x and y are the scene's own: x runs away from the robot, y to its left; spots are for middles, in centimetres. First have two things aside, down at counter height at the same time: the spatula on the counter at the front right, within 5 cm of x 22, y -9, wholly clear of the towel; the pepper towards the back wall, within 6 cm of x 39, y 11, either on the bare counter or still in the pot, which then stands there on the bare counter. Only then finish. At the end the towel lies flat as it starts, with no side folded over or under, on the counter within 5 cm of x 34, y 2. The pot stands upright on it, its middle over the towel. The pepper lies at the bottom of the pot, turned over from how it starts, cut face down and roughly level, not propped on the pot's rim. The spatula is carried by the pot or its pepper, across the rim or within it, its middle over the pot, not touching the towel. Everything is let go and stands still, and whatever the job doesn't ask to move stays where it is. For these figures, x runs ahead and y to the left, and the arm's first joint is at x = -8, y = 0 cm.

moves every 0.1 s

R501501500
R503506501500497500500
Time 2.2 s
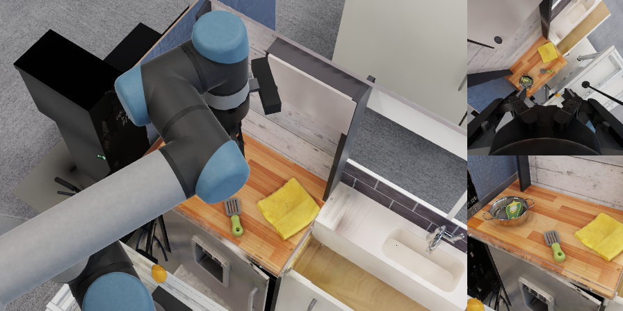C563 R501746382503600501522500403085

R505512502500493500500
R509521503499487500500
R512531504499482501500
R514541504499477501500
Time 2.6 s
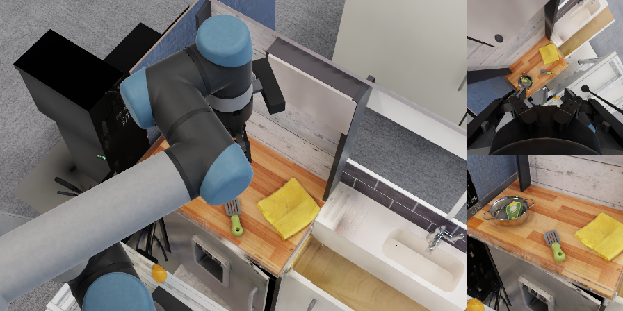C563 R503750383504600501531500405085

R516549504499473501500
R516556504499469501500
R516562503498465501500
R515567502498462501500
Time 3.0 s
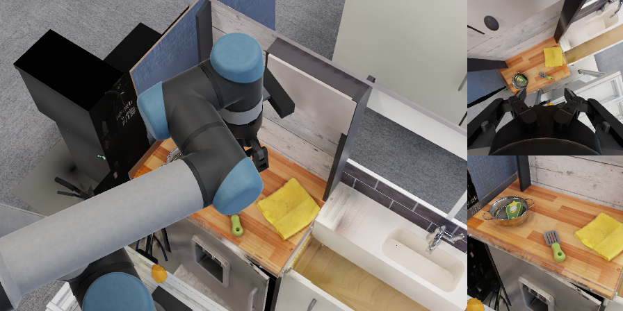C563 R507762384503600501554499416085

R512571500498459501500
R510574498498458501500
R506575495499457501500
R502575493499456501500
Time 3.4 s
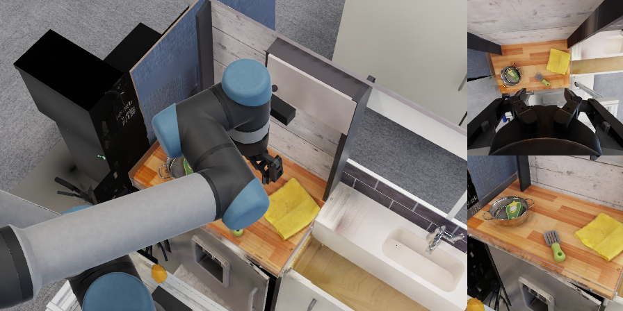C563 R510779384503600501579498439085

R498573491499456502500
R495571490499457502500
R492567488499458502500
R489562488499461501500
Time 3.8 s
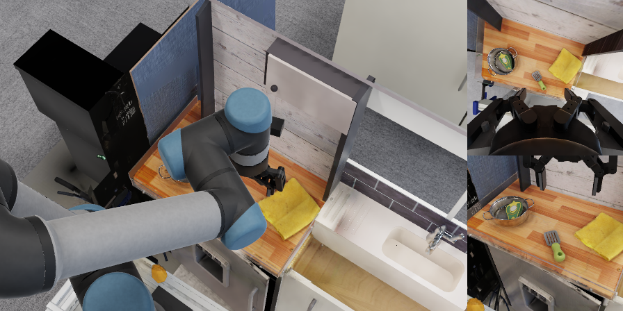C563 R509796382501600501596499471085

R487557487499463501500
R486551487499466501500
R485544488499470501500
R486537489499474501500
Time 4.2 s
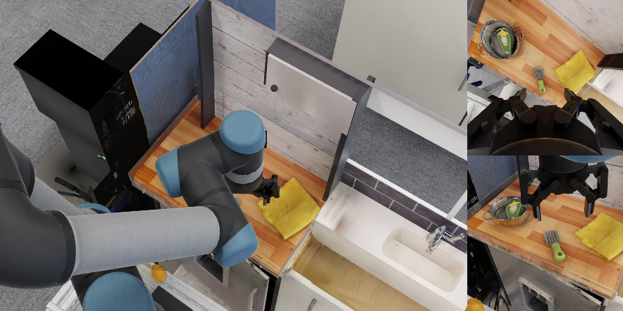C563 R507808380501600500600499500085

R488529490499480501500
R490521492500485501500
R493514494500491501500
R495509496500495501500
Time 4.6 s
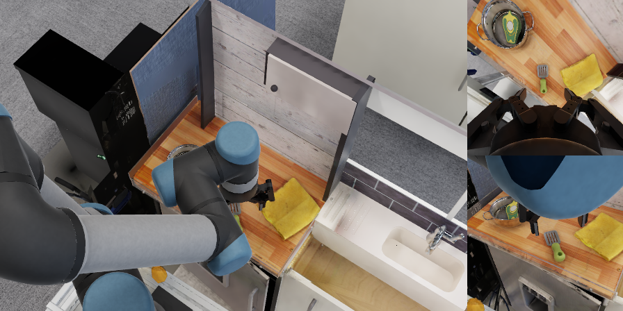C563 R505813378501600500599499514085

R496506498
R497504498
R498503499
R498502499
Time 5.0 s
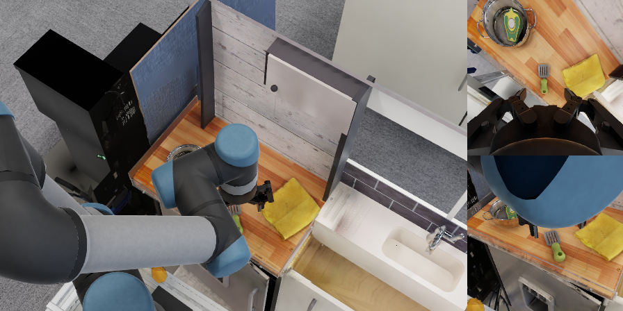C563 R504814377500600500599500515085

R499502499
R499501500
hold
hold
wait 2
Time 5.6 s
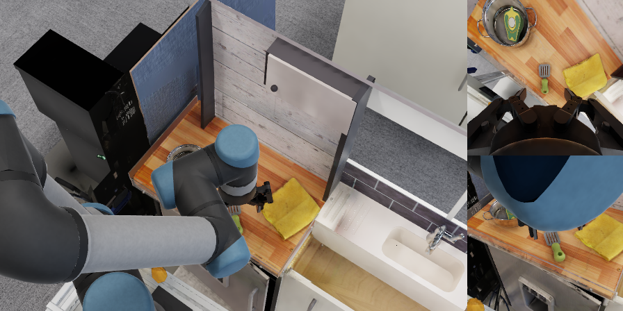C563 R504815377500600500599500515085

R500502500500500500460
R500506500500499500460
R500511500500499500460
R499515499
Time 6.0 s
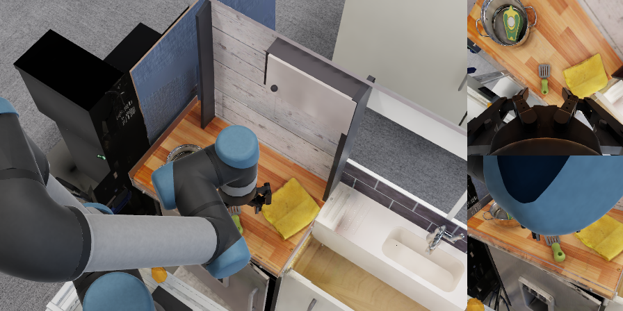C563 R504816377500600500599500516068

R499518499500498500460
R499519499500498500471
R499515499500499500486
R499515499500499500487
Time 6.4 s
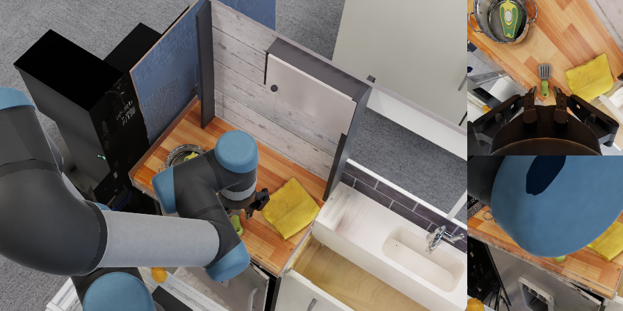C563 R504820377500600500599500517036

R499514500500499500493
R499512500
R500512500
R500511500
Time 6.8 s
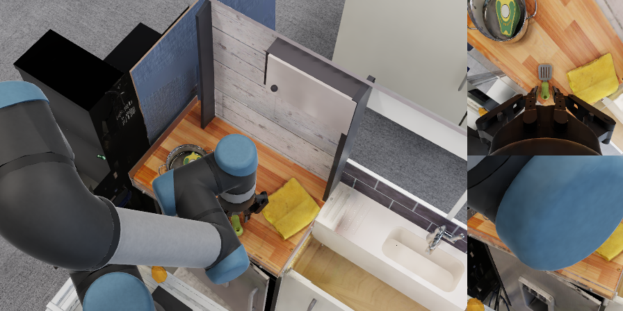C563 R504823377500600500599500517032

R500510500
R500509500
R500509500
R500507500500500500468
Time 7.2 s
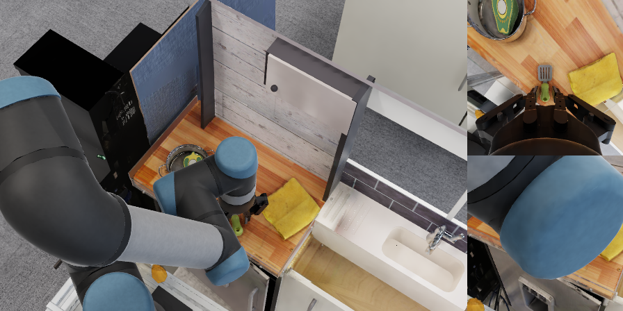C563 R504825377500600500598500517032

R499505500500500500468
R499503499500500500468
hold
R500501500500500500478
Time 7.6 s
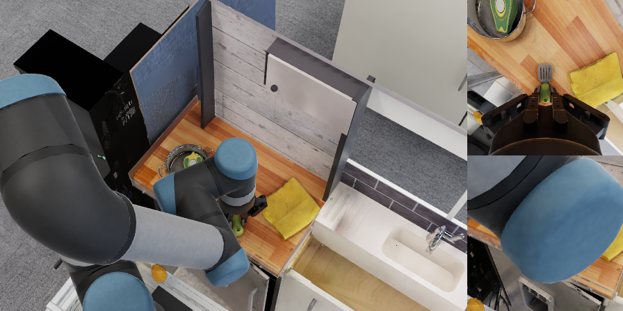C563 R504826377500600500599500517018

R499499499500500500482
R499499499500500500482
R499499499500500500482
hold
R500500500
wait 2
R500497500
R501494500
R502490499
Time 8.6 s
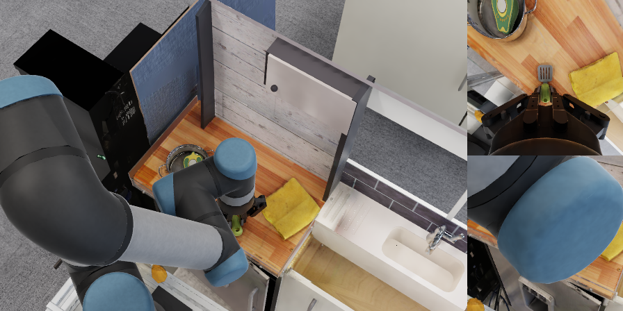C563 R503825377500600500599500517018

R503487498
R504486498
R505485497
R505489498
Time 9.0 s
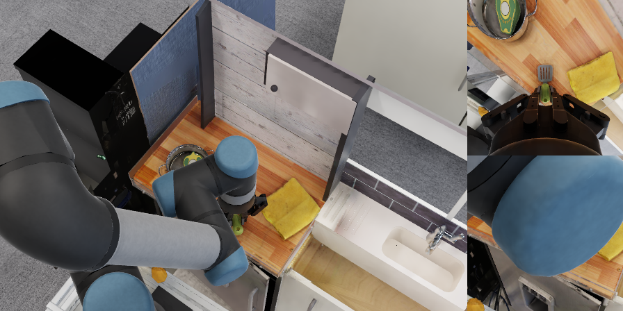C563 R504822376500600500599500517018

R504492499
R503495500
R503497500
R502498501
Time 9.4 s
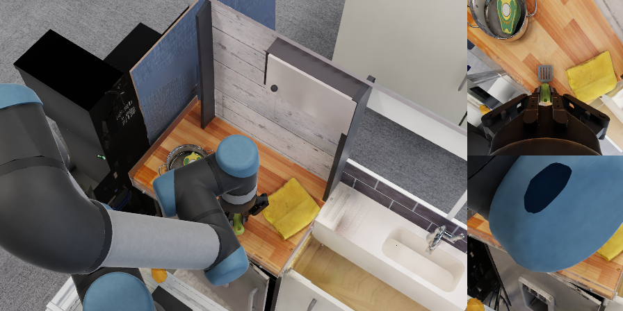C563 R504821376500600500599500517018

R502498501
R502499501
hold
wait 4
R502501498500495500490
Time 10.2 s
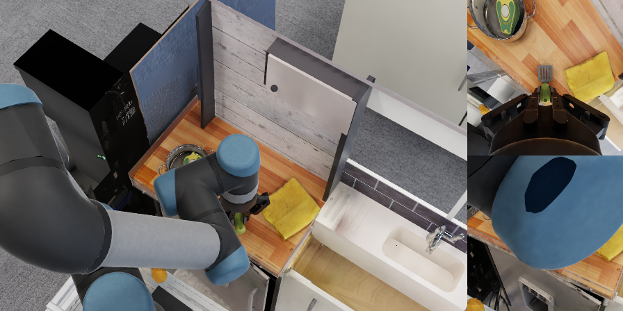C563 R505821376500600500598500517018

R505501495500490500490
R509502492500483500490
R512503489500477500490
R514503487500473500490
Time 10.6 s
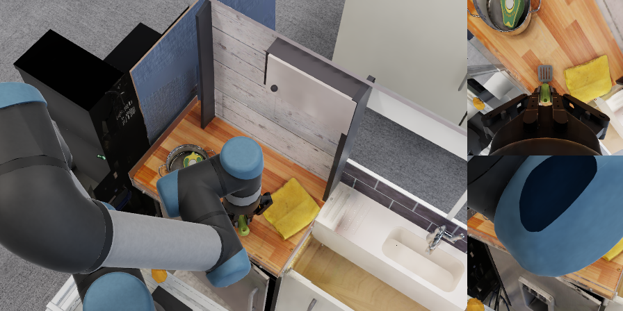C563 R507821375500600500596500529018

R515504486500470500490
R516504485499469500490
R516504484499468500490
R516504484499468500490
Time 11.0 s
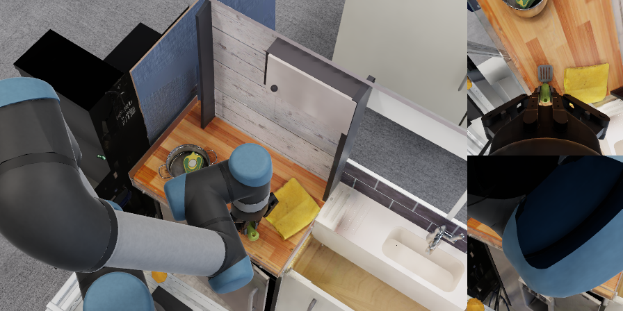C563 R511822371500600500585500552018

R516504484500468500490
R515505486500471500490
R513506488500474501490
R510507491500481501490
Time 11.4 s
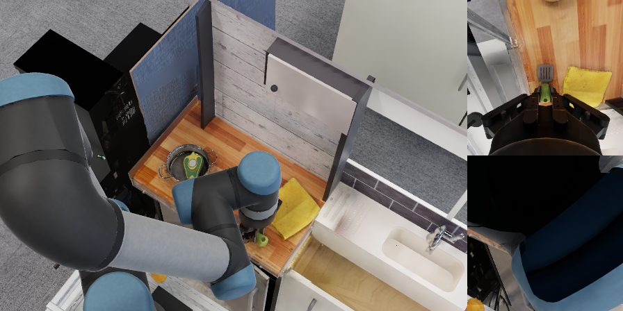C563 R514823368500600500570500572018

R507508494500487501490
R504509496500492500490
R502508498500496500490
R501506499
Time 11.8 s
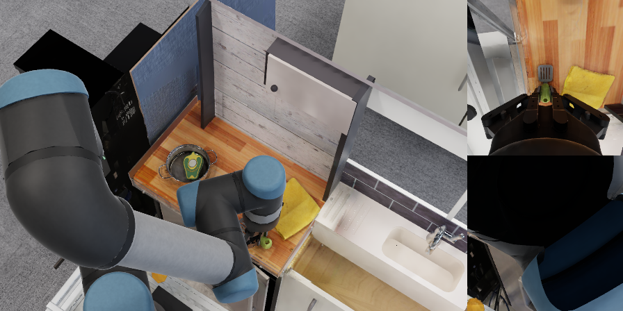C563 R516824367500600500563500578018

R499504499
R499503499500500500514
R498503499500500500514
R498502499500500500514
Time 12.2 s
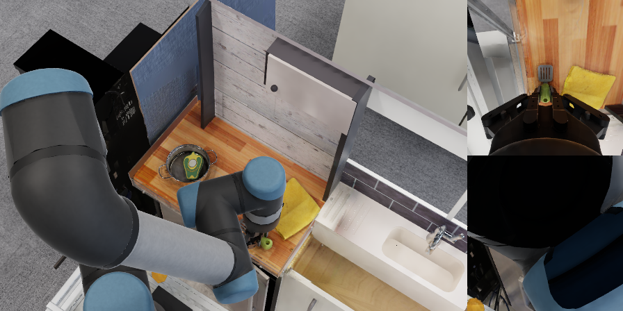C563 R516825367500600500563500578018

R498502499500500500514
R499498499500500500513
R499495500
R500490500
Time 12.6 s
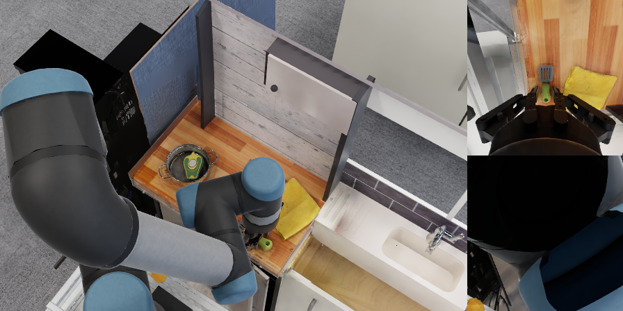C563 R516825367500600500563500578032

R500486500
R501483500
R501480500
R502480501500500500520
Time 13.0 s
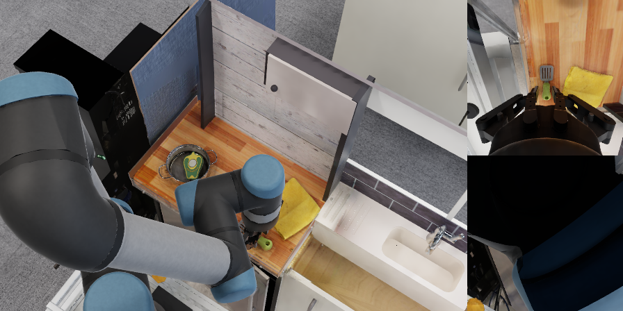C563 R515822367500600500563500578032

R502479501500500500520
R502481501500500500520
R502483501500500500520
R502487501500500500511
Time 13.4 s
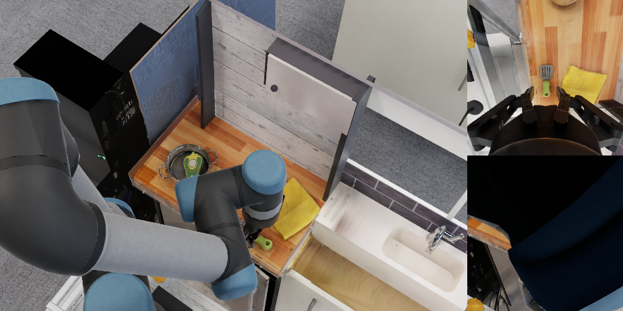C563 R515818367499600500563500578052

R502491501
R501493501
R501495501
R501496501
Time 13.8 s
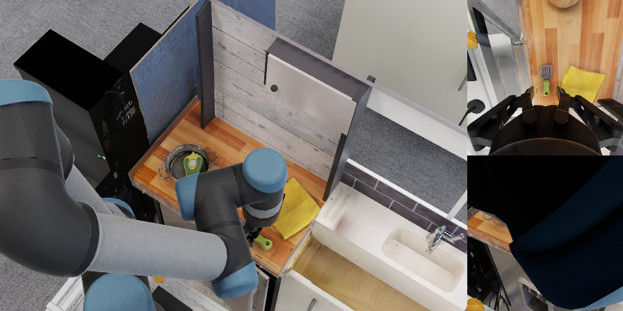C563 R515817367499600500563500578051

R502497501
R502498501
R501498500
hold
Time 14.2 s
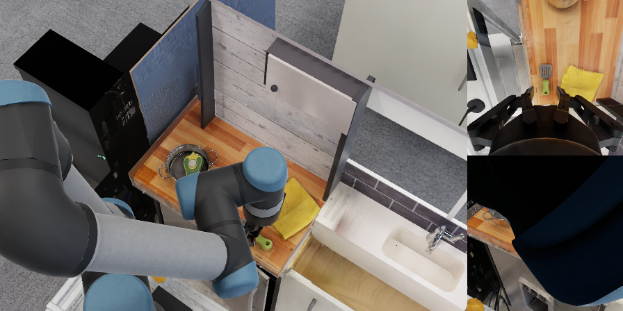C563 R516816367500600500563500578051

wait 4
R500501501
R499501503500502500500
R497501507500504500500
R495501512500507501500
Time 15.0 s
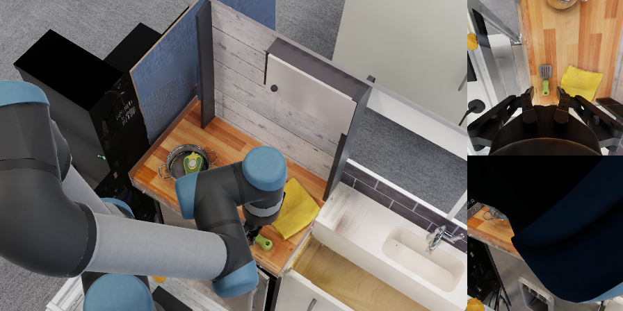C563 R515816367500600500564500577051

R493500517501511501500
R491500522501514501500
R488500526501517502500
R485500530501519502500
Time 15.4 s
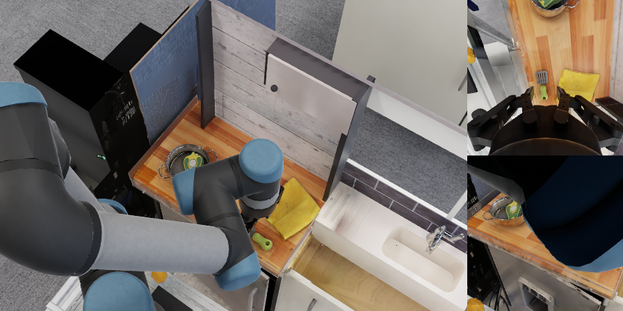C563 R513816372499600501572500570051

R483500534501521503500
R480500537501523503500
R477500539501525504500
R474500541501527504500
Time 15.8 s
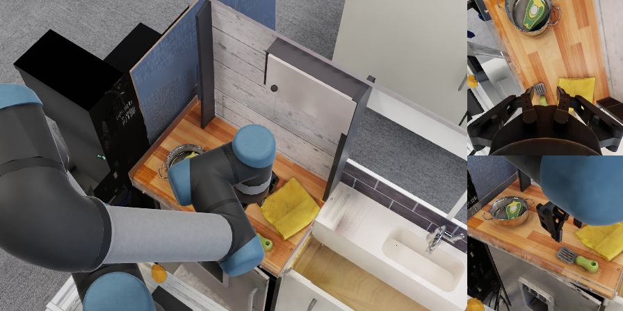C563 R509816380497600502583501555051

R471500542500528504500
R468500542500529505500
R466500542499529505500
R464500541499529505500
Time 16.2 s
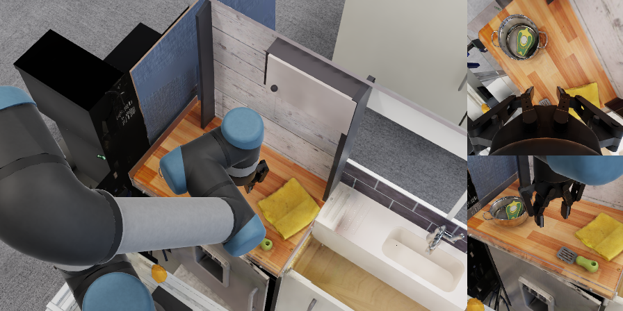C563 R502816390494600504594504534051

R463500540499529505500
R462501538498528505500
R461501536498527505500
R461501533497526505500
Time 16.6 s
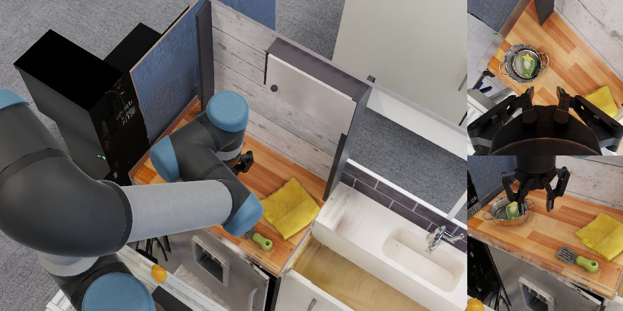C563 R493815399491600504599508511051

R462501530497524505500
R464501527497523504500
R467501524497521504500
R470501521497518503500
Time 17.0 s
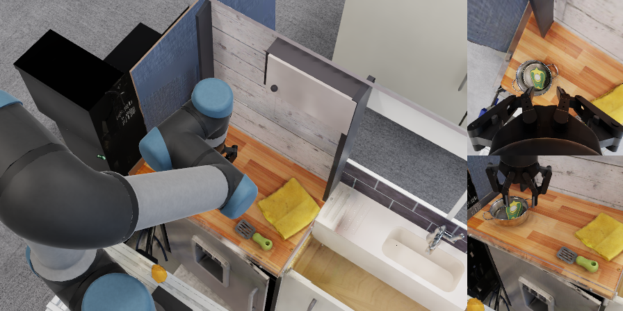C563 R484816406488599504599512491051

R474501518497515503500
R479501514498512503500
R485501510498509502500
R490501506499506501500
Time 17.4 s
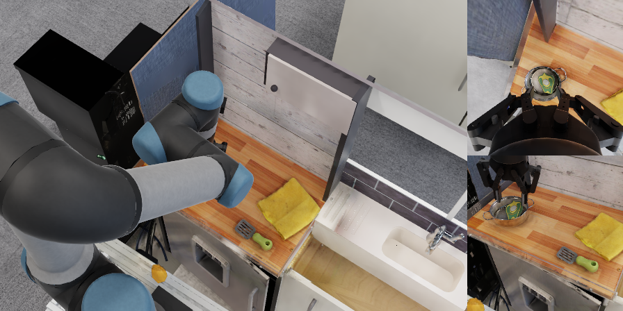C563 R479816410487599503597514480051

R494501503499503501500
R496501502
R498501501
hold
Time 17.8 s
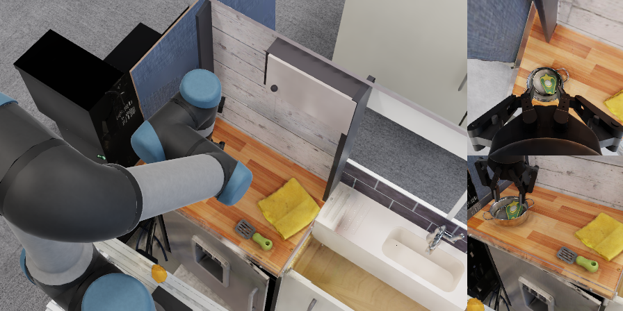C563 R478816410486599503597514478051

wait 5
R501503500499502495500
R502507501498503491500
R502512501497504488500
R502516500497504486500
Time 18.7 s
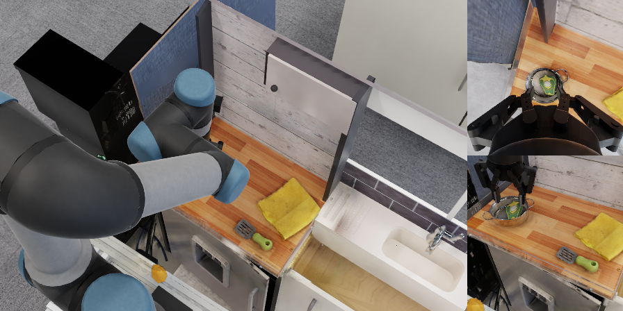C563 R478817411492600502597508476051

R501518500497503489500
R501518499498502492500
R499518500499502496500
R497517500
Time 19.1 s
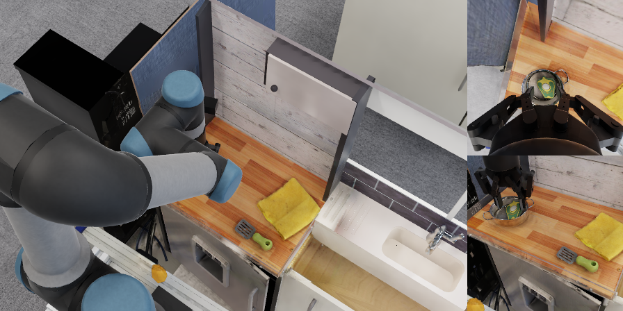C563 R478821411499600500597501474051

R495516500
R494515500
R495511500
R496507499
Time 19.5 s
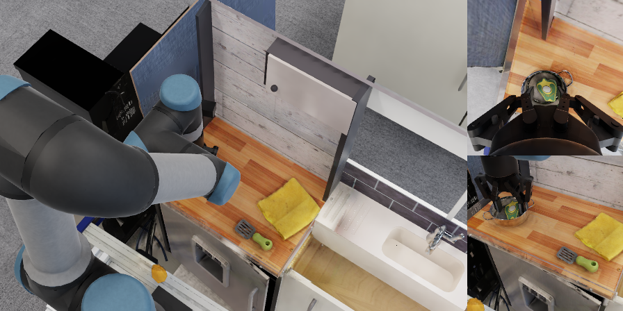C563 R477825411499600500596501474051

R498504499500500499460
R499502499500500499460
R499502499500500499460
hold
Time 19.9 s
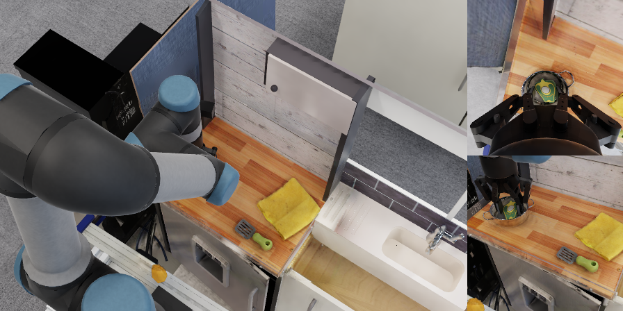C563 R477825411500600500596500474044

R499500498500500500460
R499499498500500500460
R499499498499500500460
R500499498
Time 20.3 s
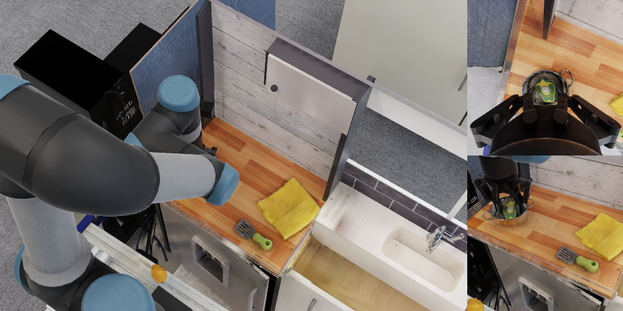C563 R477825411500600500596500474044

R500499498
R500499499
hold
R502498496
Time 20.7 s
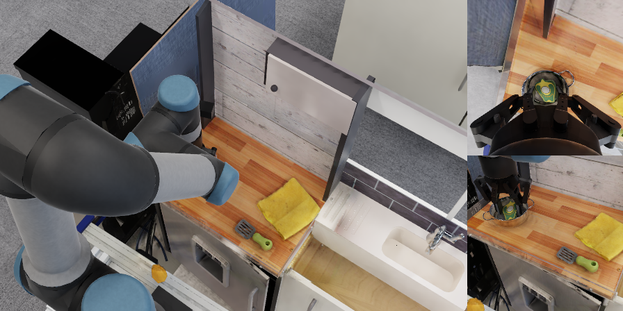C563 R476825411500600500596500474044

R504498494
R507498490
R509499488
R510499486
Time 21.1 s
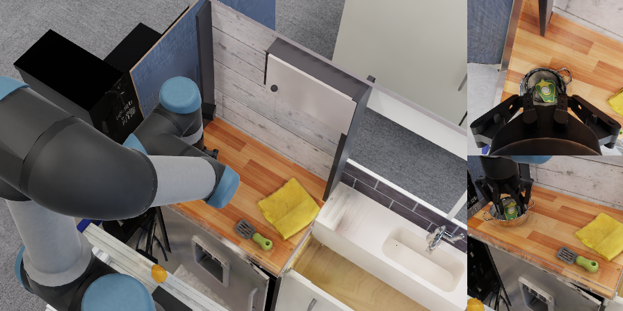C563 R478825409500600499596500474044

R511499484
R511499484
R511499484
R512499484
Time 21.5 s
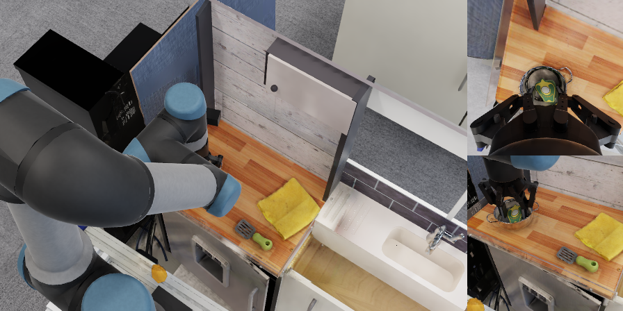C563 R480824405500600499596500474044

R512499484
R509499487
R509498488
R508496489
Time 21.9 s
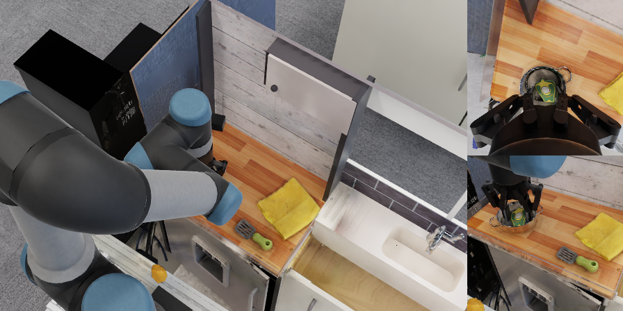C563 R483824402500600499596500474044

R506497492
R505492494
R503488496
R502483497
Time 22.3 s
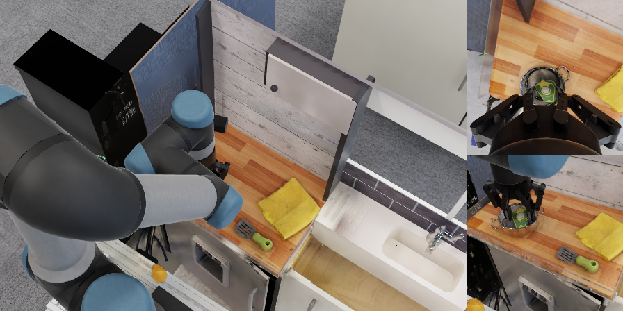C563 R484822400500600499596500474044

R501480499
R501479500
R501480500
R502485500
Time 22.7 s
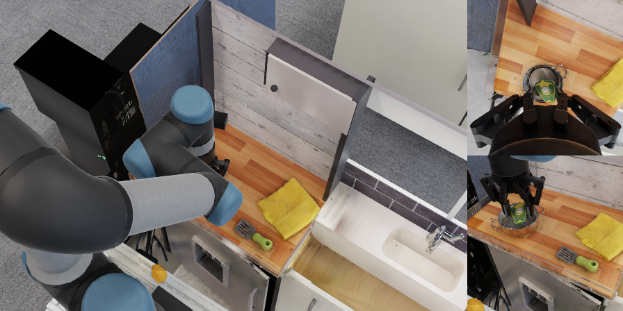C563 R484818400500600499596500474044

R502489501
R502494501
R502496501
R502498501
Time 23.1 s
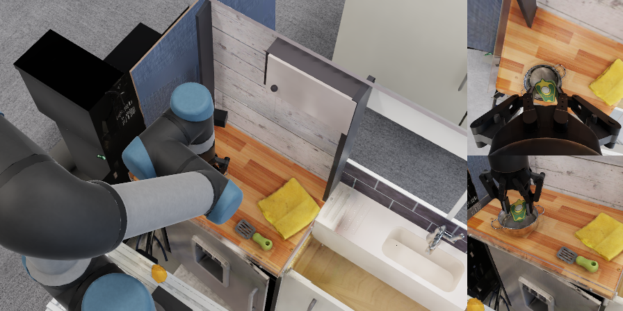C563 R484816400500600499596500474044

R502498501
hold
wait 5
R499500501501505500490
R500498503501509500490
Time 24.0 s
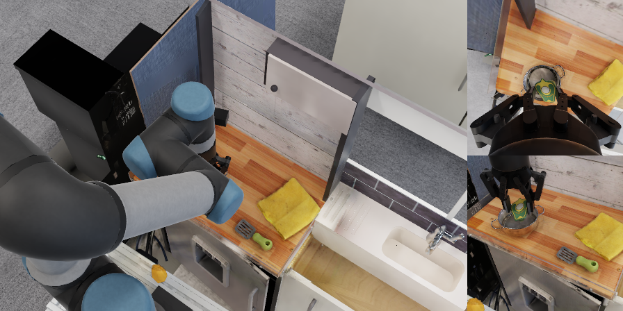C563 R484816400500600500596500473044

R500497506501517500490
R500495508501523500490
R501494510501528500490
R500494511501530500490
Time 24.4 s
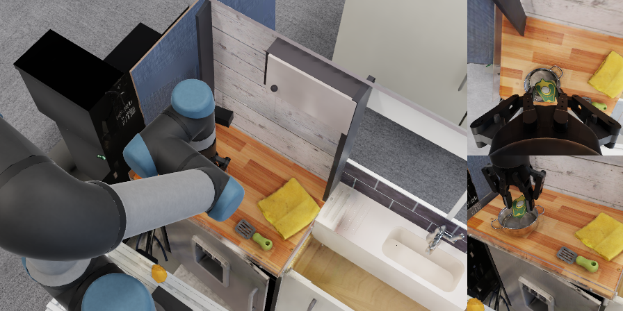C563 R485814402501600501590500457044

R500495512500532501490
R500497512500533501490
R500498513500533501490
R500500513500534501490
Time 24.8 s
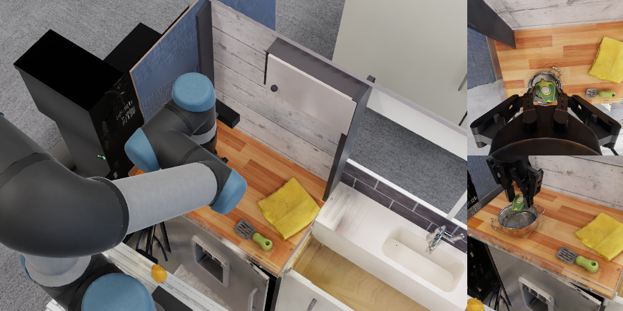C563 R485813405501600501575500434044

R500501513501534501490
R500501512501534501490
R500501512501534501490
R500501513501534501490
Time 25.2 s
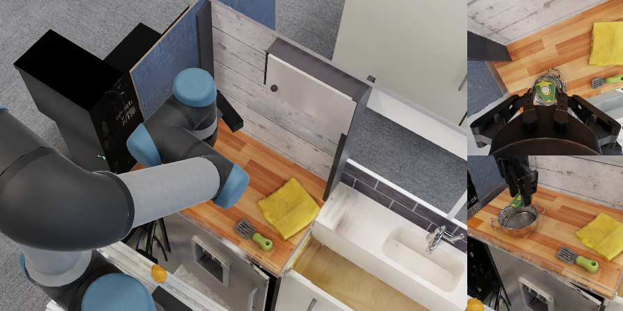C563 R485813408500600502554501416044

R500501513501534501490
R501501513501534501490
R501501513501534501490
R501501513500533501490
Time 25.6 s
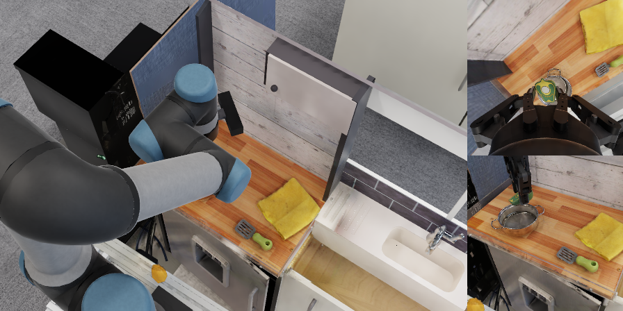C563 R486813411500600503528502404044

R501502513500533501490
R500502513500533501490
R500502513501534501490
R500502513501534501490
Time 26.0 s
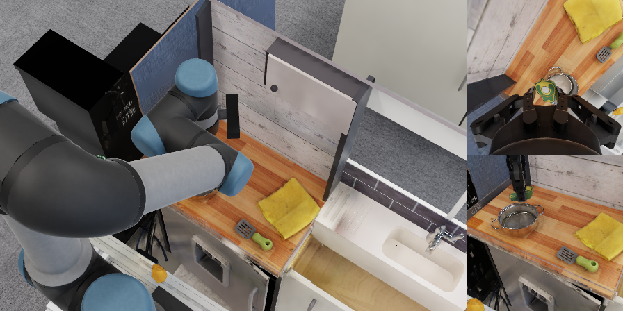C563 R486813414500600503500503400044

R500501513501534501490
R500501513501534501490
R500501513501534501490
R501501513501534501490
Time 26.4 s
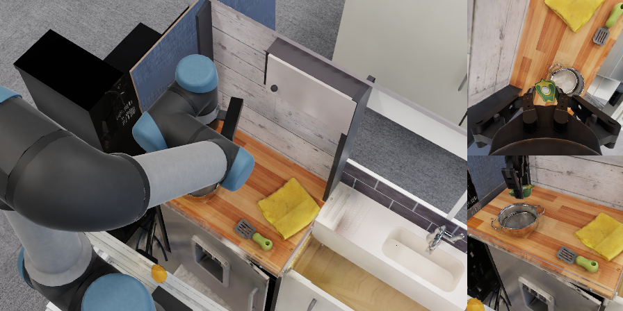C563 R486813417501600504472504404044

R501502513501534501490
R501504513501534501490
R501507513500533501490
R500510513500533501490
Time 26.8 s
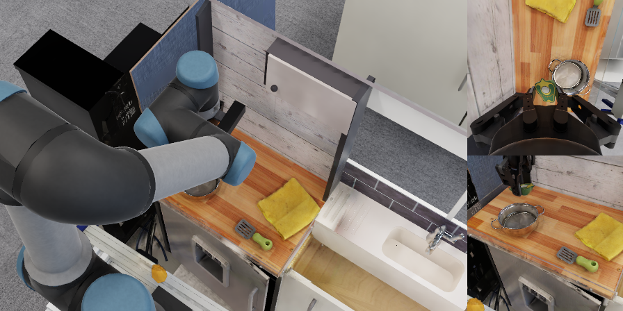C563 R487813420501600504446504416044

R500514512500533501490
R500517512501533501490
R501519512501533501490
R501521512501532501490
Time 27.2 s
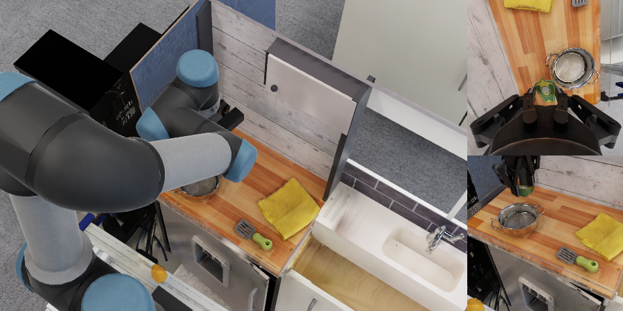C563 R487817422502600504425504434044

R501520511501529501490
R500520510501525501490
R500518507501519501490
R499516505500513501490
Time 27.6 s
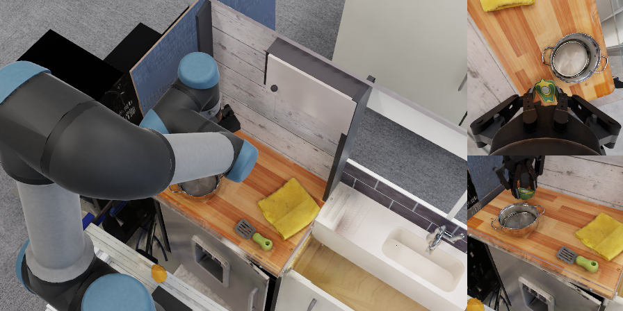C563 R487821425502600505413504452044

R499514503500508501490
R499512502500504501490
R499509501
R498506500
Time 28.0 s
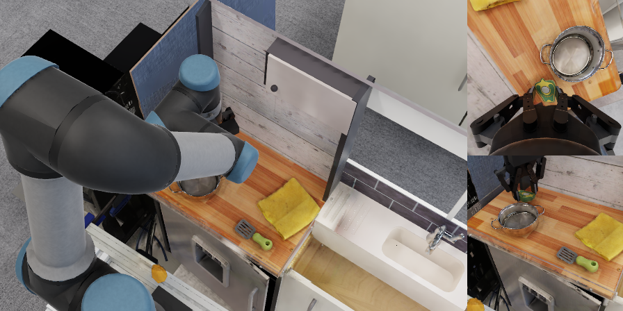C563 R487824426502600505410504456044

R498504500500500500514
R498504499500500500514
R498503499500500500514
R499502499499500500514
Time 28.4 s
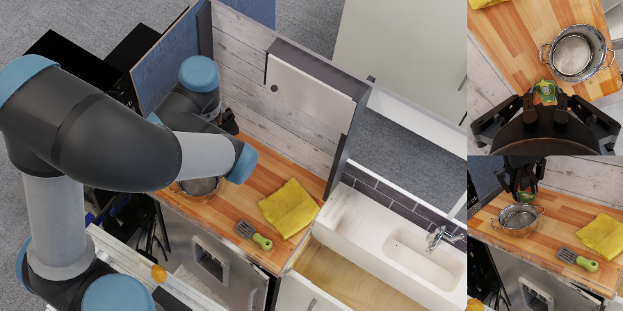C563 R487824426502600505410504456050

R499498499499500500514
R499494499
R500488500
R500482500
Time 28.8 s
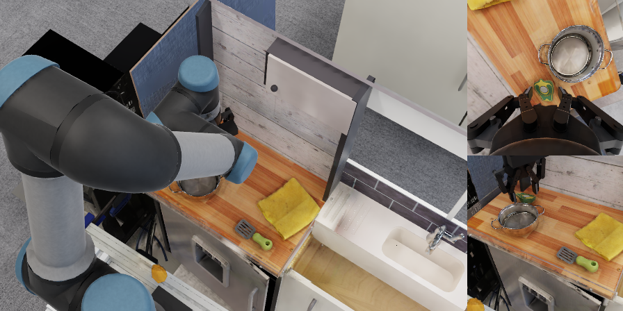C563 R487824425501600504410503456057

R501479500501500500475
R501476498501500500475
R500476496501500500475
R500476493
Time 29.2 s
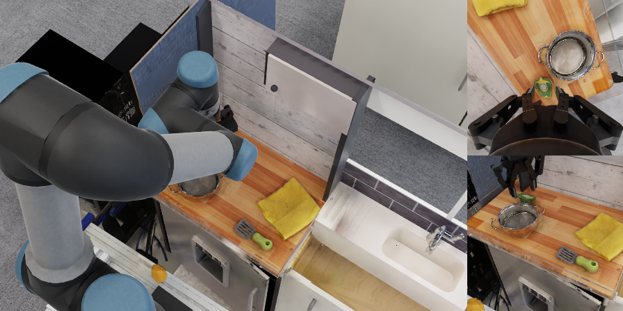C563 R486819424501600504410503456041

R499477490500500500485
R498478488
R498481488
R498483488
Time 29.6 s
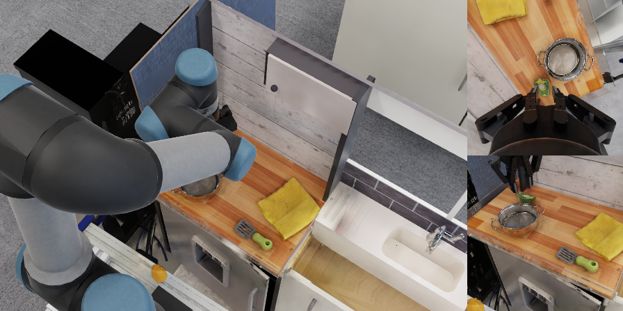C563 R486815422501600504410503456033

R499487491
R500491494
R500494497
R501496498
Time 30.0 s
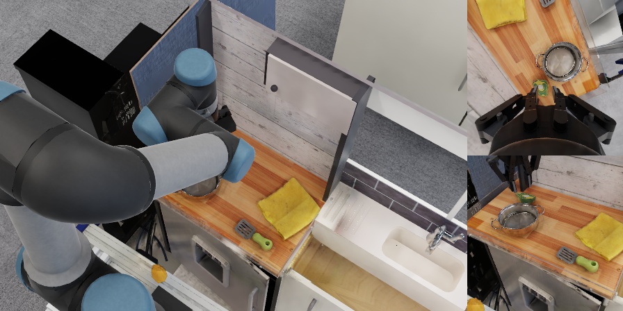C563 R486813420501600504410503456033

R501497499
R501497499
R501497499
R501498500
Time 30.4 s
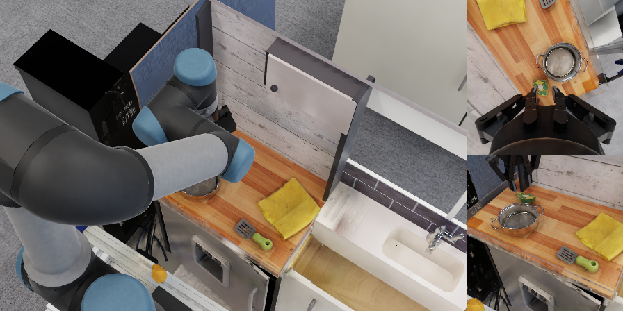C563 R486812420501600504410503456033

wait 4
R501500500
R502500500501498499500
R504501499501495499500
R507501497500492499500
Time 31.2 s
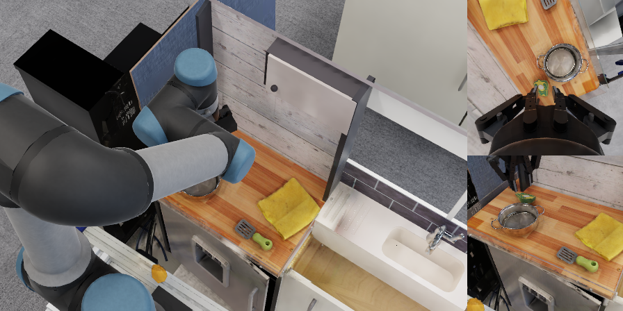C563 R486812420501600505411503455033

R510502496500488499500
R513502494500485499500
R516503492500482499500
R518504491500479498500
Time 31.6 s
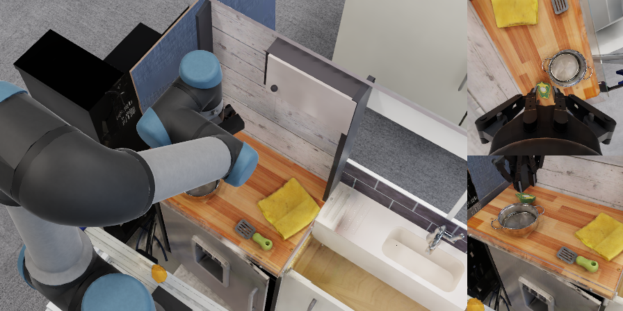C563 R489812419502600505417504445033

R521505489500476498500
R522505488500474498500
R524505486499471498500
R526506485499469498500
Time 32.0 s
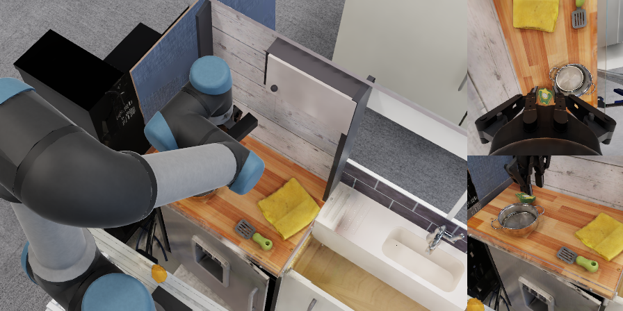C563 R495813416503600506430506428033

R527506484499467497500
R528507483499466497500
R528507481499465497500
R529507480498464497500
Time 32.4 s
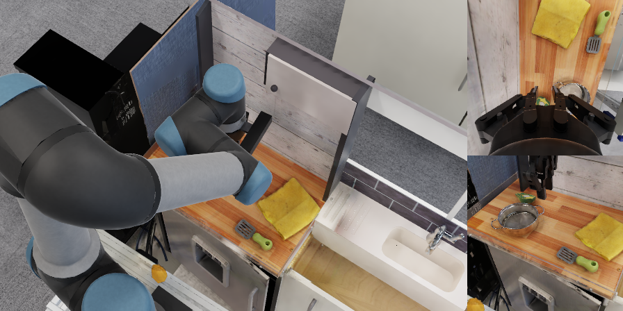C563 R502814413504600506453507412033

R529507479498463497500
R528507479498463497500
R528507478498463497500
R527507478498463497500
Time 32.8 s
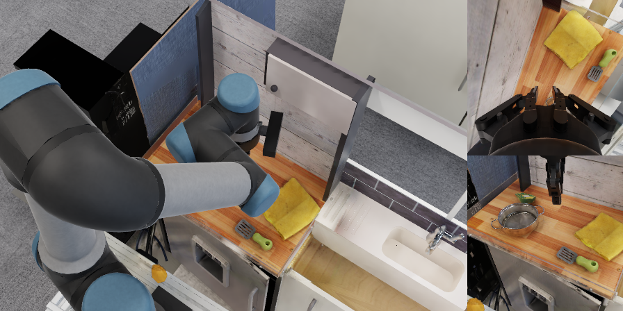C563 R509815408505600506482506402033

R527507477498463497500
R526506477498464497500
R524506477498465497500
R523506478498467497500
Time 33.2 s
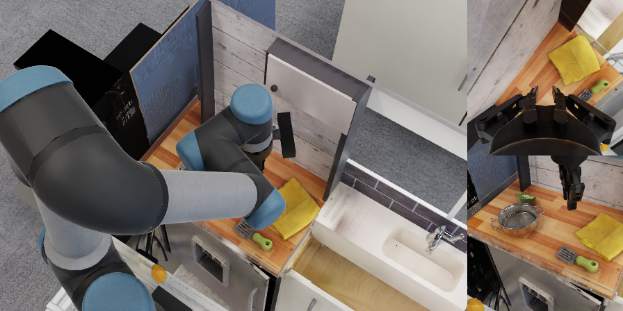C563 R516816403506600506513505401033

R521506479498468498500
R520506480497470498500
R518506481497472498500
R516505482498474498500
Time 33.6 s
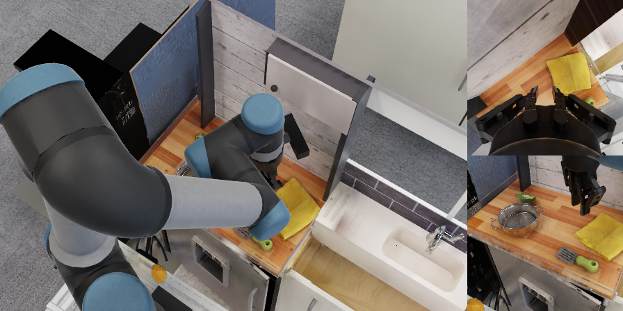C563 R521817398507600506538503407033

R514505484498477498500
R512504485498480499500
R509504488498483499500
R507504490499487499500
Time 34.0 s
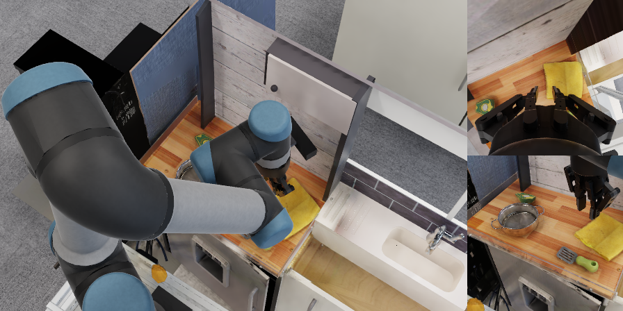C563 R524817395507600505553501415033

R504503493499491500500
R502503495500494500500
R501503497500497500500
R500503498
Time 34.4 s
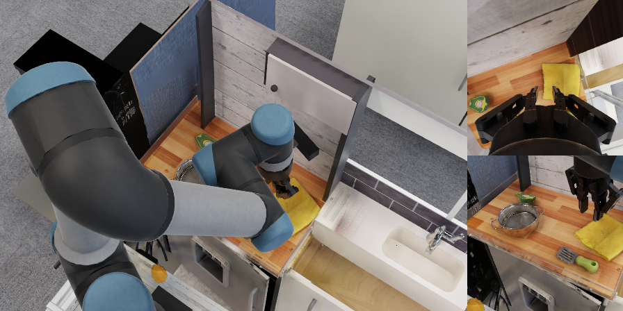C563 R525818394507600505558500419033

R499502499
R499502499
R499502500
hold
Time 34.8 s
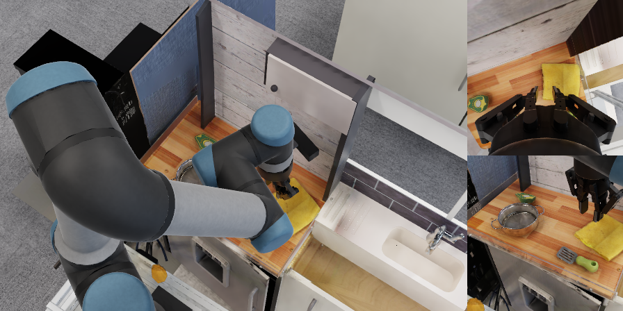C563 R525818394507600505559500419033

hold
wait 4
R500503500
R500506501
R500510501
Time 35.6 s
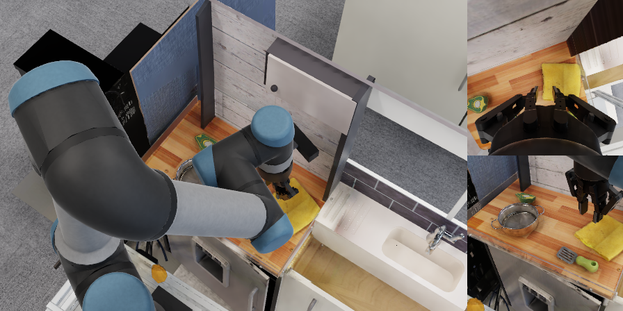C563 R525819394507600505558500419033

R500514501
R500516501
R500517501
R500515501
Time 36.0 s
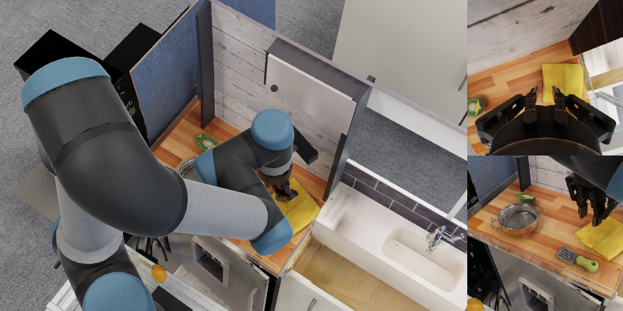C563 R525822394507600505558500419033

R500513501
R500509500500500500467
R500506500500500500467
R500504500500500500467
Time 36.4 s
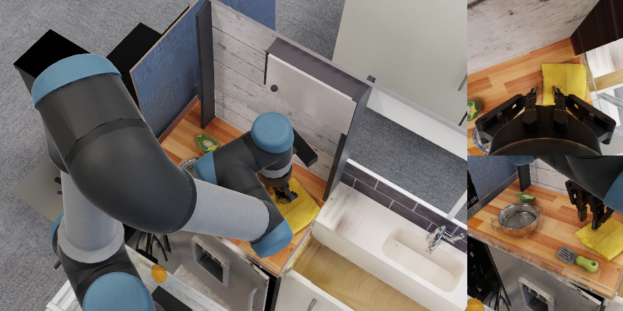C563 R525825394507600505558500419028

hold
R500501500500500500476
R500500500500500500490
R500500500500500500491
R500500500500500500491
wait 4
R497499502
R495499504
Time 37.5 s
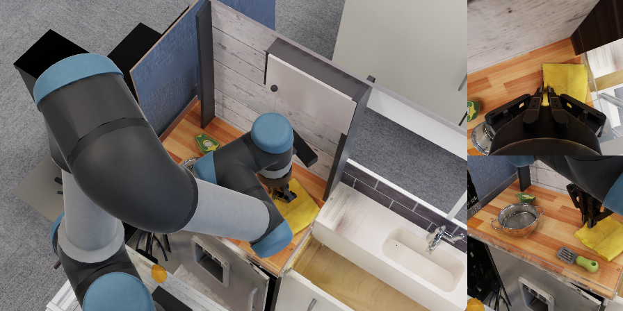C563 R525825394507600505558500419009

R491499507
R487498510
R485498512
R483498513
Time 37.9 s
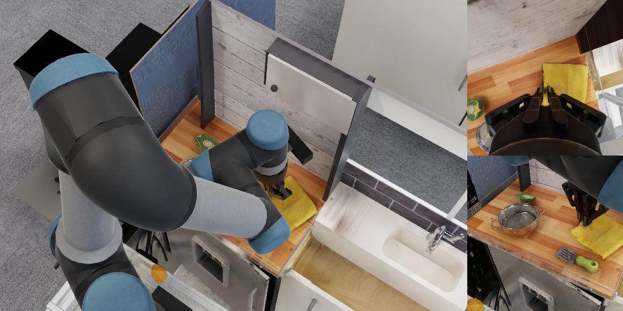C563 R523825396507600506558500419009

R482499514
R481499514
R481499514
R481499514
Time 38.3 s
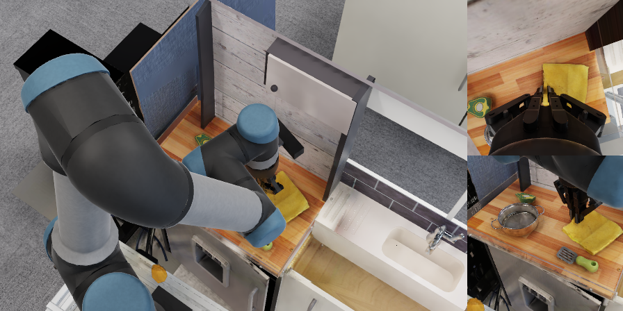C563 R518825399507600506558500419009

R482498514
R482498514
R482498514
R482498515
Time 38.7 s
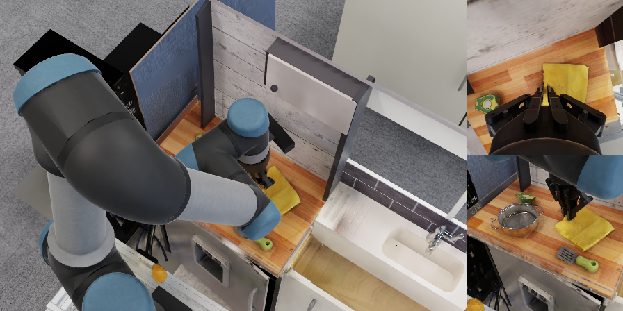C563 R514825403507600505558500419009

R482498515
R483498514
R487499511
R489499510
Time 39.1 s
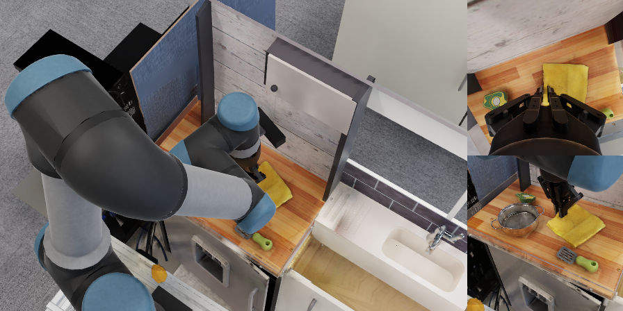C563 R509825406507600506558500419009

R490499509
R493499507
R496498505
R498499503499500500522
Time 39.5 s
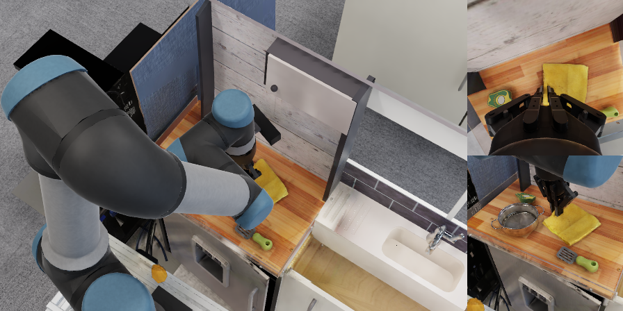C563 R507825407507600506558500419009

R500499502499500500522
R500499502500500500522
R501499501500500500522
R501500501500500500517
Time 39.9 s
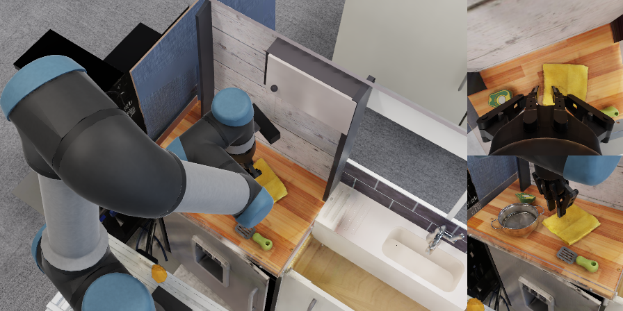C563 R507825408507600505558500419030

hold
R500497500
R500493500
R500488500
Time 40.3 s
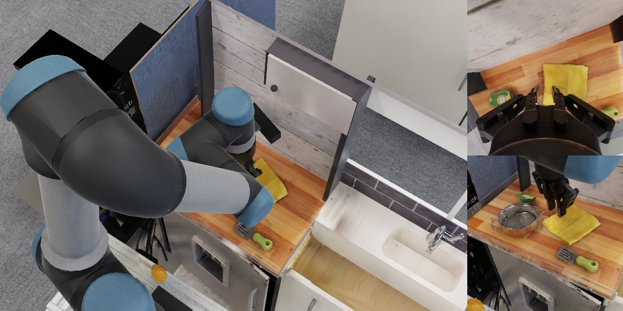C563 R507825408507600505558500419031

R500484500
R500481500
R500479500
R500480500
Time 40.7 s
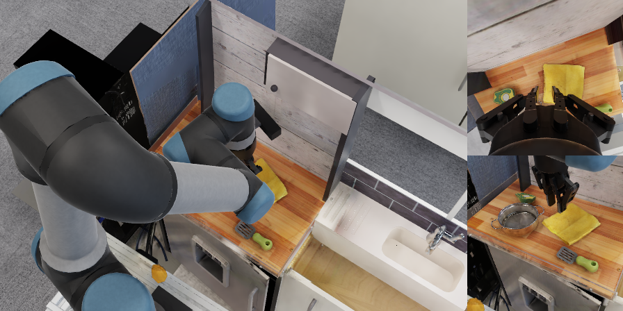C563 R507821408507600505558500419031

R500481500
R500486500
R500490500
R500494500
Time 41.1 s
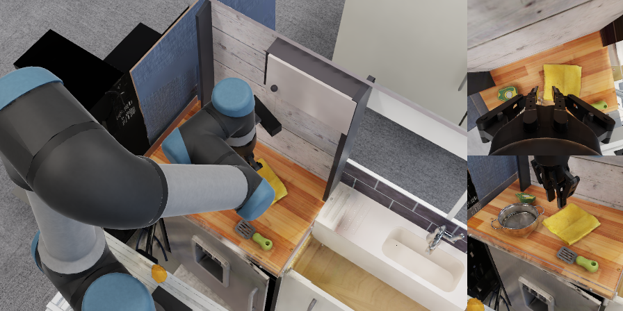C563 R507817408507600505558500419031

R500496500
R501498500
hold
hold
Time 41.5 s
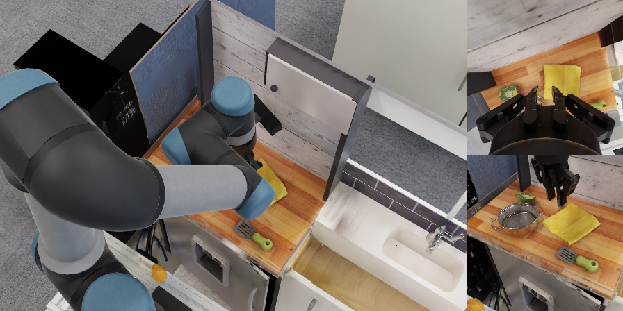C563 R507816408507600505558500419031

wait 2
R496501501
R485501505498503501500
R470502510496506502500
R452502514494509503500
R438502516492511503500
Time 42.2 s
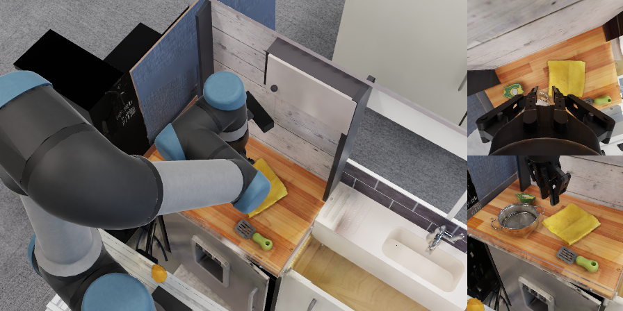C563 R501816410506600503555499416031

R429502515490513502500
R427502512490513502500
R433502509490512501500
R447501505492509500500
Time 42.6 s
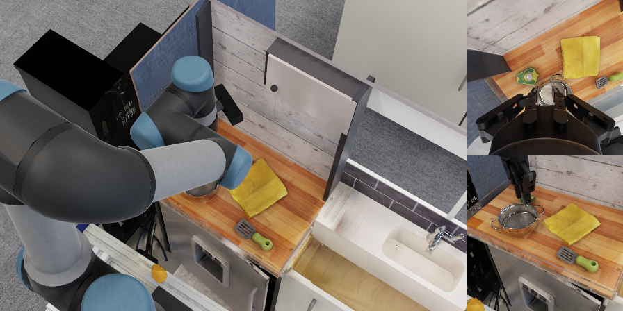C563 R485817413504600494546493411031

R464501503495506500500
R478501501497504500500
R488501500
R494501500
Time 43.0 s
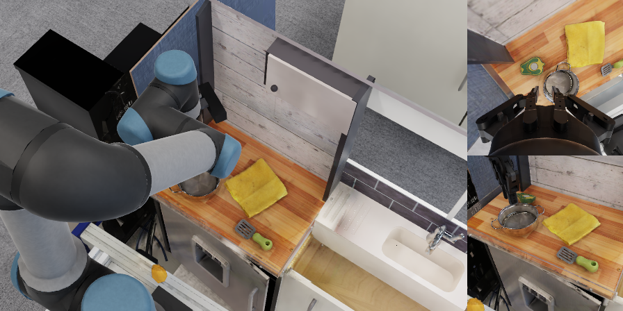C563 R478817413504600491542490410031

R497501500
R498501500
hold
hold
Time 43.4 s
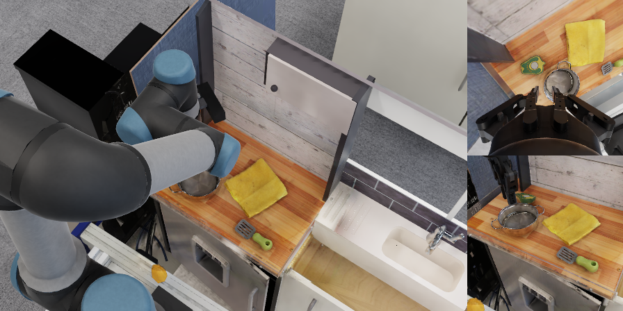C563 R478817413504599491542490410031

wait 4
R501503500500502500500
R502505501500505500500
R503509501500507500500
R504512501500508500500
R503510501500507500500
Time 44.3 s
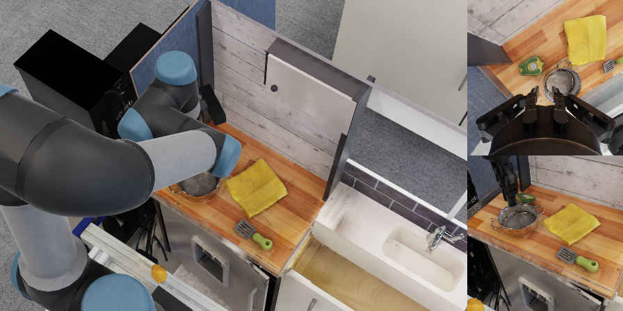C563 R478819413504599490538490408031

R503511501500505500500
R502511501500503500500
R501510500
R500510500
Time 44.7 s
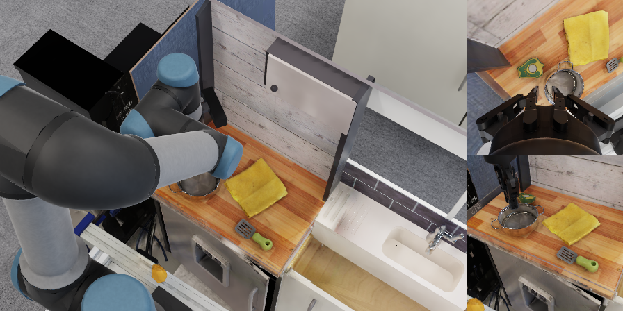C563 R479821414503599490535489407031

R500510499
R500507499
R500505499500501500469
R500503499500501500469
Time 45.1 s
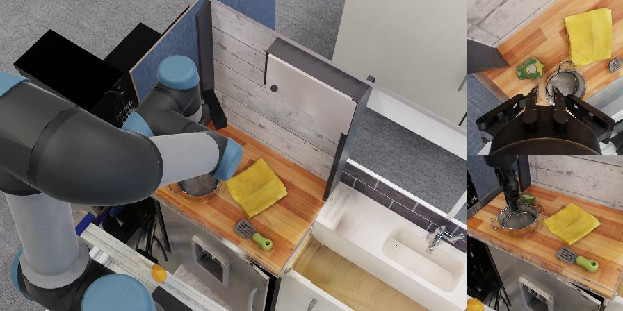C563 R479823414503599490535489407031

R500502499500501500469
hold
R500501499500500500479
R500501499500500500493
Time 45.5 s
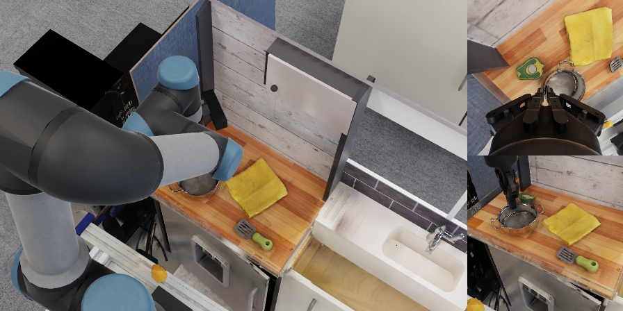C563 R479823414504599490534489407006

R500501499500500500494
R500501499500500500494
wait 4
R500498499
R500494499
R500490499
R500486499
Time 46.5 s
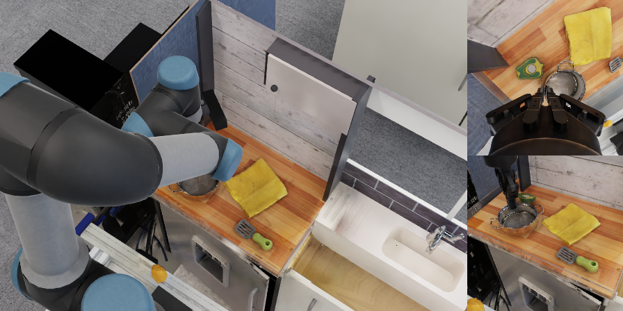C563 R478822414503599490534489407006

R500484500
R500484501
R501487501
R501490501
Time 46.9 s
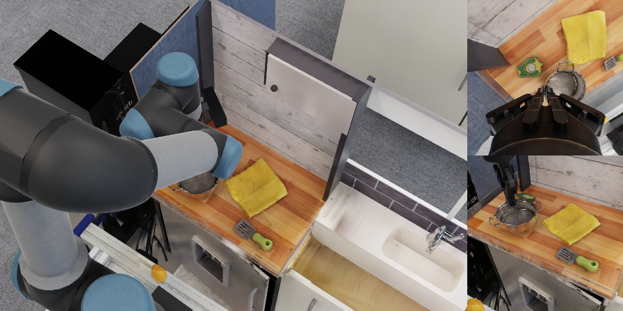C563 R478819413503599490534489407006

R501493501
R501495502
R501496502
R501496502
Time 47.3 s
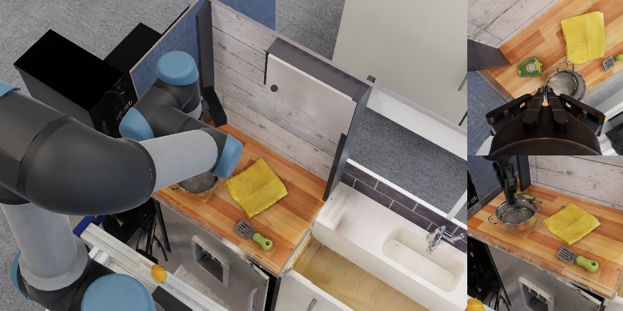C563 R478819413503599490534489407006

R501497502
R501498501
hold
hold
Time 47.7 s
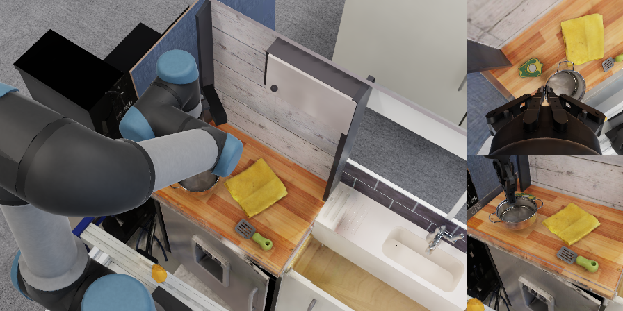C563 R479818414504599490534490407006

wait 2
R503501499500499500494
R506501498500497500494
R511501497500495500494
R514501495500493500494
R517501494500491500494
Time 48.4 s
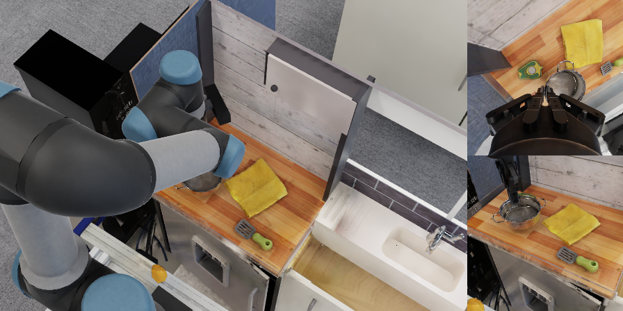C563 R481818413504599490538490408006

R519501493500490500494
R520501493500490500494
R521501493500490500494
R521501492500490500494
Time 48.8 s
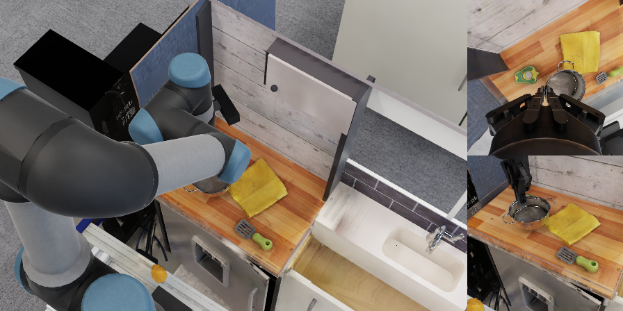C563 R486818412505599491545490411006

R521502492500489500494
R521502492500489500494
R521502492500489500494
R521502492499489500494
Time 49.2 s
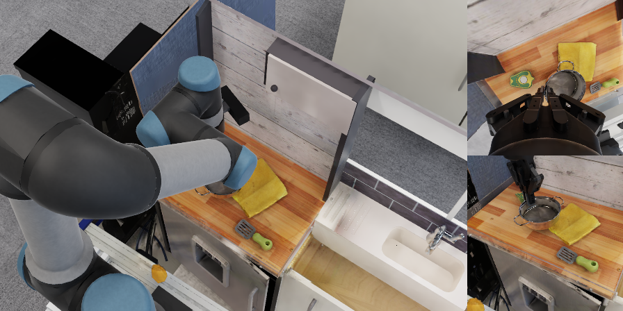C563 R491818411506600492553490416006

R521502492499490500494
R521502492499490500494
R521502493500490500494
R521502493500489500494
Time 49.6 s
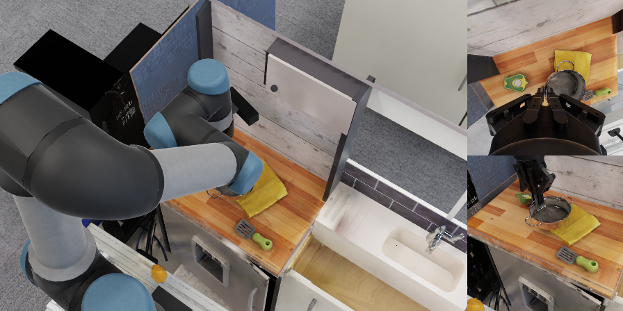C563 R496818409506599492560490421006

R521502493500489500494
R521503492500489500494
R521503492499489500494
R521504492499490500494
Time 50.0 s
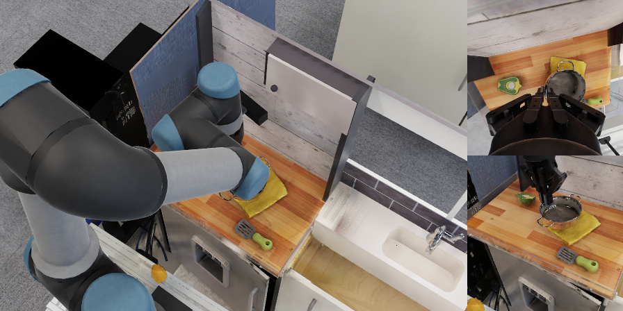C563 R502818408507599493567490427006

R520504492499490500494
R517505494499491500494
R515506495500493500494
R510508496500495500494
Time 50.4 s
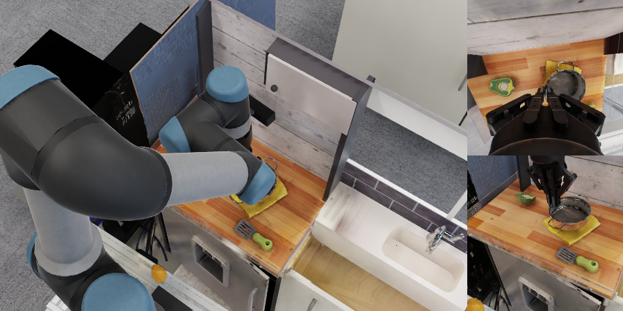C563 R506818406508599493572489432006

R507509497500497500494
R503510498
R501510499
R500508499
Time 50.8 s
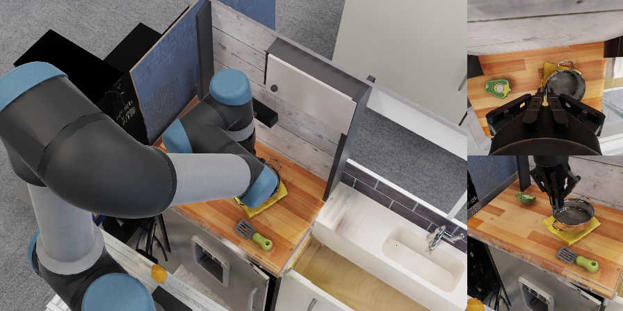C563 R507820406509599493574489433006

R499506499
R499505499500500501520
R499504498499500501520
R499504499500500501520
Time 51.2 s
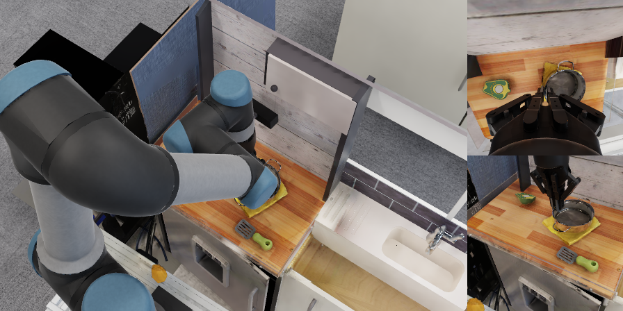C563 R508821406508599493574489433009

R499503499500500501520
R499499499500500500514
R499495500
R499489500
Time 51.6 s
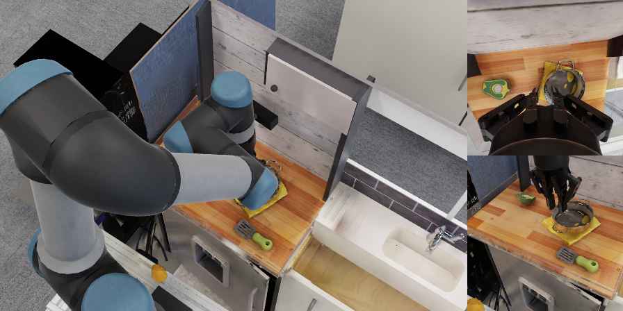C563 R507821406508599493574490433026

R500484500
R499480501500500500536
R499478502500500500536
R499477503500500500536
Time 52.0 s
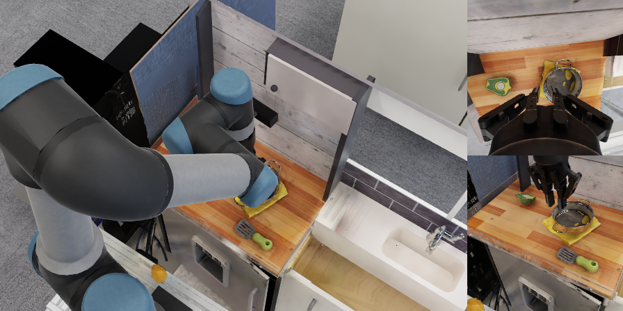C563 R507818405507599493574490433031

R498477504500500499536
R498479504500500499526
R498481505500500499511
R498485504
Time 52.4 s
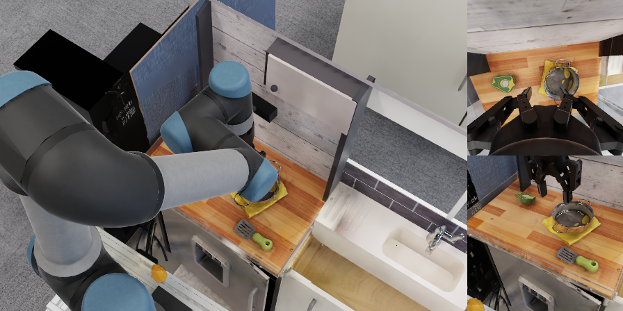C563 R506814406507599492574490433062

R499489503
R500492502
R500494502
R501495502
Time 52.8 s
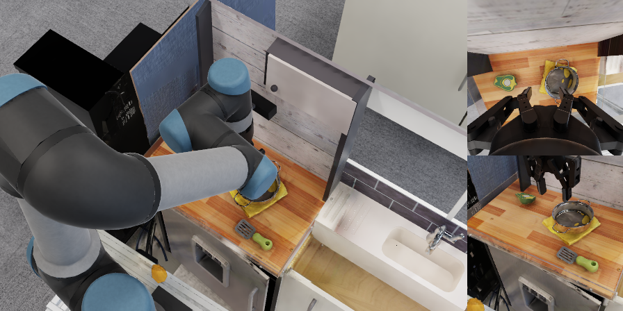C563 R506812406507599492574489433062

R501495502
R501497501
R501498501
hold
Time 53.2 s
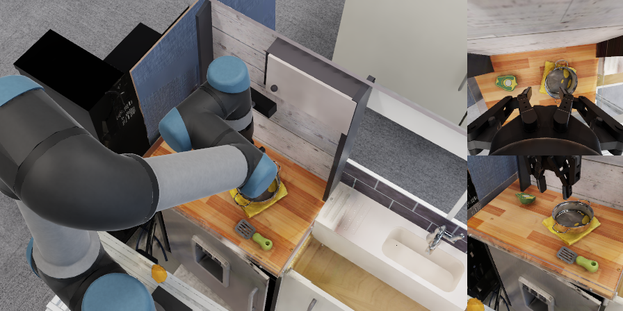C563 R506811407508599493574489433062

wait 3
R498502501503496501500
R496502503506492501500
R494503506511486501500
R492504508514482501500
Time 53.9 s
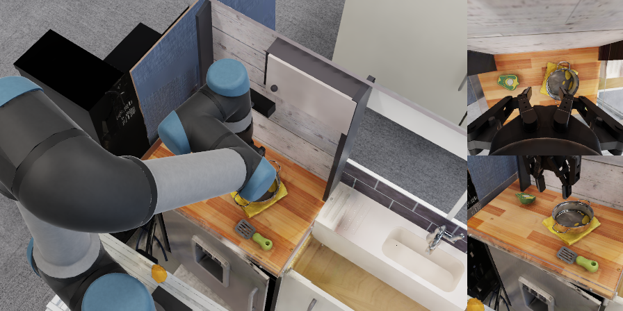C563 R505811408508600497578492437062

R490504510517478501500
R489504511519476501500
R489504512520474501500
R488504512521474501500
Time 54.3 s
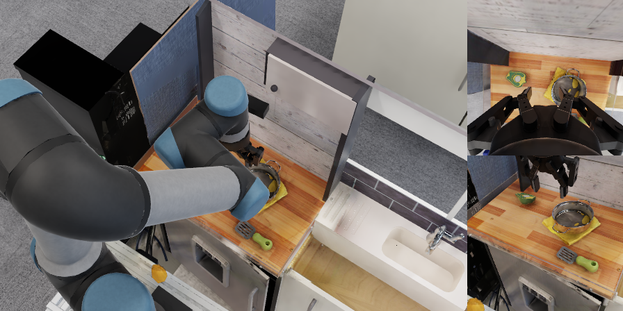C563 R503812410505599514588502453062

R488504512521473501500
R488504512521473501500
R488503512521473501500
R488503512521474501500
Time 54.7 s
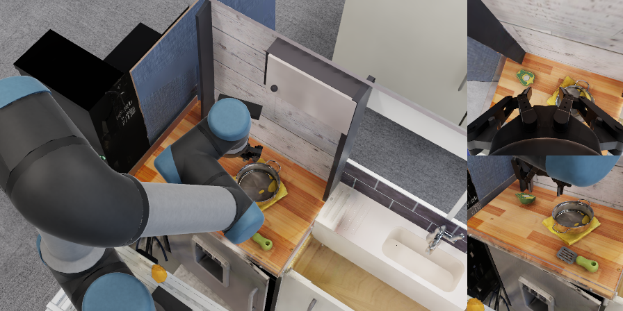C563 R500813413499595531596509475062

R488503512521474501500
R487504512521474501500
R487504511521474501500
R487504511521473502500
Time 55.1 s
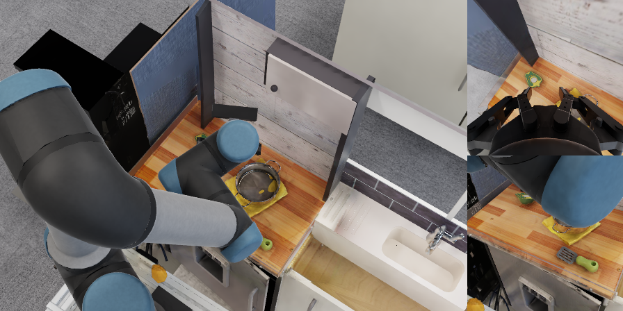C563 R497814416489588546599513499062

R487504511520474502500
R488504510520475502500
R490504508516480501500
R490504507515482501500
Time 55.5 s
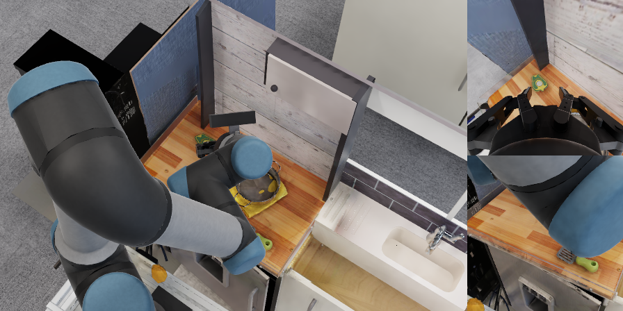C563 R495814419477580556597513521062

R491503507514483501500
R491503506513484501500
R493503505510487501500
R494503505509488501500
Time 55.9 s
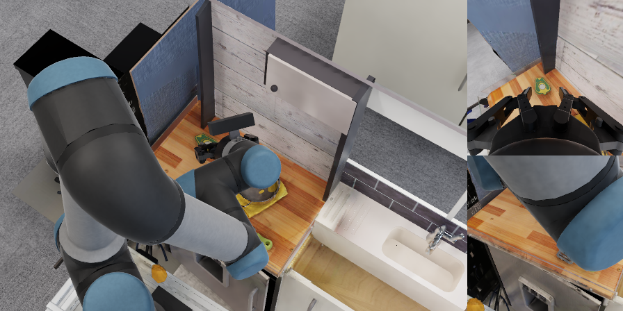C563 R493815421469574560593510535062

R494502504509489501500
R495502504509489501500
R495502504509489501500
R495502504508490501500
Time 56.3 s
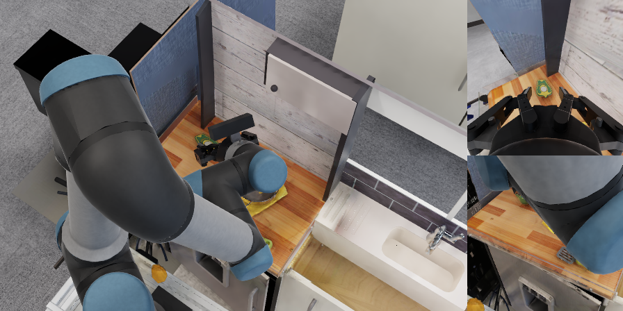C563 R491815422463569562589508544062

R496502504507491501500
R496502504506492501500
R497502503506493501500
R497501503506493501500
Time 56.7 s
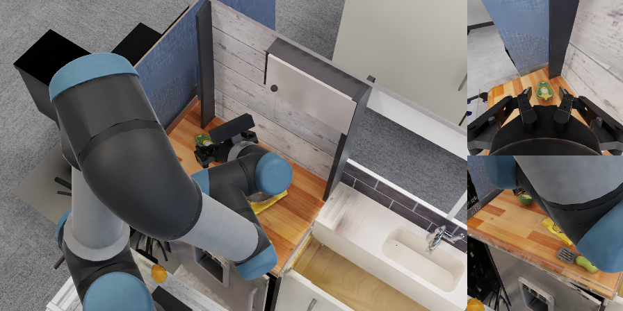C563 R490815423458565563586506551062

R497501503506493501500
R497501503506493501500
R497501503505493501500
R498501502504495501500
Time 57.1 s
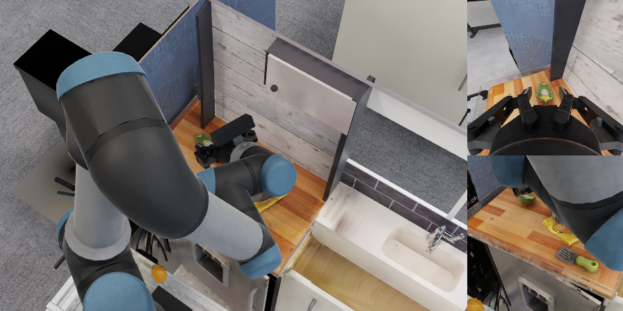C563 R489816423454562563583504556062

R498501502504495501500
R497502502504495501500
R497502502505494501500
R497502502505494501500
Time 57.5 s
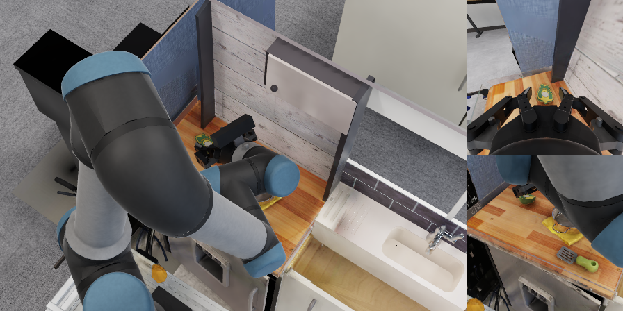C563 R489816424451560563580502560062

R497501502505494500500
R498501502504496500500
R499501501502497500500
hold
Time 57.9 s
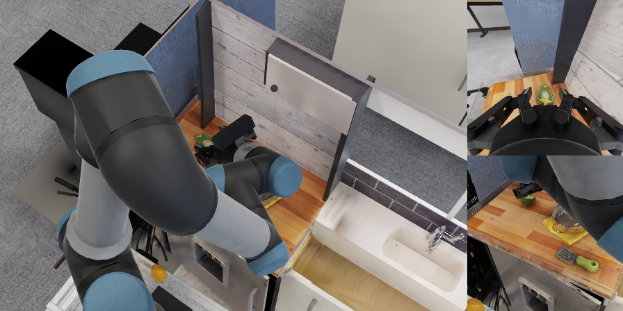C563 R488816424448558563577500563062

hold
hold
hold
hold
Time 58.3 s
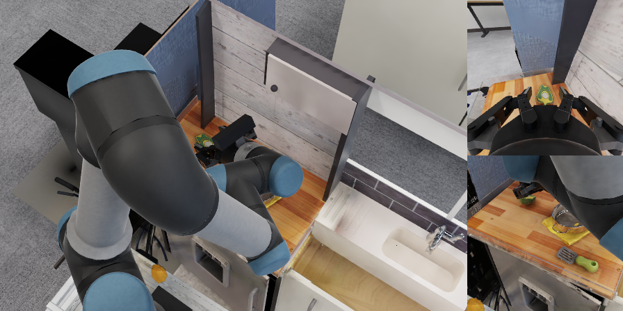C563 R488816424448558563577500564062

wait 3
R500503500
R499506500500499500500
R499510500
R499514500
R499517500
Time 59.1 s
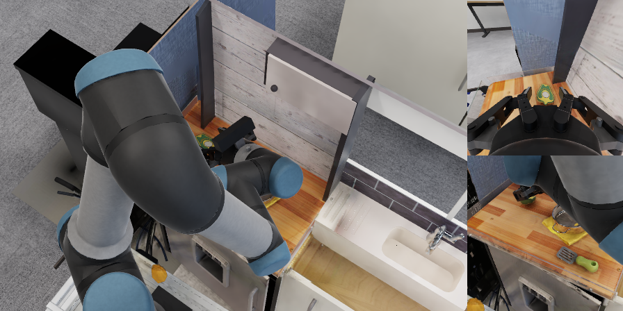C563 R488818424447557563577500564062

R500518500501499500500
R500518499
R499517499
R499515499
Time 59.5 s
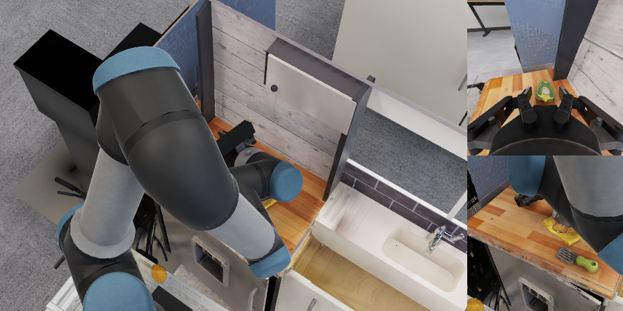C563 R488822424447557562576500565062

R500512500
R500509500500500500460
R500505500500500500460
R500503500500500500460
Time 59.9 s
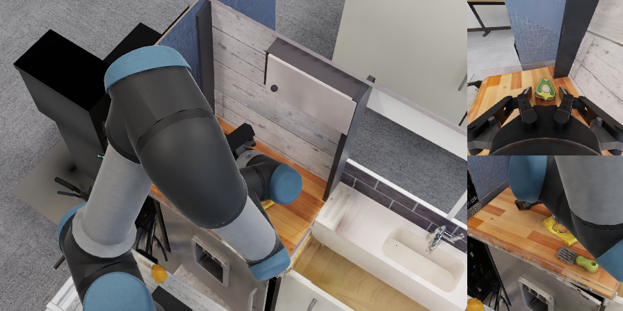C563 R488825424446557562576500565057

hold
R500501500500500500460
R500500499500500500460
R500500499500500500460
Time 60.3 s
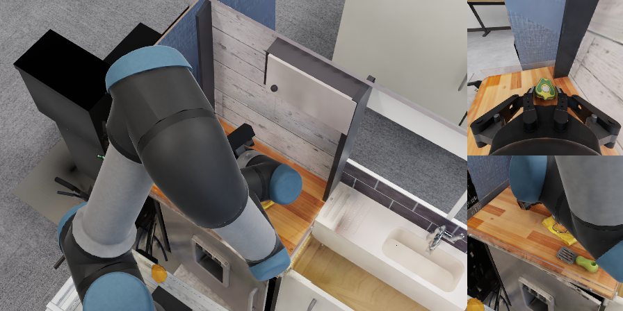C563 R488825424446557562576500565043

R500500499500500500460
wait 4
R500497499
R500494499
R500490499
R500486499
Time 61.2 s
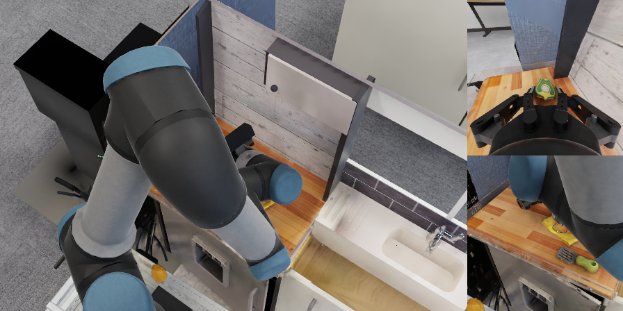C563 R488824424446557562576500565043

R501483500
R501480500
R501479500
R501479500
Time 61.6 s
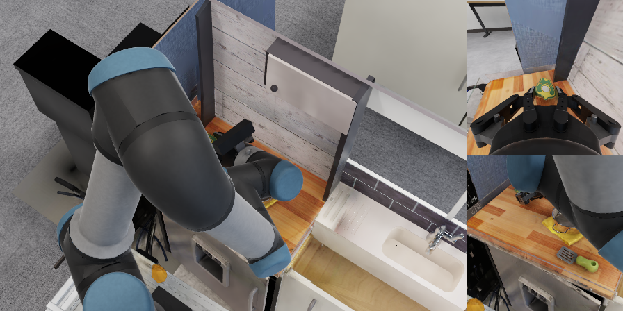C563 R488820424446557562576500565040

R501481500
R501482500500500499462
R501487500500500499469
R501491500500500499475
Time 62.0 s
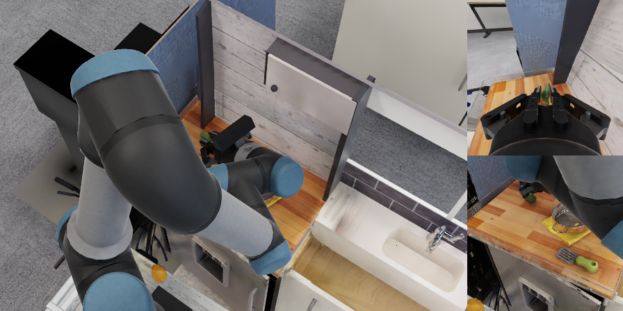C563 R488816424446557562576500565013

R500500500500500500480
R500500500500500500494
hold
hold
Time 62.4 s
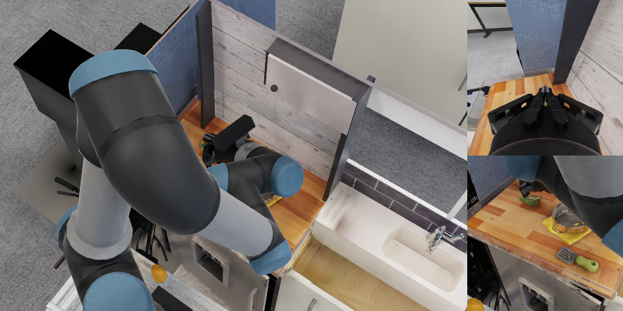C563 R488816424446557562576500565001

hold
hold
R500499500500500500540
R500499500500500500540
R500499500500500500540
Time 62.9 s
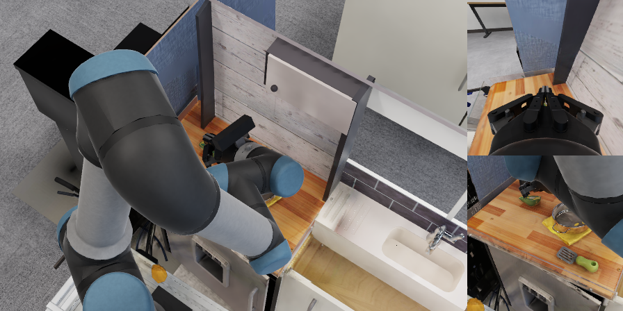C563 R488816424446557562576500565006

R500499500500500500540
R500499500500500500540
R500500500500500500536
R500500500500500500522
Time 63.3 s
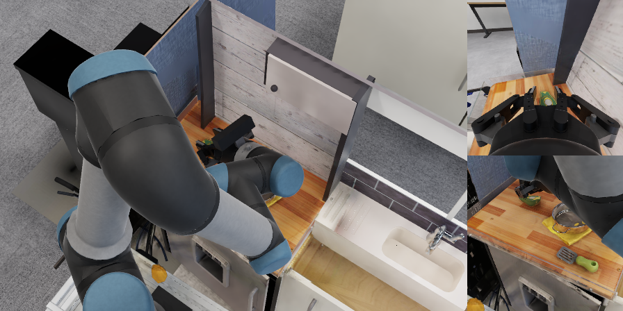C563 R488816424446557562576500565044

R500500500500500500520
R500500500500500500515
R500500500500500500505
hold
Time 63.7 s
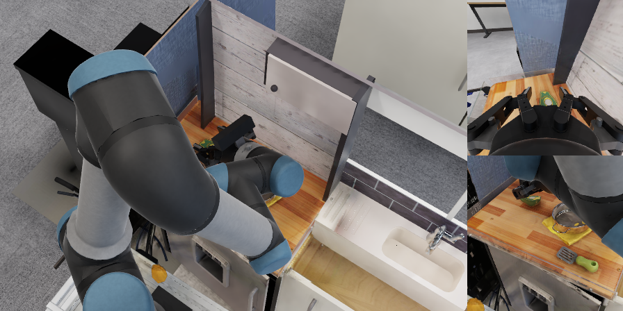C563 R488816424446557562576500565062

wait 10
R503502499499496498500
R505503497498492497500
R509505496496487495500
R511508494494483494500
R511511493494482494500
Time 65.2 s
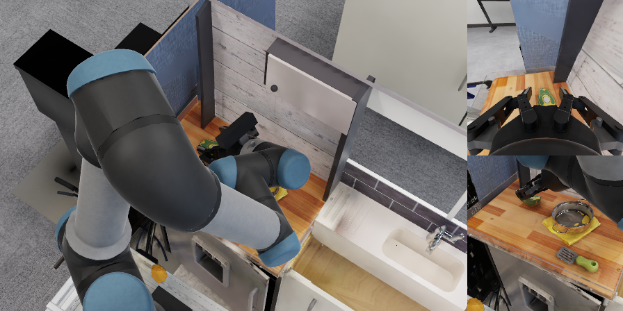C563 R490817423443561556570499572062

R510513493494483495500
R507516495496487496500
R505517496497491497500
R503518498498494499500
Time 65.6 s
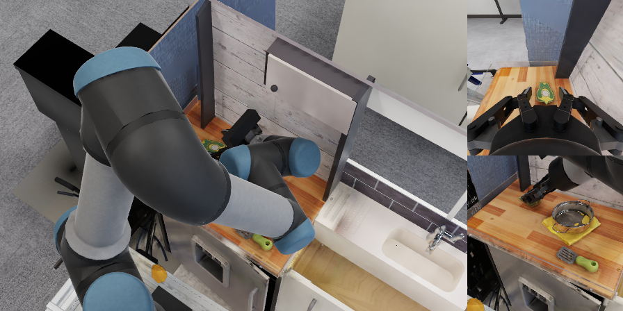C563 R492820422440565547561499579062

R501518498499497499500
R500516499
R500514499
R500510500499499500460
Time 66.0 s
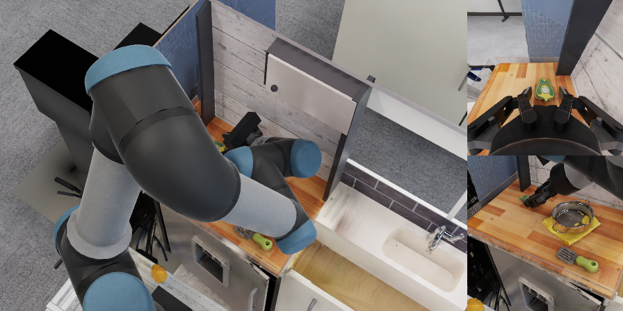C563 R492824422439566545559499580062

R499507499499499500460
R499504499499500501460
R499503499
R499502500500500501460
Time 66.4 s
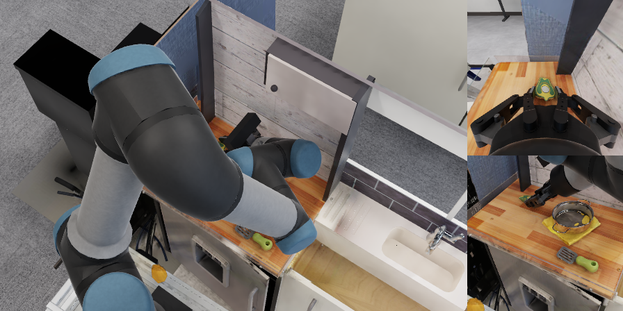C563 R492824422439566545559500581043

R499499499500500500460
R500499499500500500460
R500499499500500500460
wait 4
R500498499
R500495499
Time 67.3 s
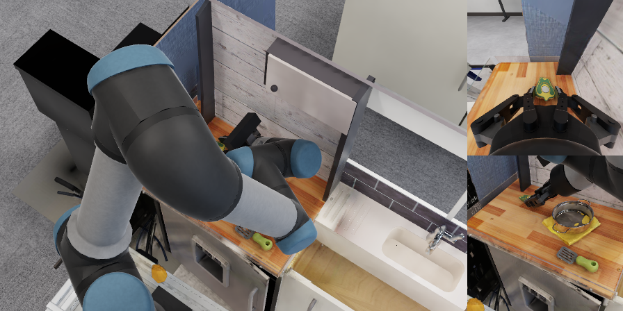C563 R492824422439566545559500581043

R500490499
R500487500
R500483500
R500481500
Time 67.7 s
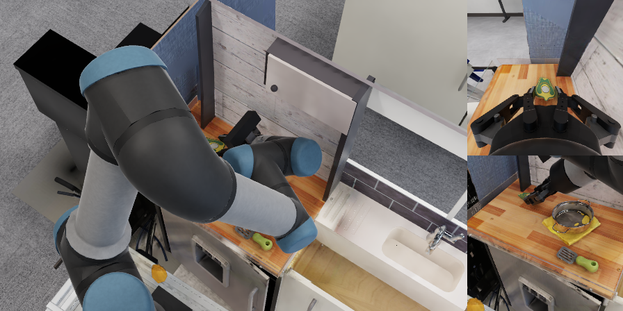C563 R492821422439565545559500581043

R500480500
R501480500
R501482501
R501484501
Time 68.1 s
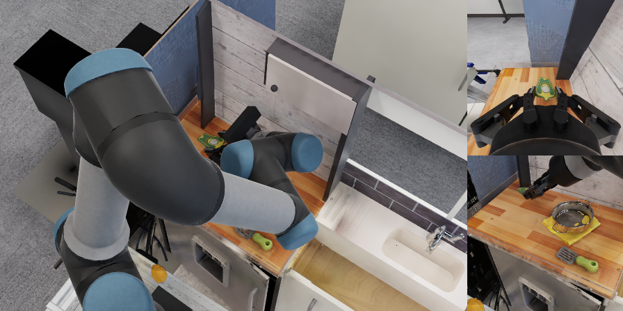C563 R492817421439565545559500581043

R501489501
R501493501
R501496501
R501498501
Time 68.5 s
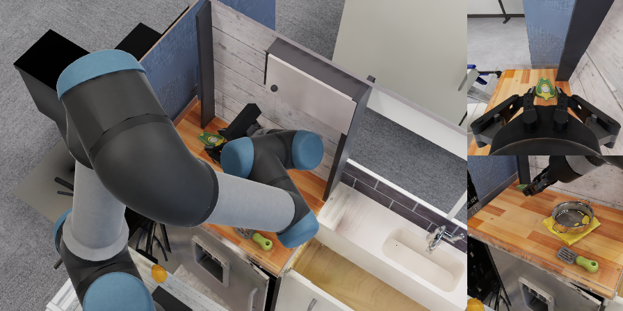C563 R492815421439565545559500581043

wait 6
R500499499503497498490
R501498498506494496490
R503496497511490493490
R504495495515487490490
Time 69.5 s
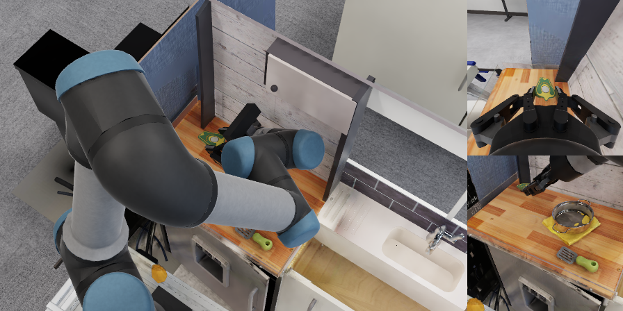C563 R492814421439565545555495583043

R506494494519484488490
R506494494521483486490
R506494493522481486490
R506493493523481486490
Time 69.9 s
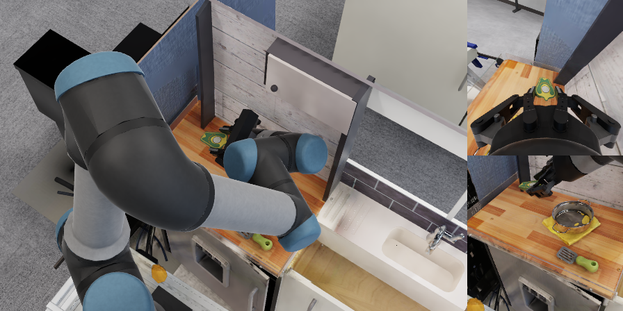C563 R494812420439564547542475587043

R506493493523481485490
R506493493523481485490
R506494493523481485490
R506494492523481485490
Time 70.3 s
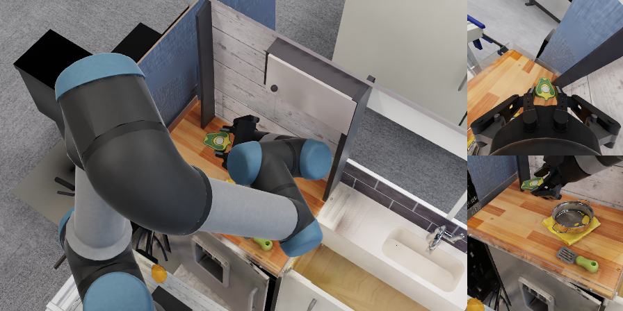C563 R495811419439562550523454586043

R507495492523481484490
R507496491523481484490
R508497491523482483490
R508497490522482483490
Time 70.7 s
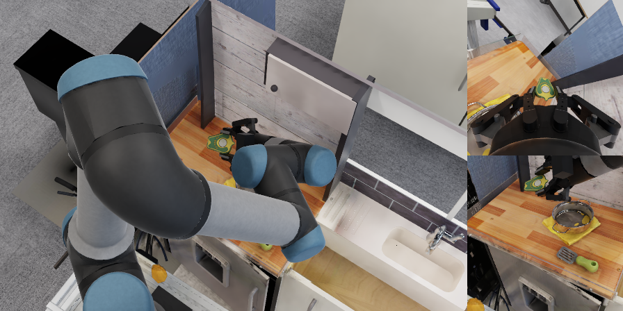C563 R497810417439560552503437577043

R509498490522482483490
R509498490522482483490
R509498490523482483490
R509498490523482483490
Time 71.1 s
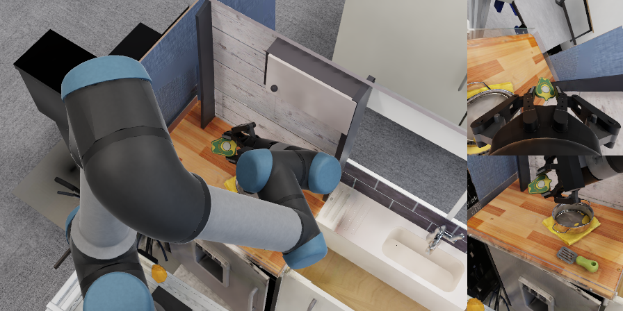C563 R500809415440559554482424563043

R509498490523483483490
R509498490523483483490
R510498490523483483490
R509498490523483482490
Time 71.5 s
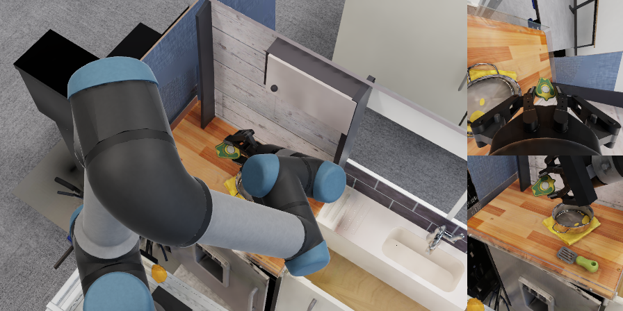C563 R502809412440557556463418543043

R509498491523483482490
R509499491523483481490
R509500491523483481490
R509500491522484481490
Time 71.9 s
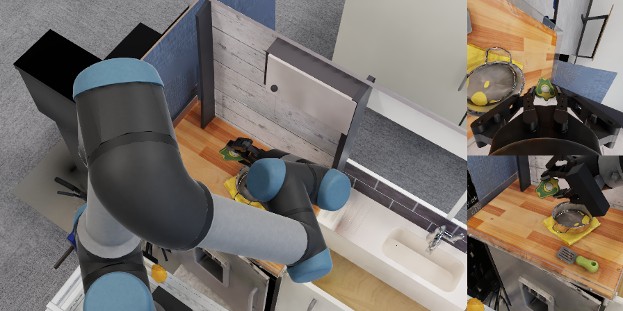C563 R504808410440555558445419521043

R509501492522484481490
R509501492522485480490
R509501492522485480490
R509501492522485480490
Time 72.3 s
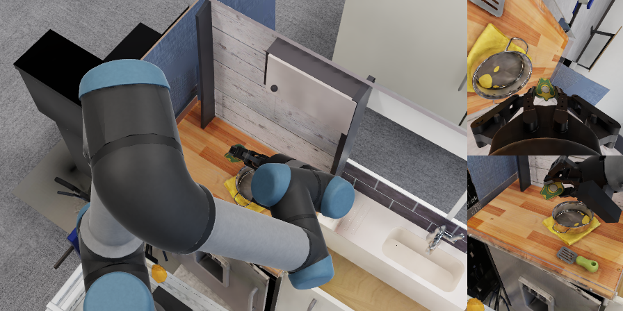C563 R506808409441554561431427498043

R508501491522485480490
R507501491522485481490
R507501491522485481490
R507501491522485481490
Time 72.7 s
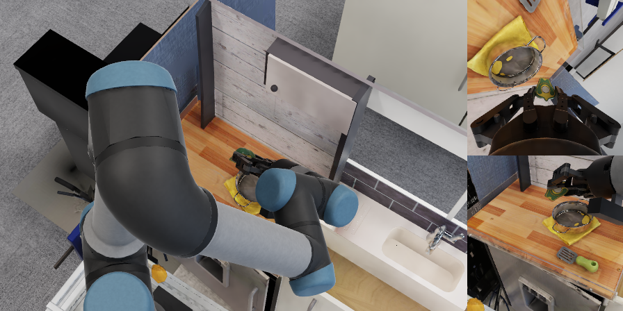C563 R508808407442552563422442476043

R507501492522485480490
R508501492523485480490
R508501492522485480490
R508501492522485480490
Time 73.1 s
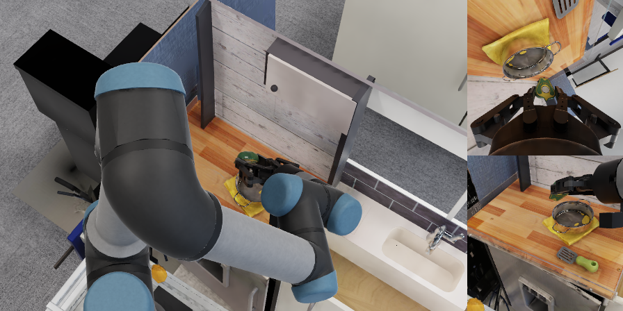C563 R510808405442549565418462457043

R508502492522485480490
R508503492522486479490
R508505492520487481490
R507507493519489482490
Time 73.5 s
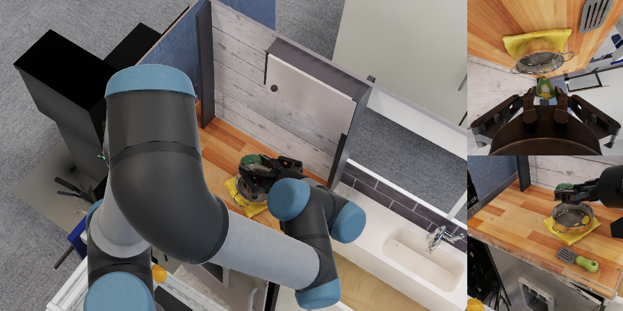C563 R512808403442547567420484442043

R506511494514491486490
R504514496511494490490
R502517497507496494490
R501519498504498497490
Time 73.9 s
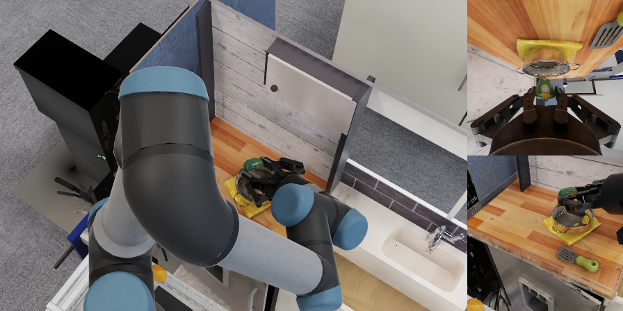C563 R513811402443546568423498436043

R500518499
R500517499
R499515499
R499513499
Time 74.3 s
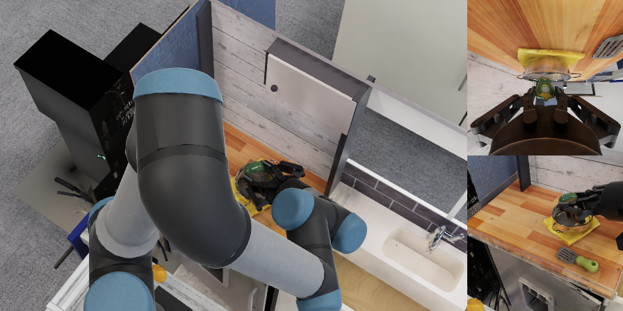C563 R514815402443546568424500436043

R499509499500500500514
R499507499500500500512
R499504499500500500512
R499503499500500500512
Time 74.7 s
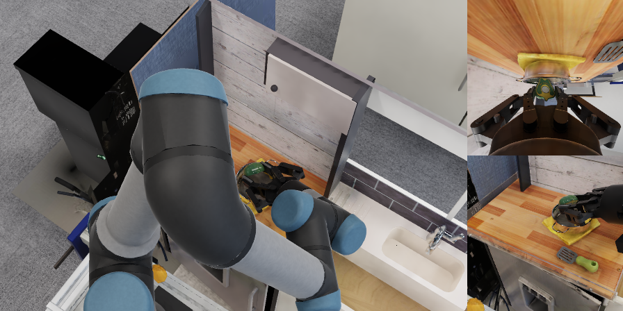C563 R514816402443546568424500436049

R498502499500500501512
R498502499
R498502499
R499501500
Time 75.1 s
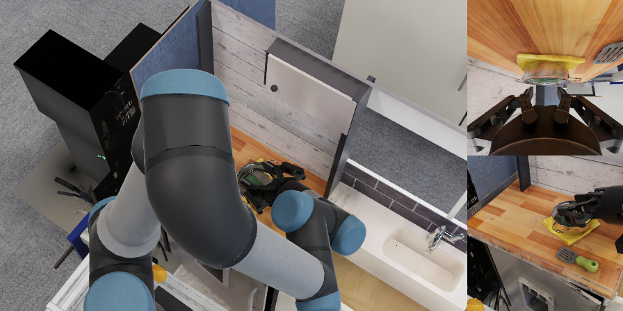C563 R514817402443546568424500436055

hold
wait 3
R500497500
R501494500
R501489500
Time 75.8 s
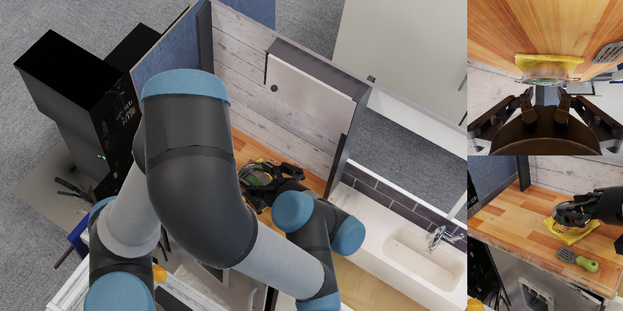C563 R513816402442545568424499436055

R501485500
R502482499497500497500
R503480498495500495500
R504479497491500491500
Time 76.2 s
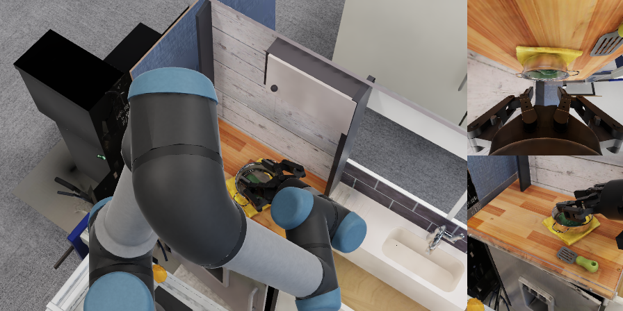C563 R513813402443547567423499436055

R505479496488500489500
R505480495485500487477
R505481495484500486477
R504483495484500486477
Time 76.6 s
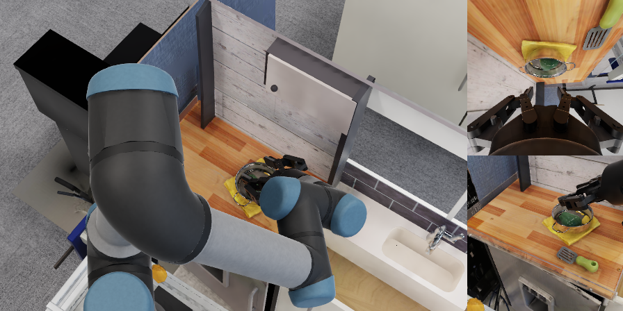C563 R515808400448559561423499436050

R504485496485500487490
R503489497489500490486
R502492498493500493500
R501495499496500496500
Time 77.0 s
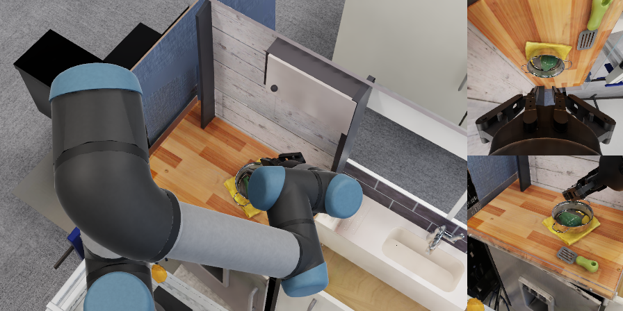C563 R515806400453569555423499436032

R500497500
hold
hold
hold
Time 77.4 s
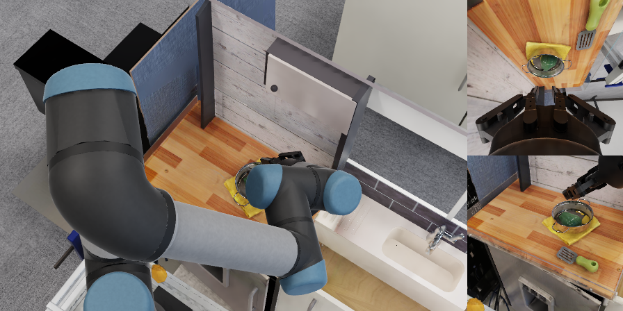C563 R515805400454571554423499436032

hold
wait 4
R499503497499499498500
R495511488494496494500
R492521474487492487500
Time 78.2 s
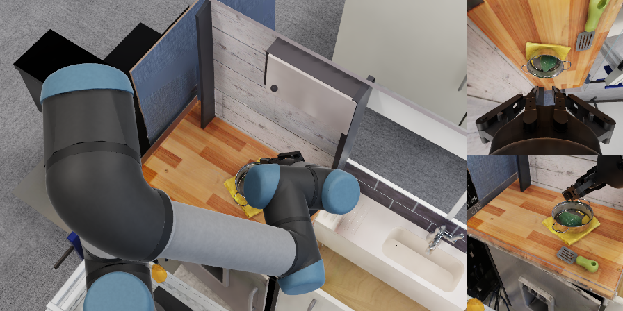C563 R515806399455573552424500435032

R490531458479488479500
R492536443472486472500
R497535432467486467500
R504529426465488464500
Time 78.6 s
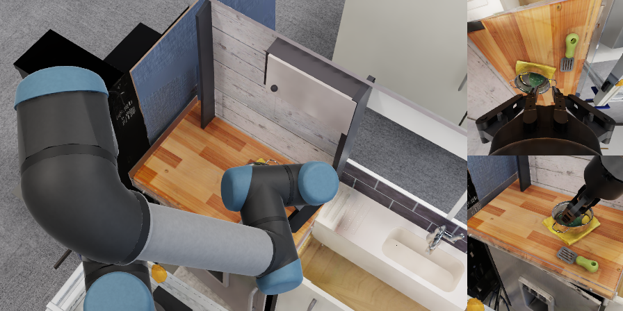C563 R513814387468589531432501427032

R510520426466490464500
R513511434470493467500
R512504448477496474500
R508500465484498482500
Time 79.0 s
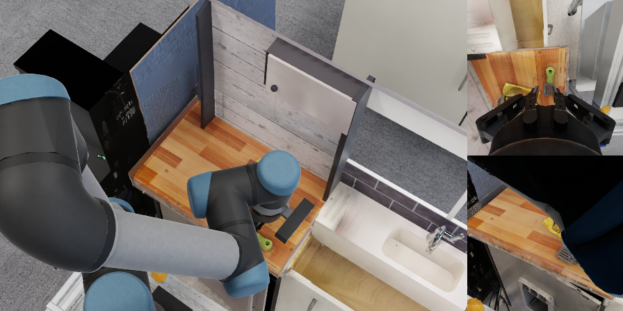C563 R515818371493600506438500422032

R505499480491499489500
R503499490495499494500
R501499495498500497500
R501500498
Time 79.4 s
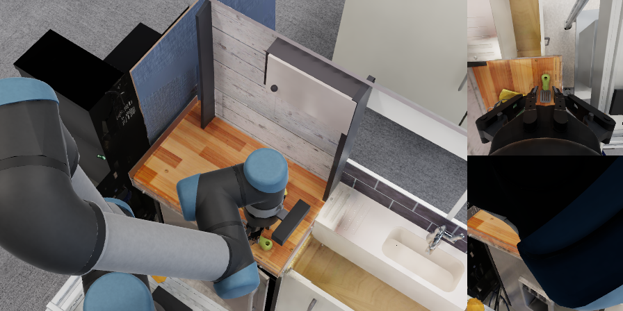C563 R516818367500600500438500421032

hold
hold
hold
hold
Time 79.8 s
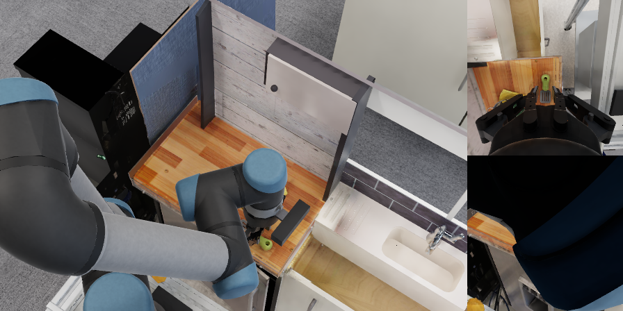C563 R517818367501600500438500422032

R500503500
R499506500
R499511500
R499514500
R499516500
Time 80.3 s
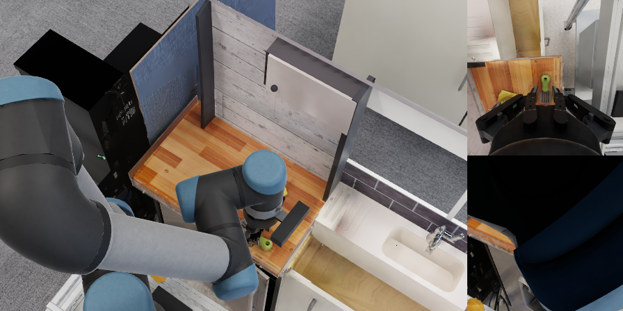C563 R517820367501600500438501422032

R499517500
R499517500
R500516500
R500514500
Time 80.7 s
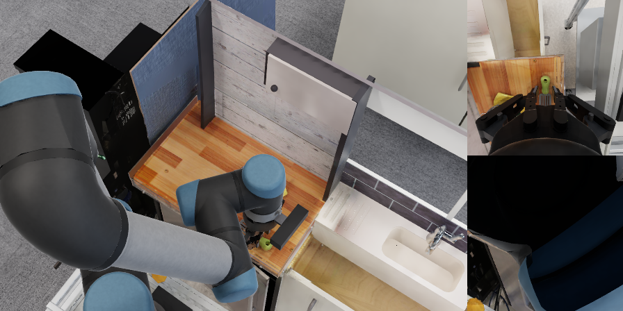C563 R516823367501600500438501422032

R500513500
R500509500500499501468
R499506500500499501468
R499504500500499501468
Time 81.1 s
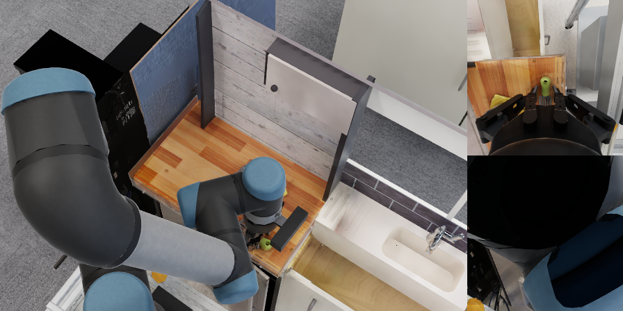C563 R516826367501600500438500421027

R499502500
R500502500500500501478
R499501500500500501482
R499501500500500501482
R499501500500500501482
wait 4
R499498500
R499495500
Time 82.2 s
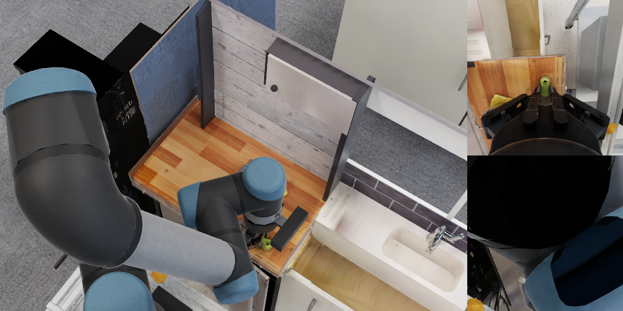C563 R516826367500600500438500421018

R499491502
R500487503
R501484506
R501482508
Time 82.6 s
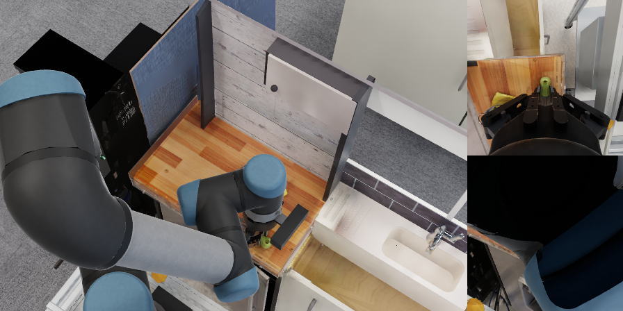C563 R516823367500600500438500421018

R501481510
R501480511
R501480511
R501481511
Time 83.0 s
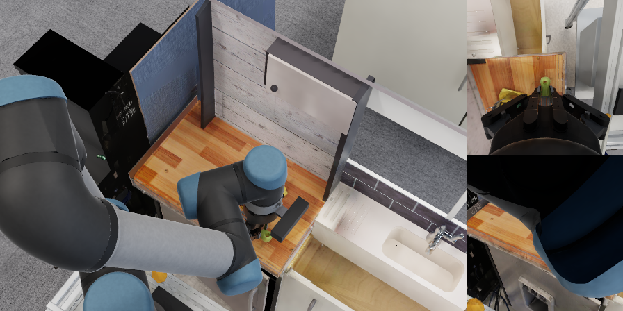C563 R516819369500600500438500421018

R501483510
R501484510
R501488507
R501492505
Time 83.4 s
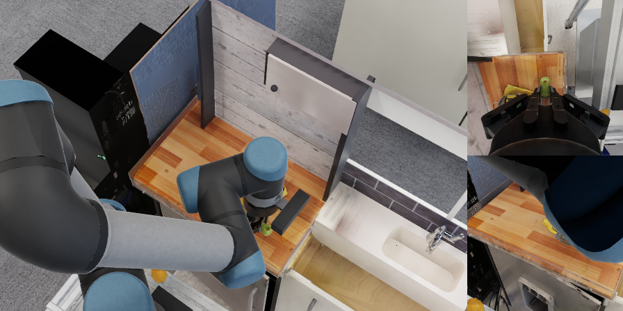C563 R516815371500600500438500421018

R501495503
R501497502
R501498502
R500498502
R500499502
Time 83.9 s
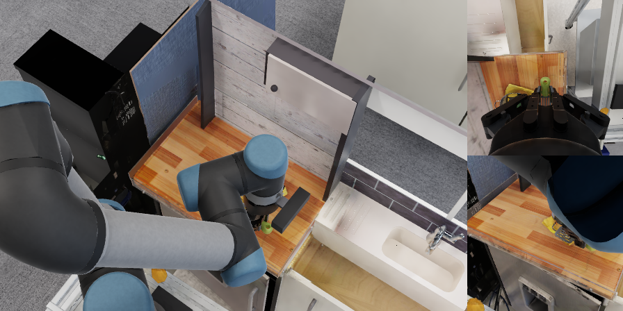C563 R516815372500600500438500421018

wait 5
R501500503
R502500506500500499490
R503500511500500498490
R504500515
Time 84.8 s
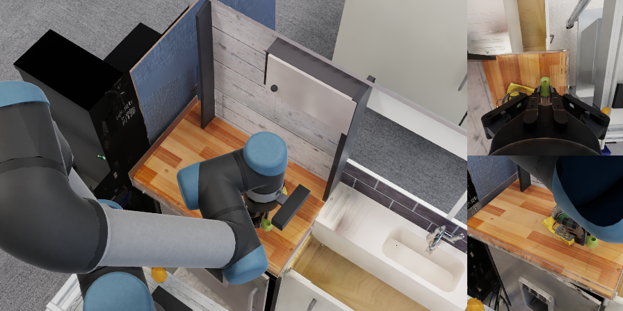C563 R516814374500600500438500421018

R504500519500500497490
R505500521500500496490
R505500522500500496490
R505500522500500496490
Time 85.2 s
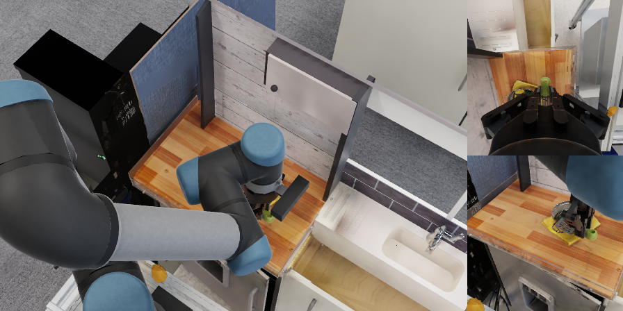C563 R517814379503600500439502421018

R505500523500500496490
R505500523500500496490
R505500523500500496490
R505501523500500496490
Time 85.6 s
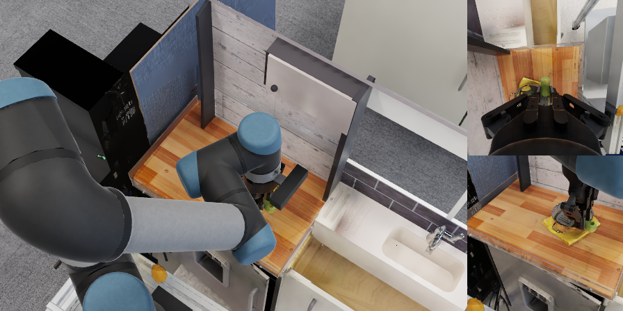C563 R518814384506600501439504421018

R505501523499500496490
R505501523499500497490
R505502521499500497490
R505502519
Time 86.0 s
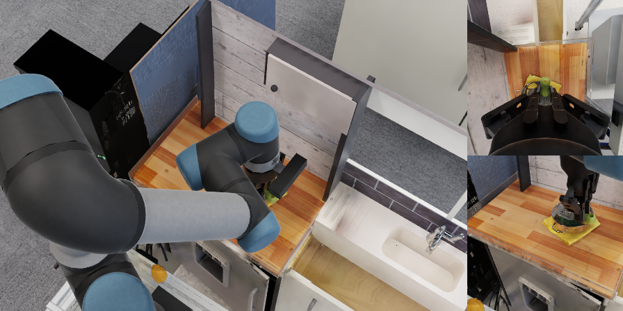C563 R519814390509600500439506421018

R504504515
R503506511500500498490
R502508507
R501508503
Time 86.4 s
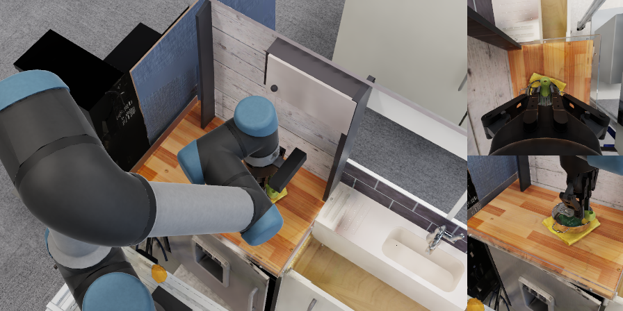C563 R520815393510599500439507421018

R501506501
R500505500
R500504499500500500515
R499503499500500500515
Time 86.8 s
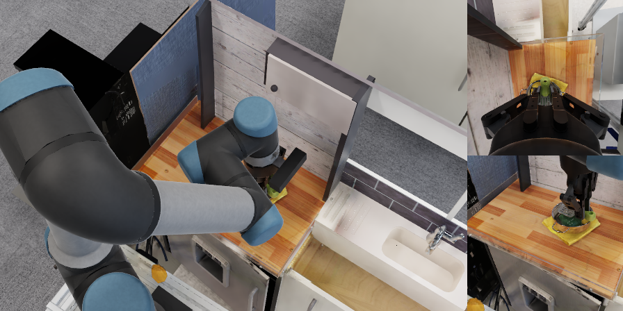C563 R520816393511599501439507421018

R499503499500500500515
R499502499500500500515
R499498499500500500514
R500494499
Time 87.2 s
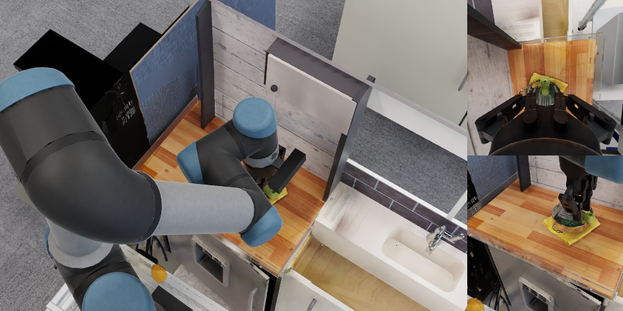C563 R520816393511599501439507421033

R500489499
R500484499
R500480498500500500540
R499478498500500500540
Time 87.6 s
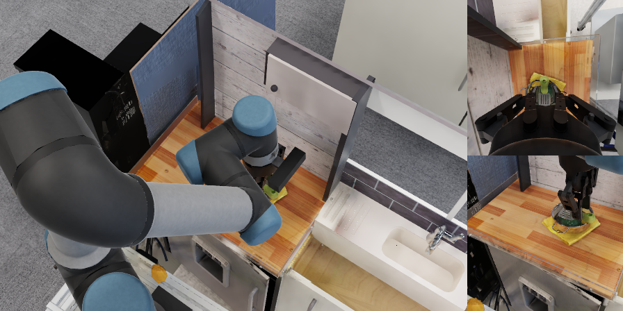C563 R520814393511599500439507421033

R498477495500500500540
R496477493500500500540
R495478491500500500540
R494478489500500500527
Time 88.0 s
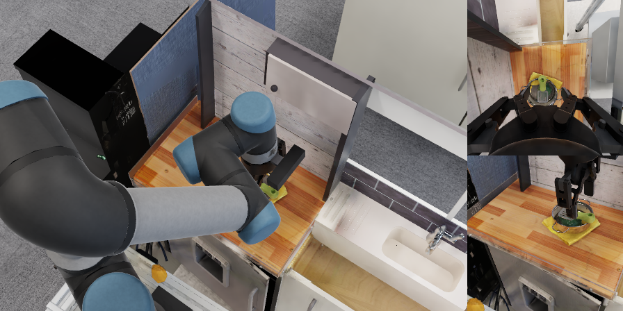C563 R519809391511599500439507421072

R493479489500500500513
R492480488500500500512
R492482489500500500506
R493484490
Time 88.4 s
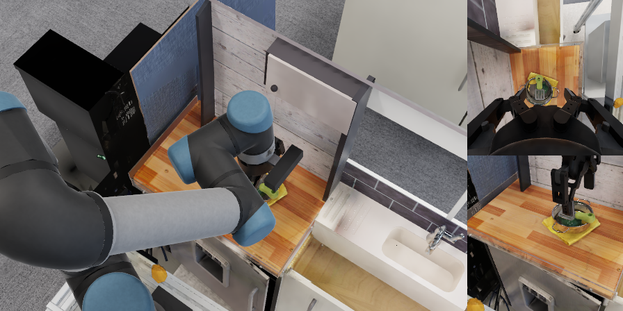C563 R517805388511599500439506421084

R495488493
R497492495
R498495497
R499496498
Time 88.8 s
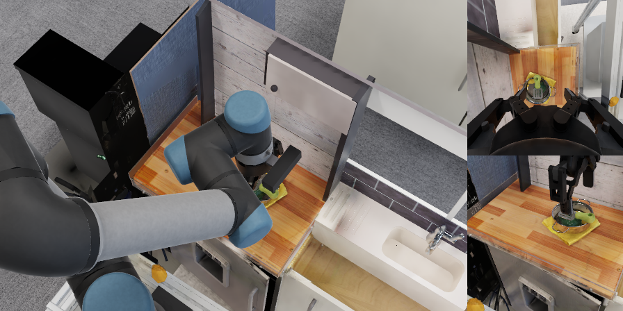C563 R516803387511599500439506421085

R499497499
R499498500
hold
hold
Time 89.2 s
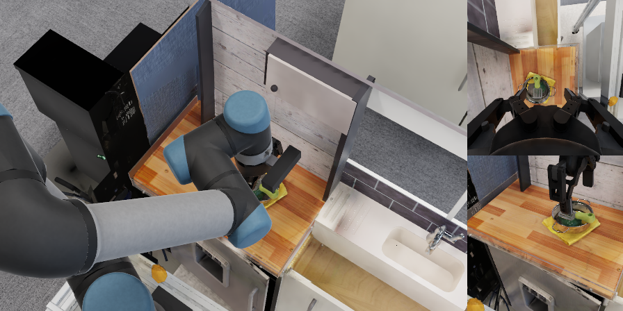C563 R516802387511599500439506421085

hold
hold
hold
hold
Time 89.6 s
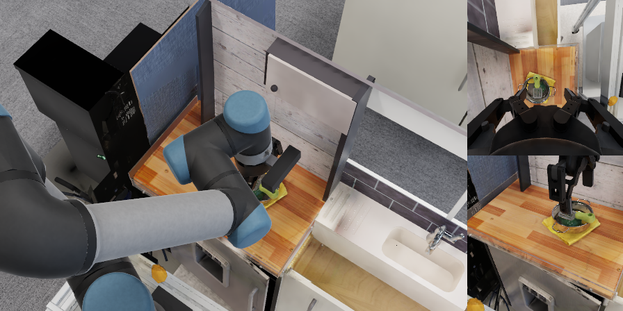C563 R516802387511599500439506421085

hold
hold
hold
hold
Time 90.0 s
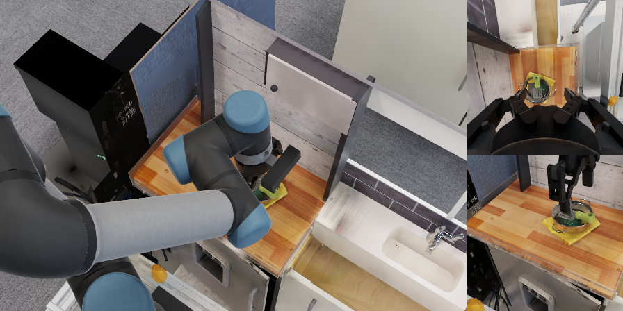C563 R516802387511599500439506421085

hold
hold
hold
hold
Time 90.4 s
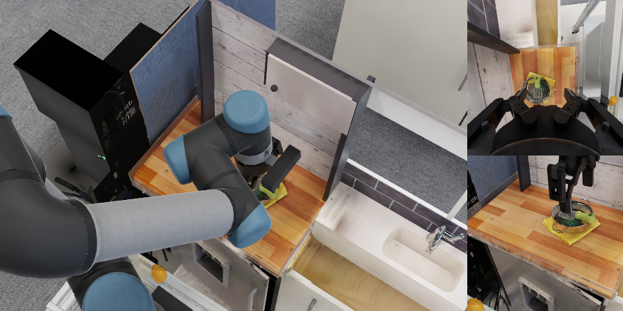C563 R516802387511599500439507421085

done
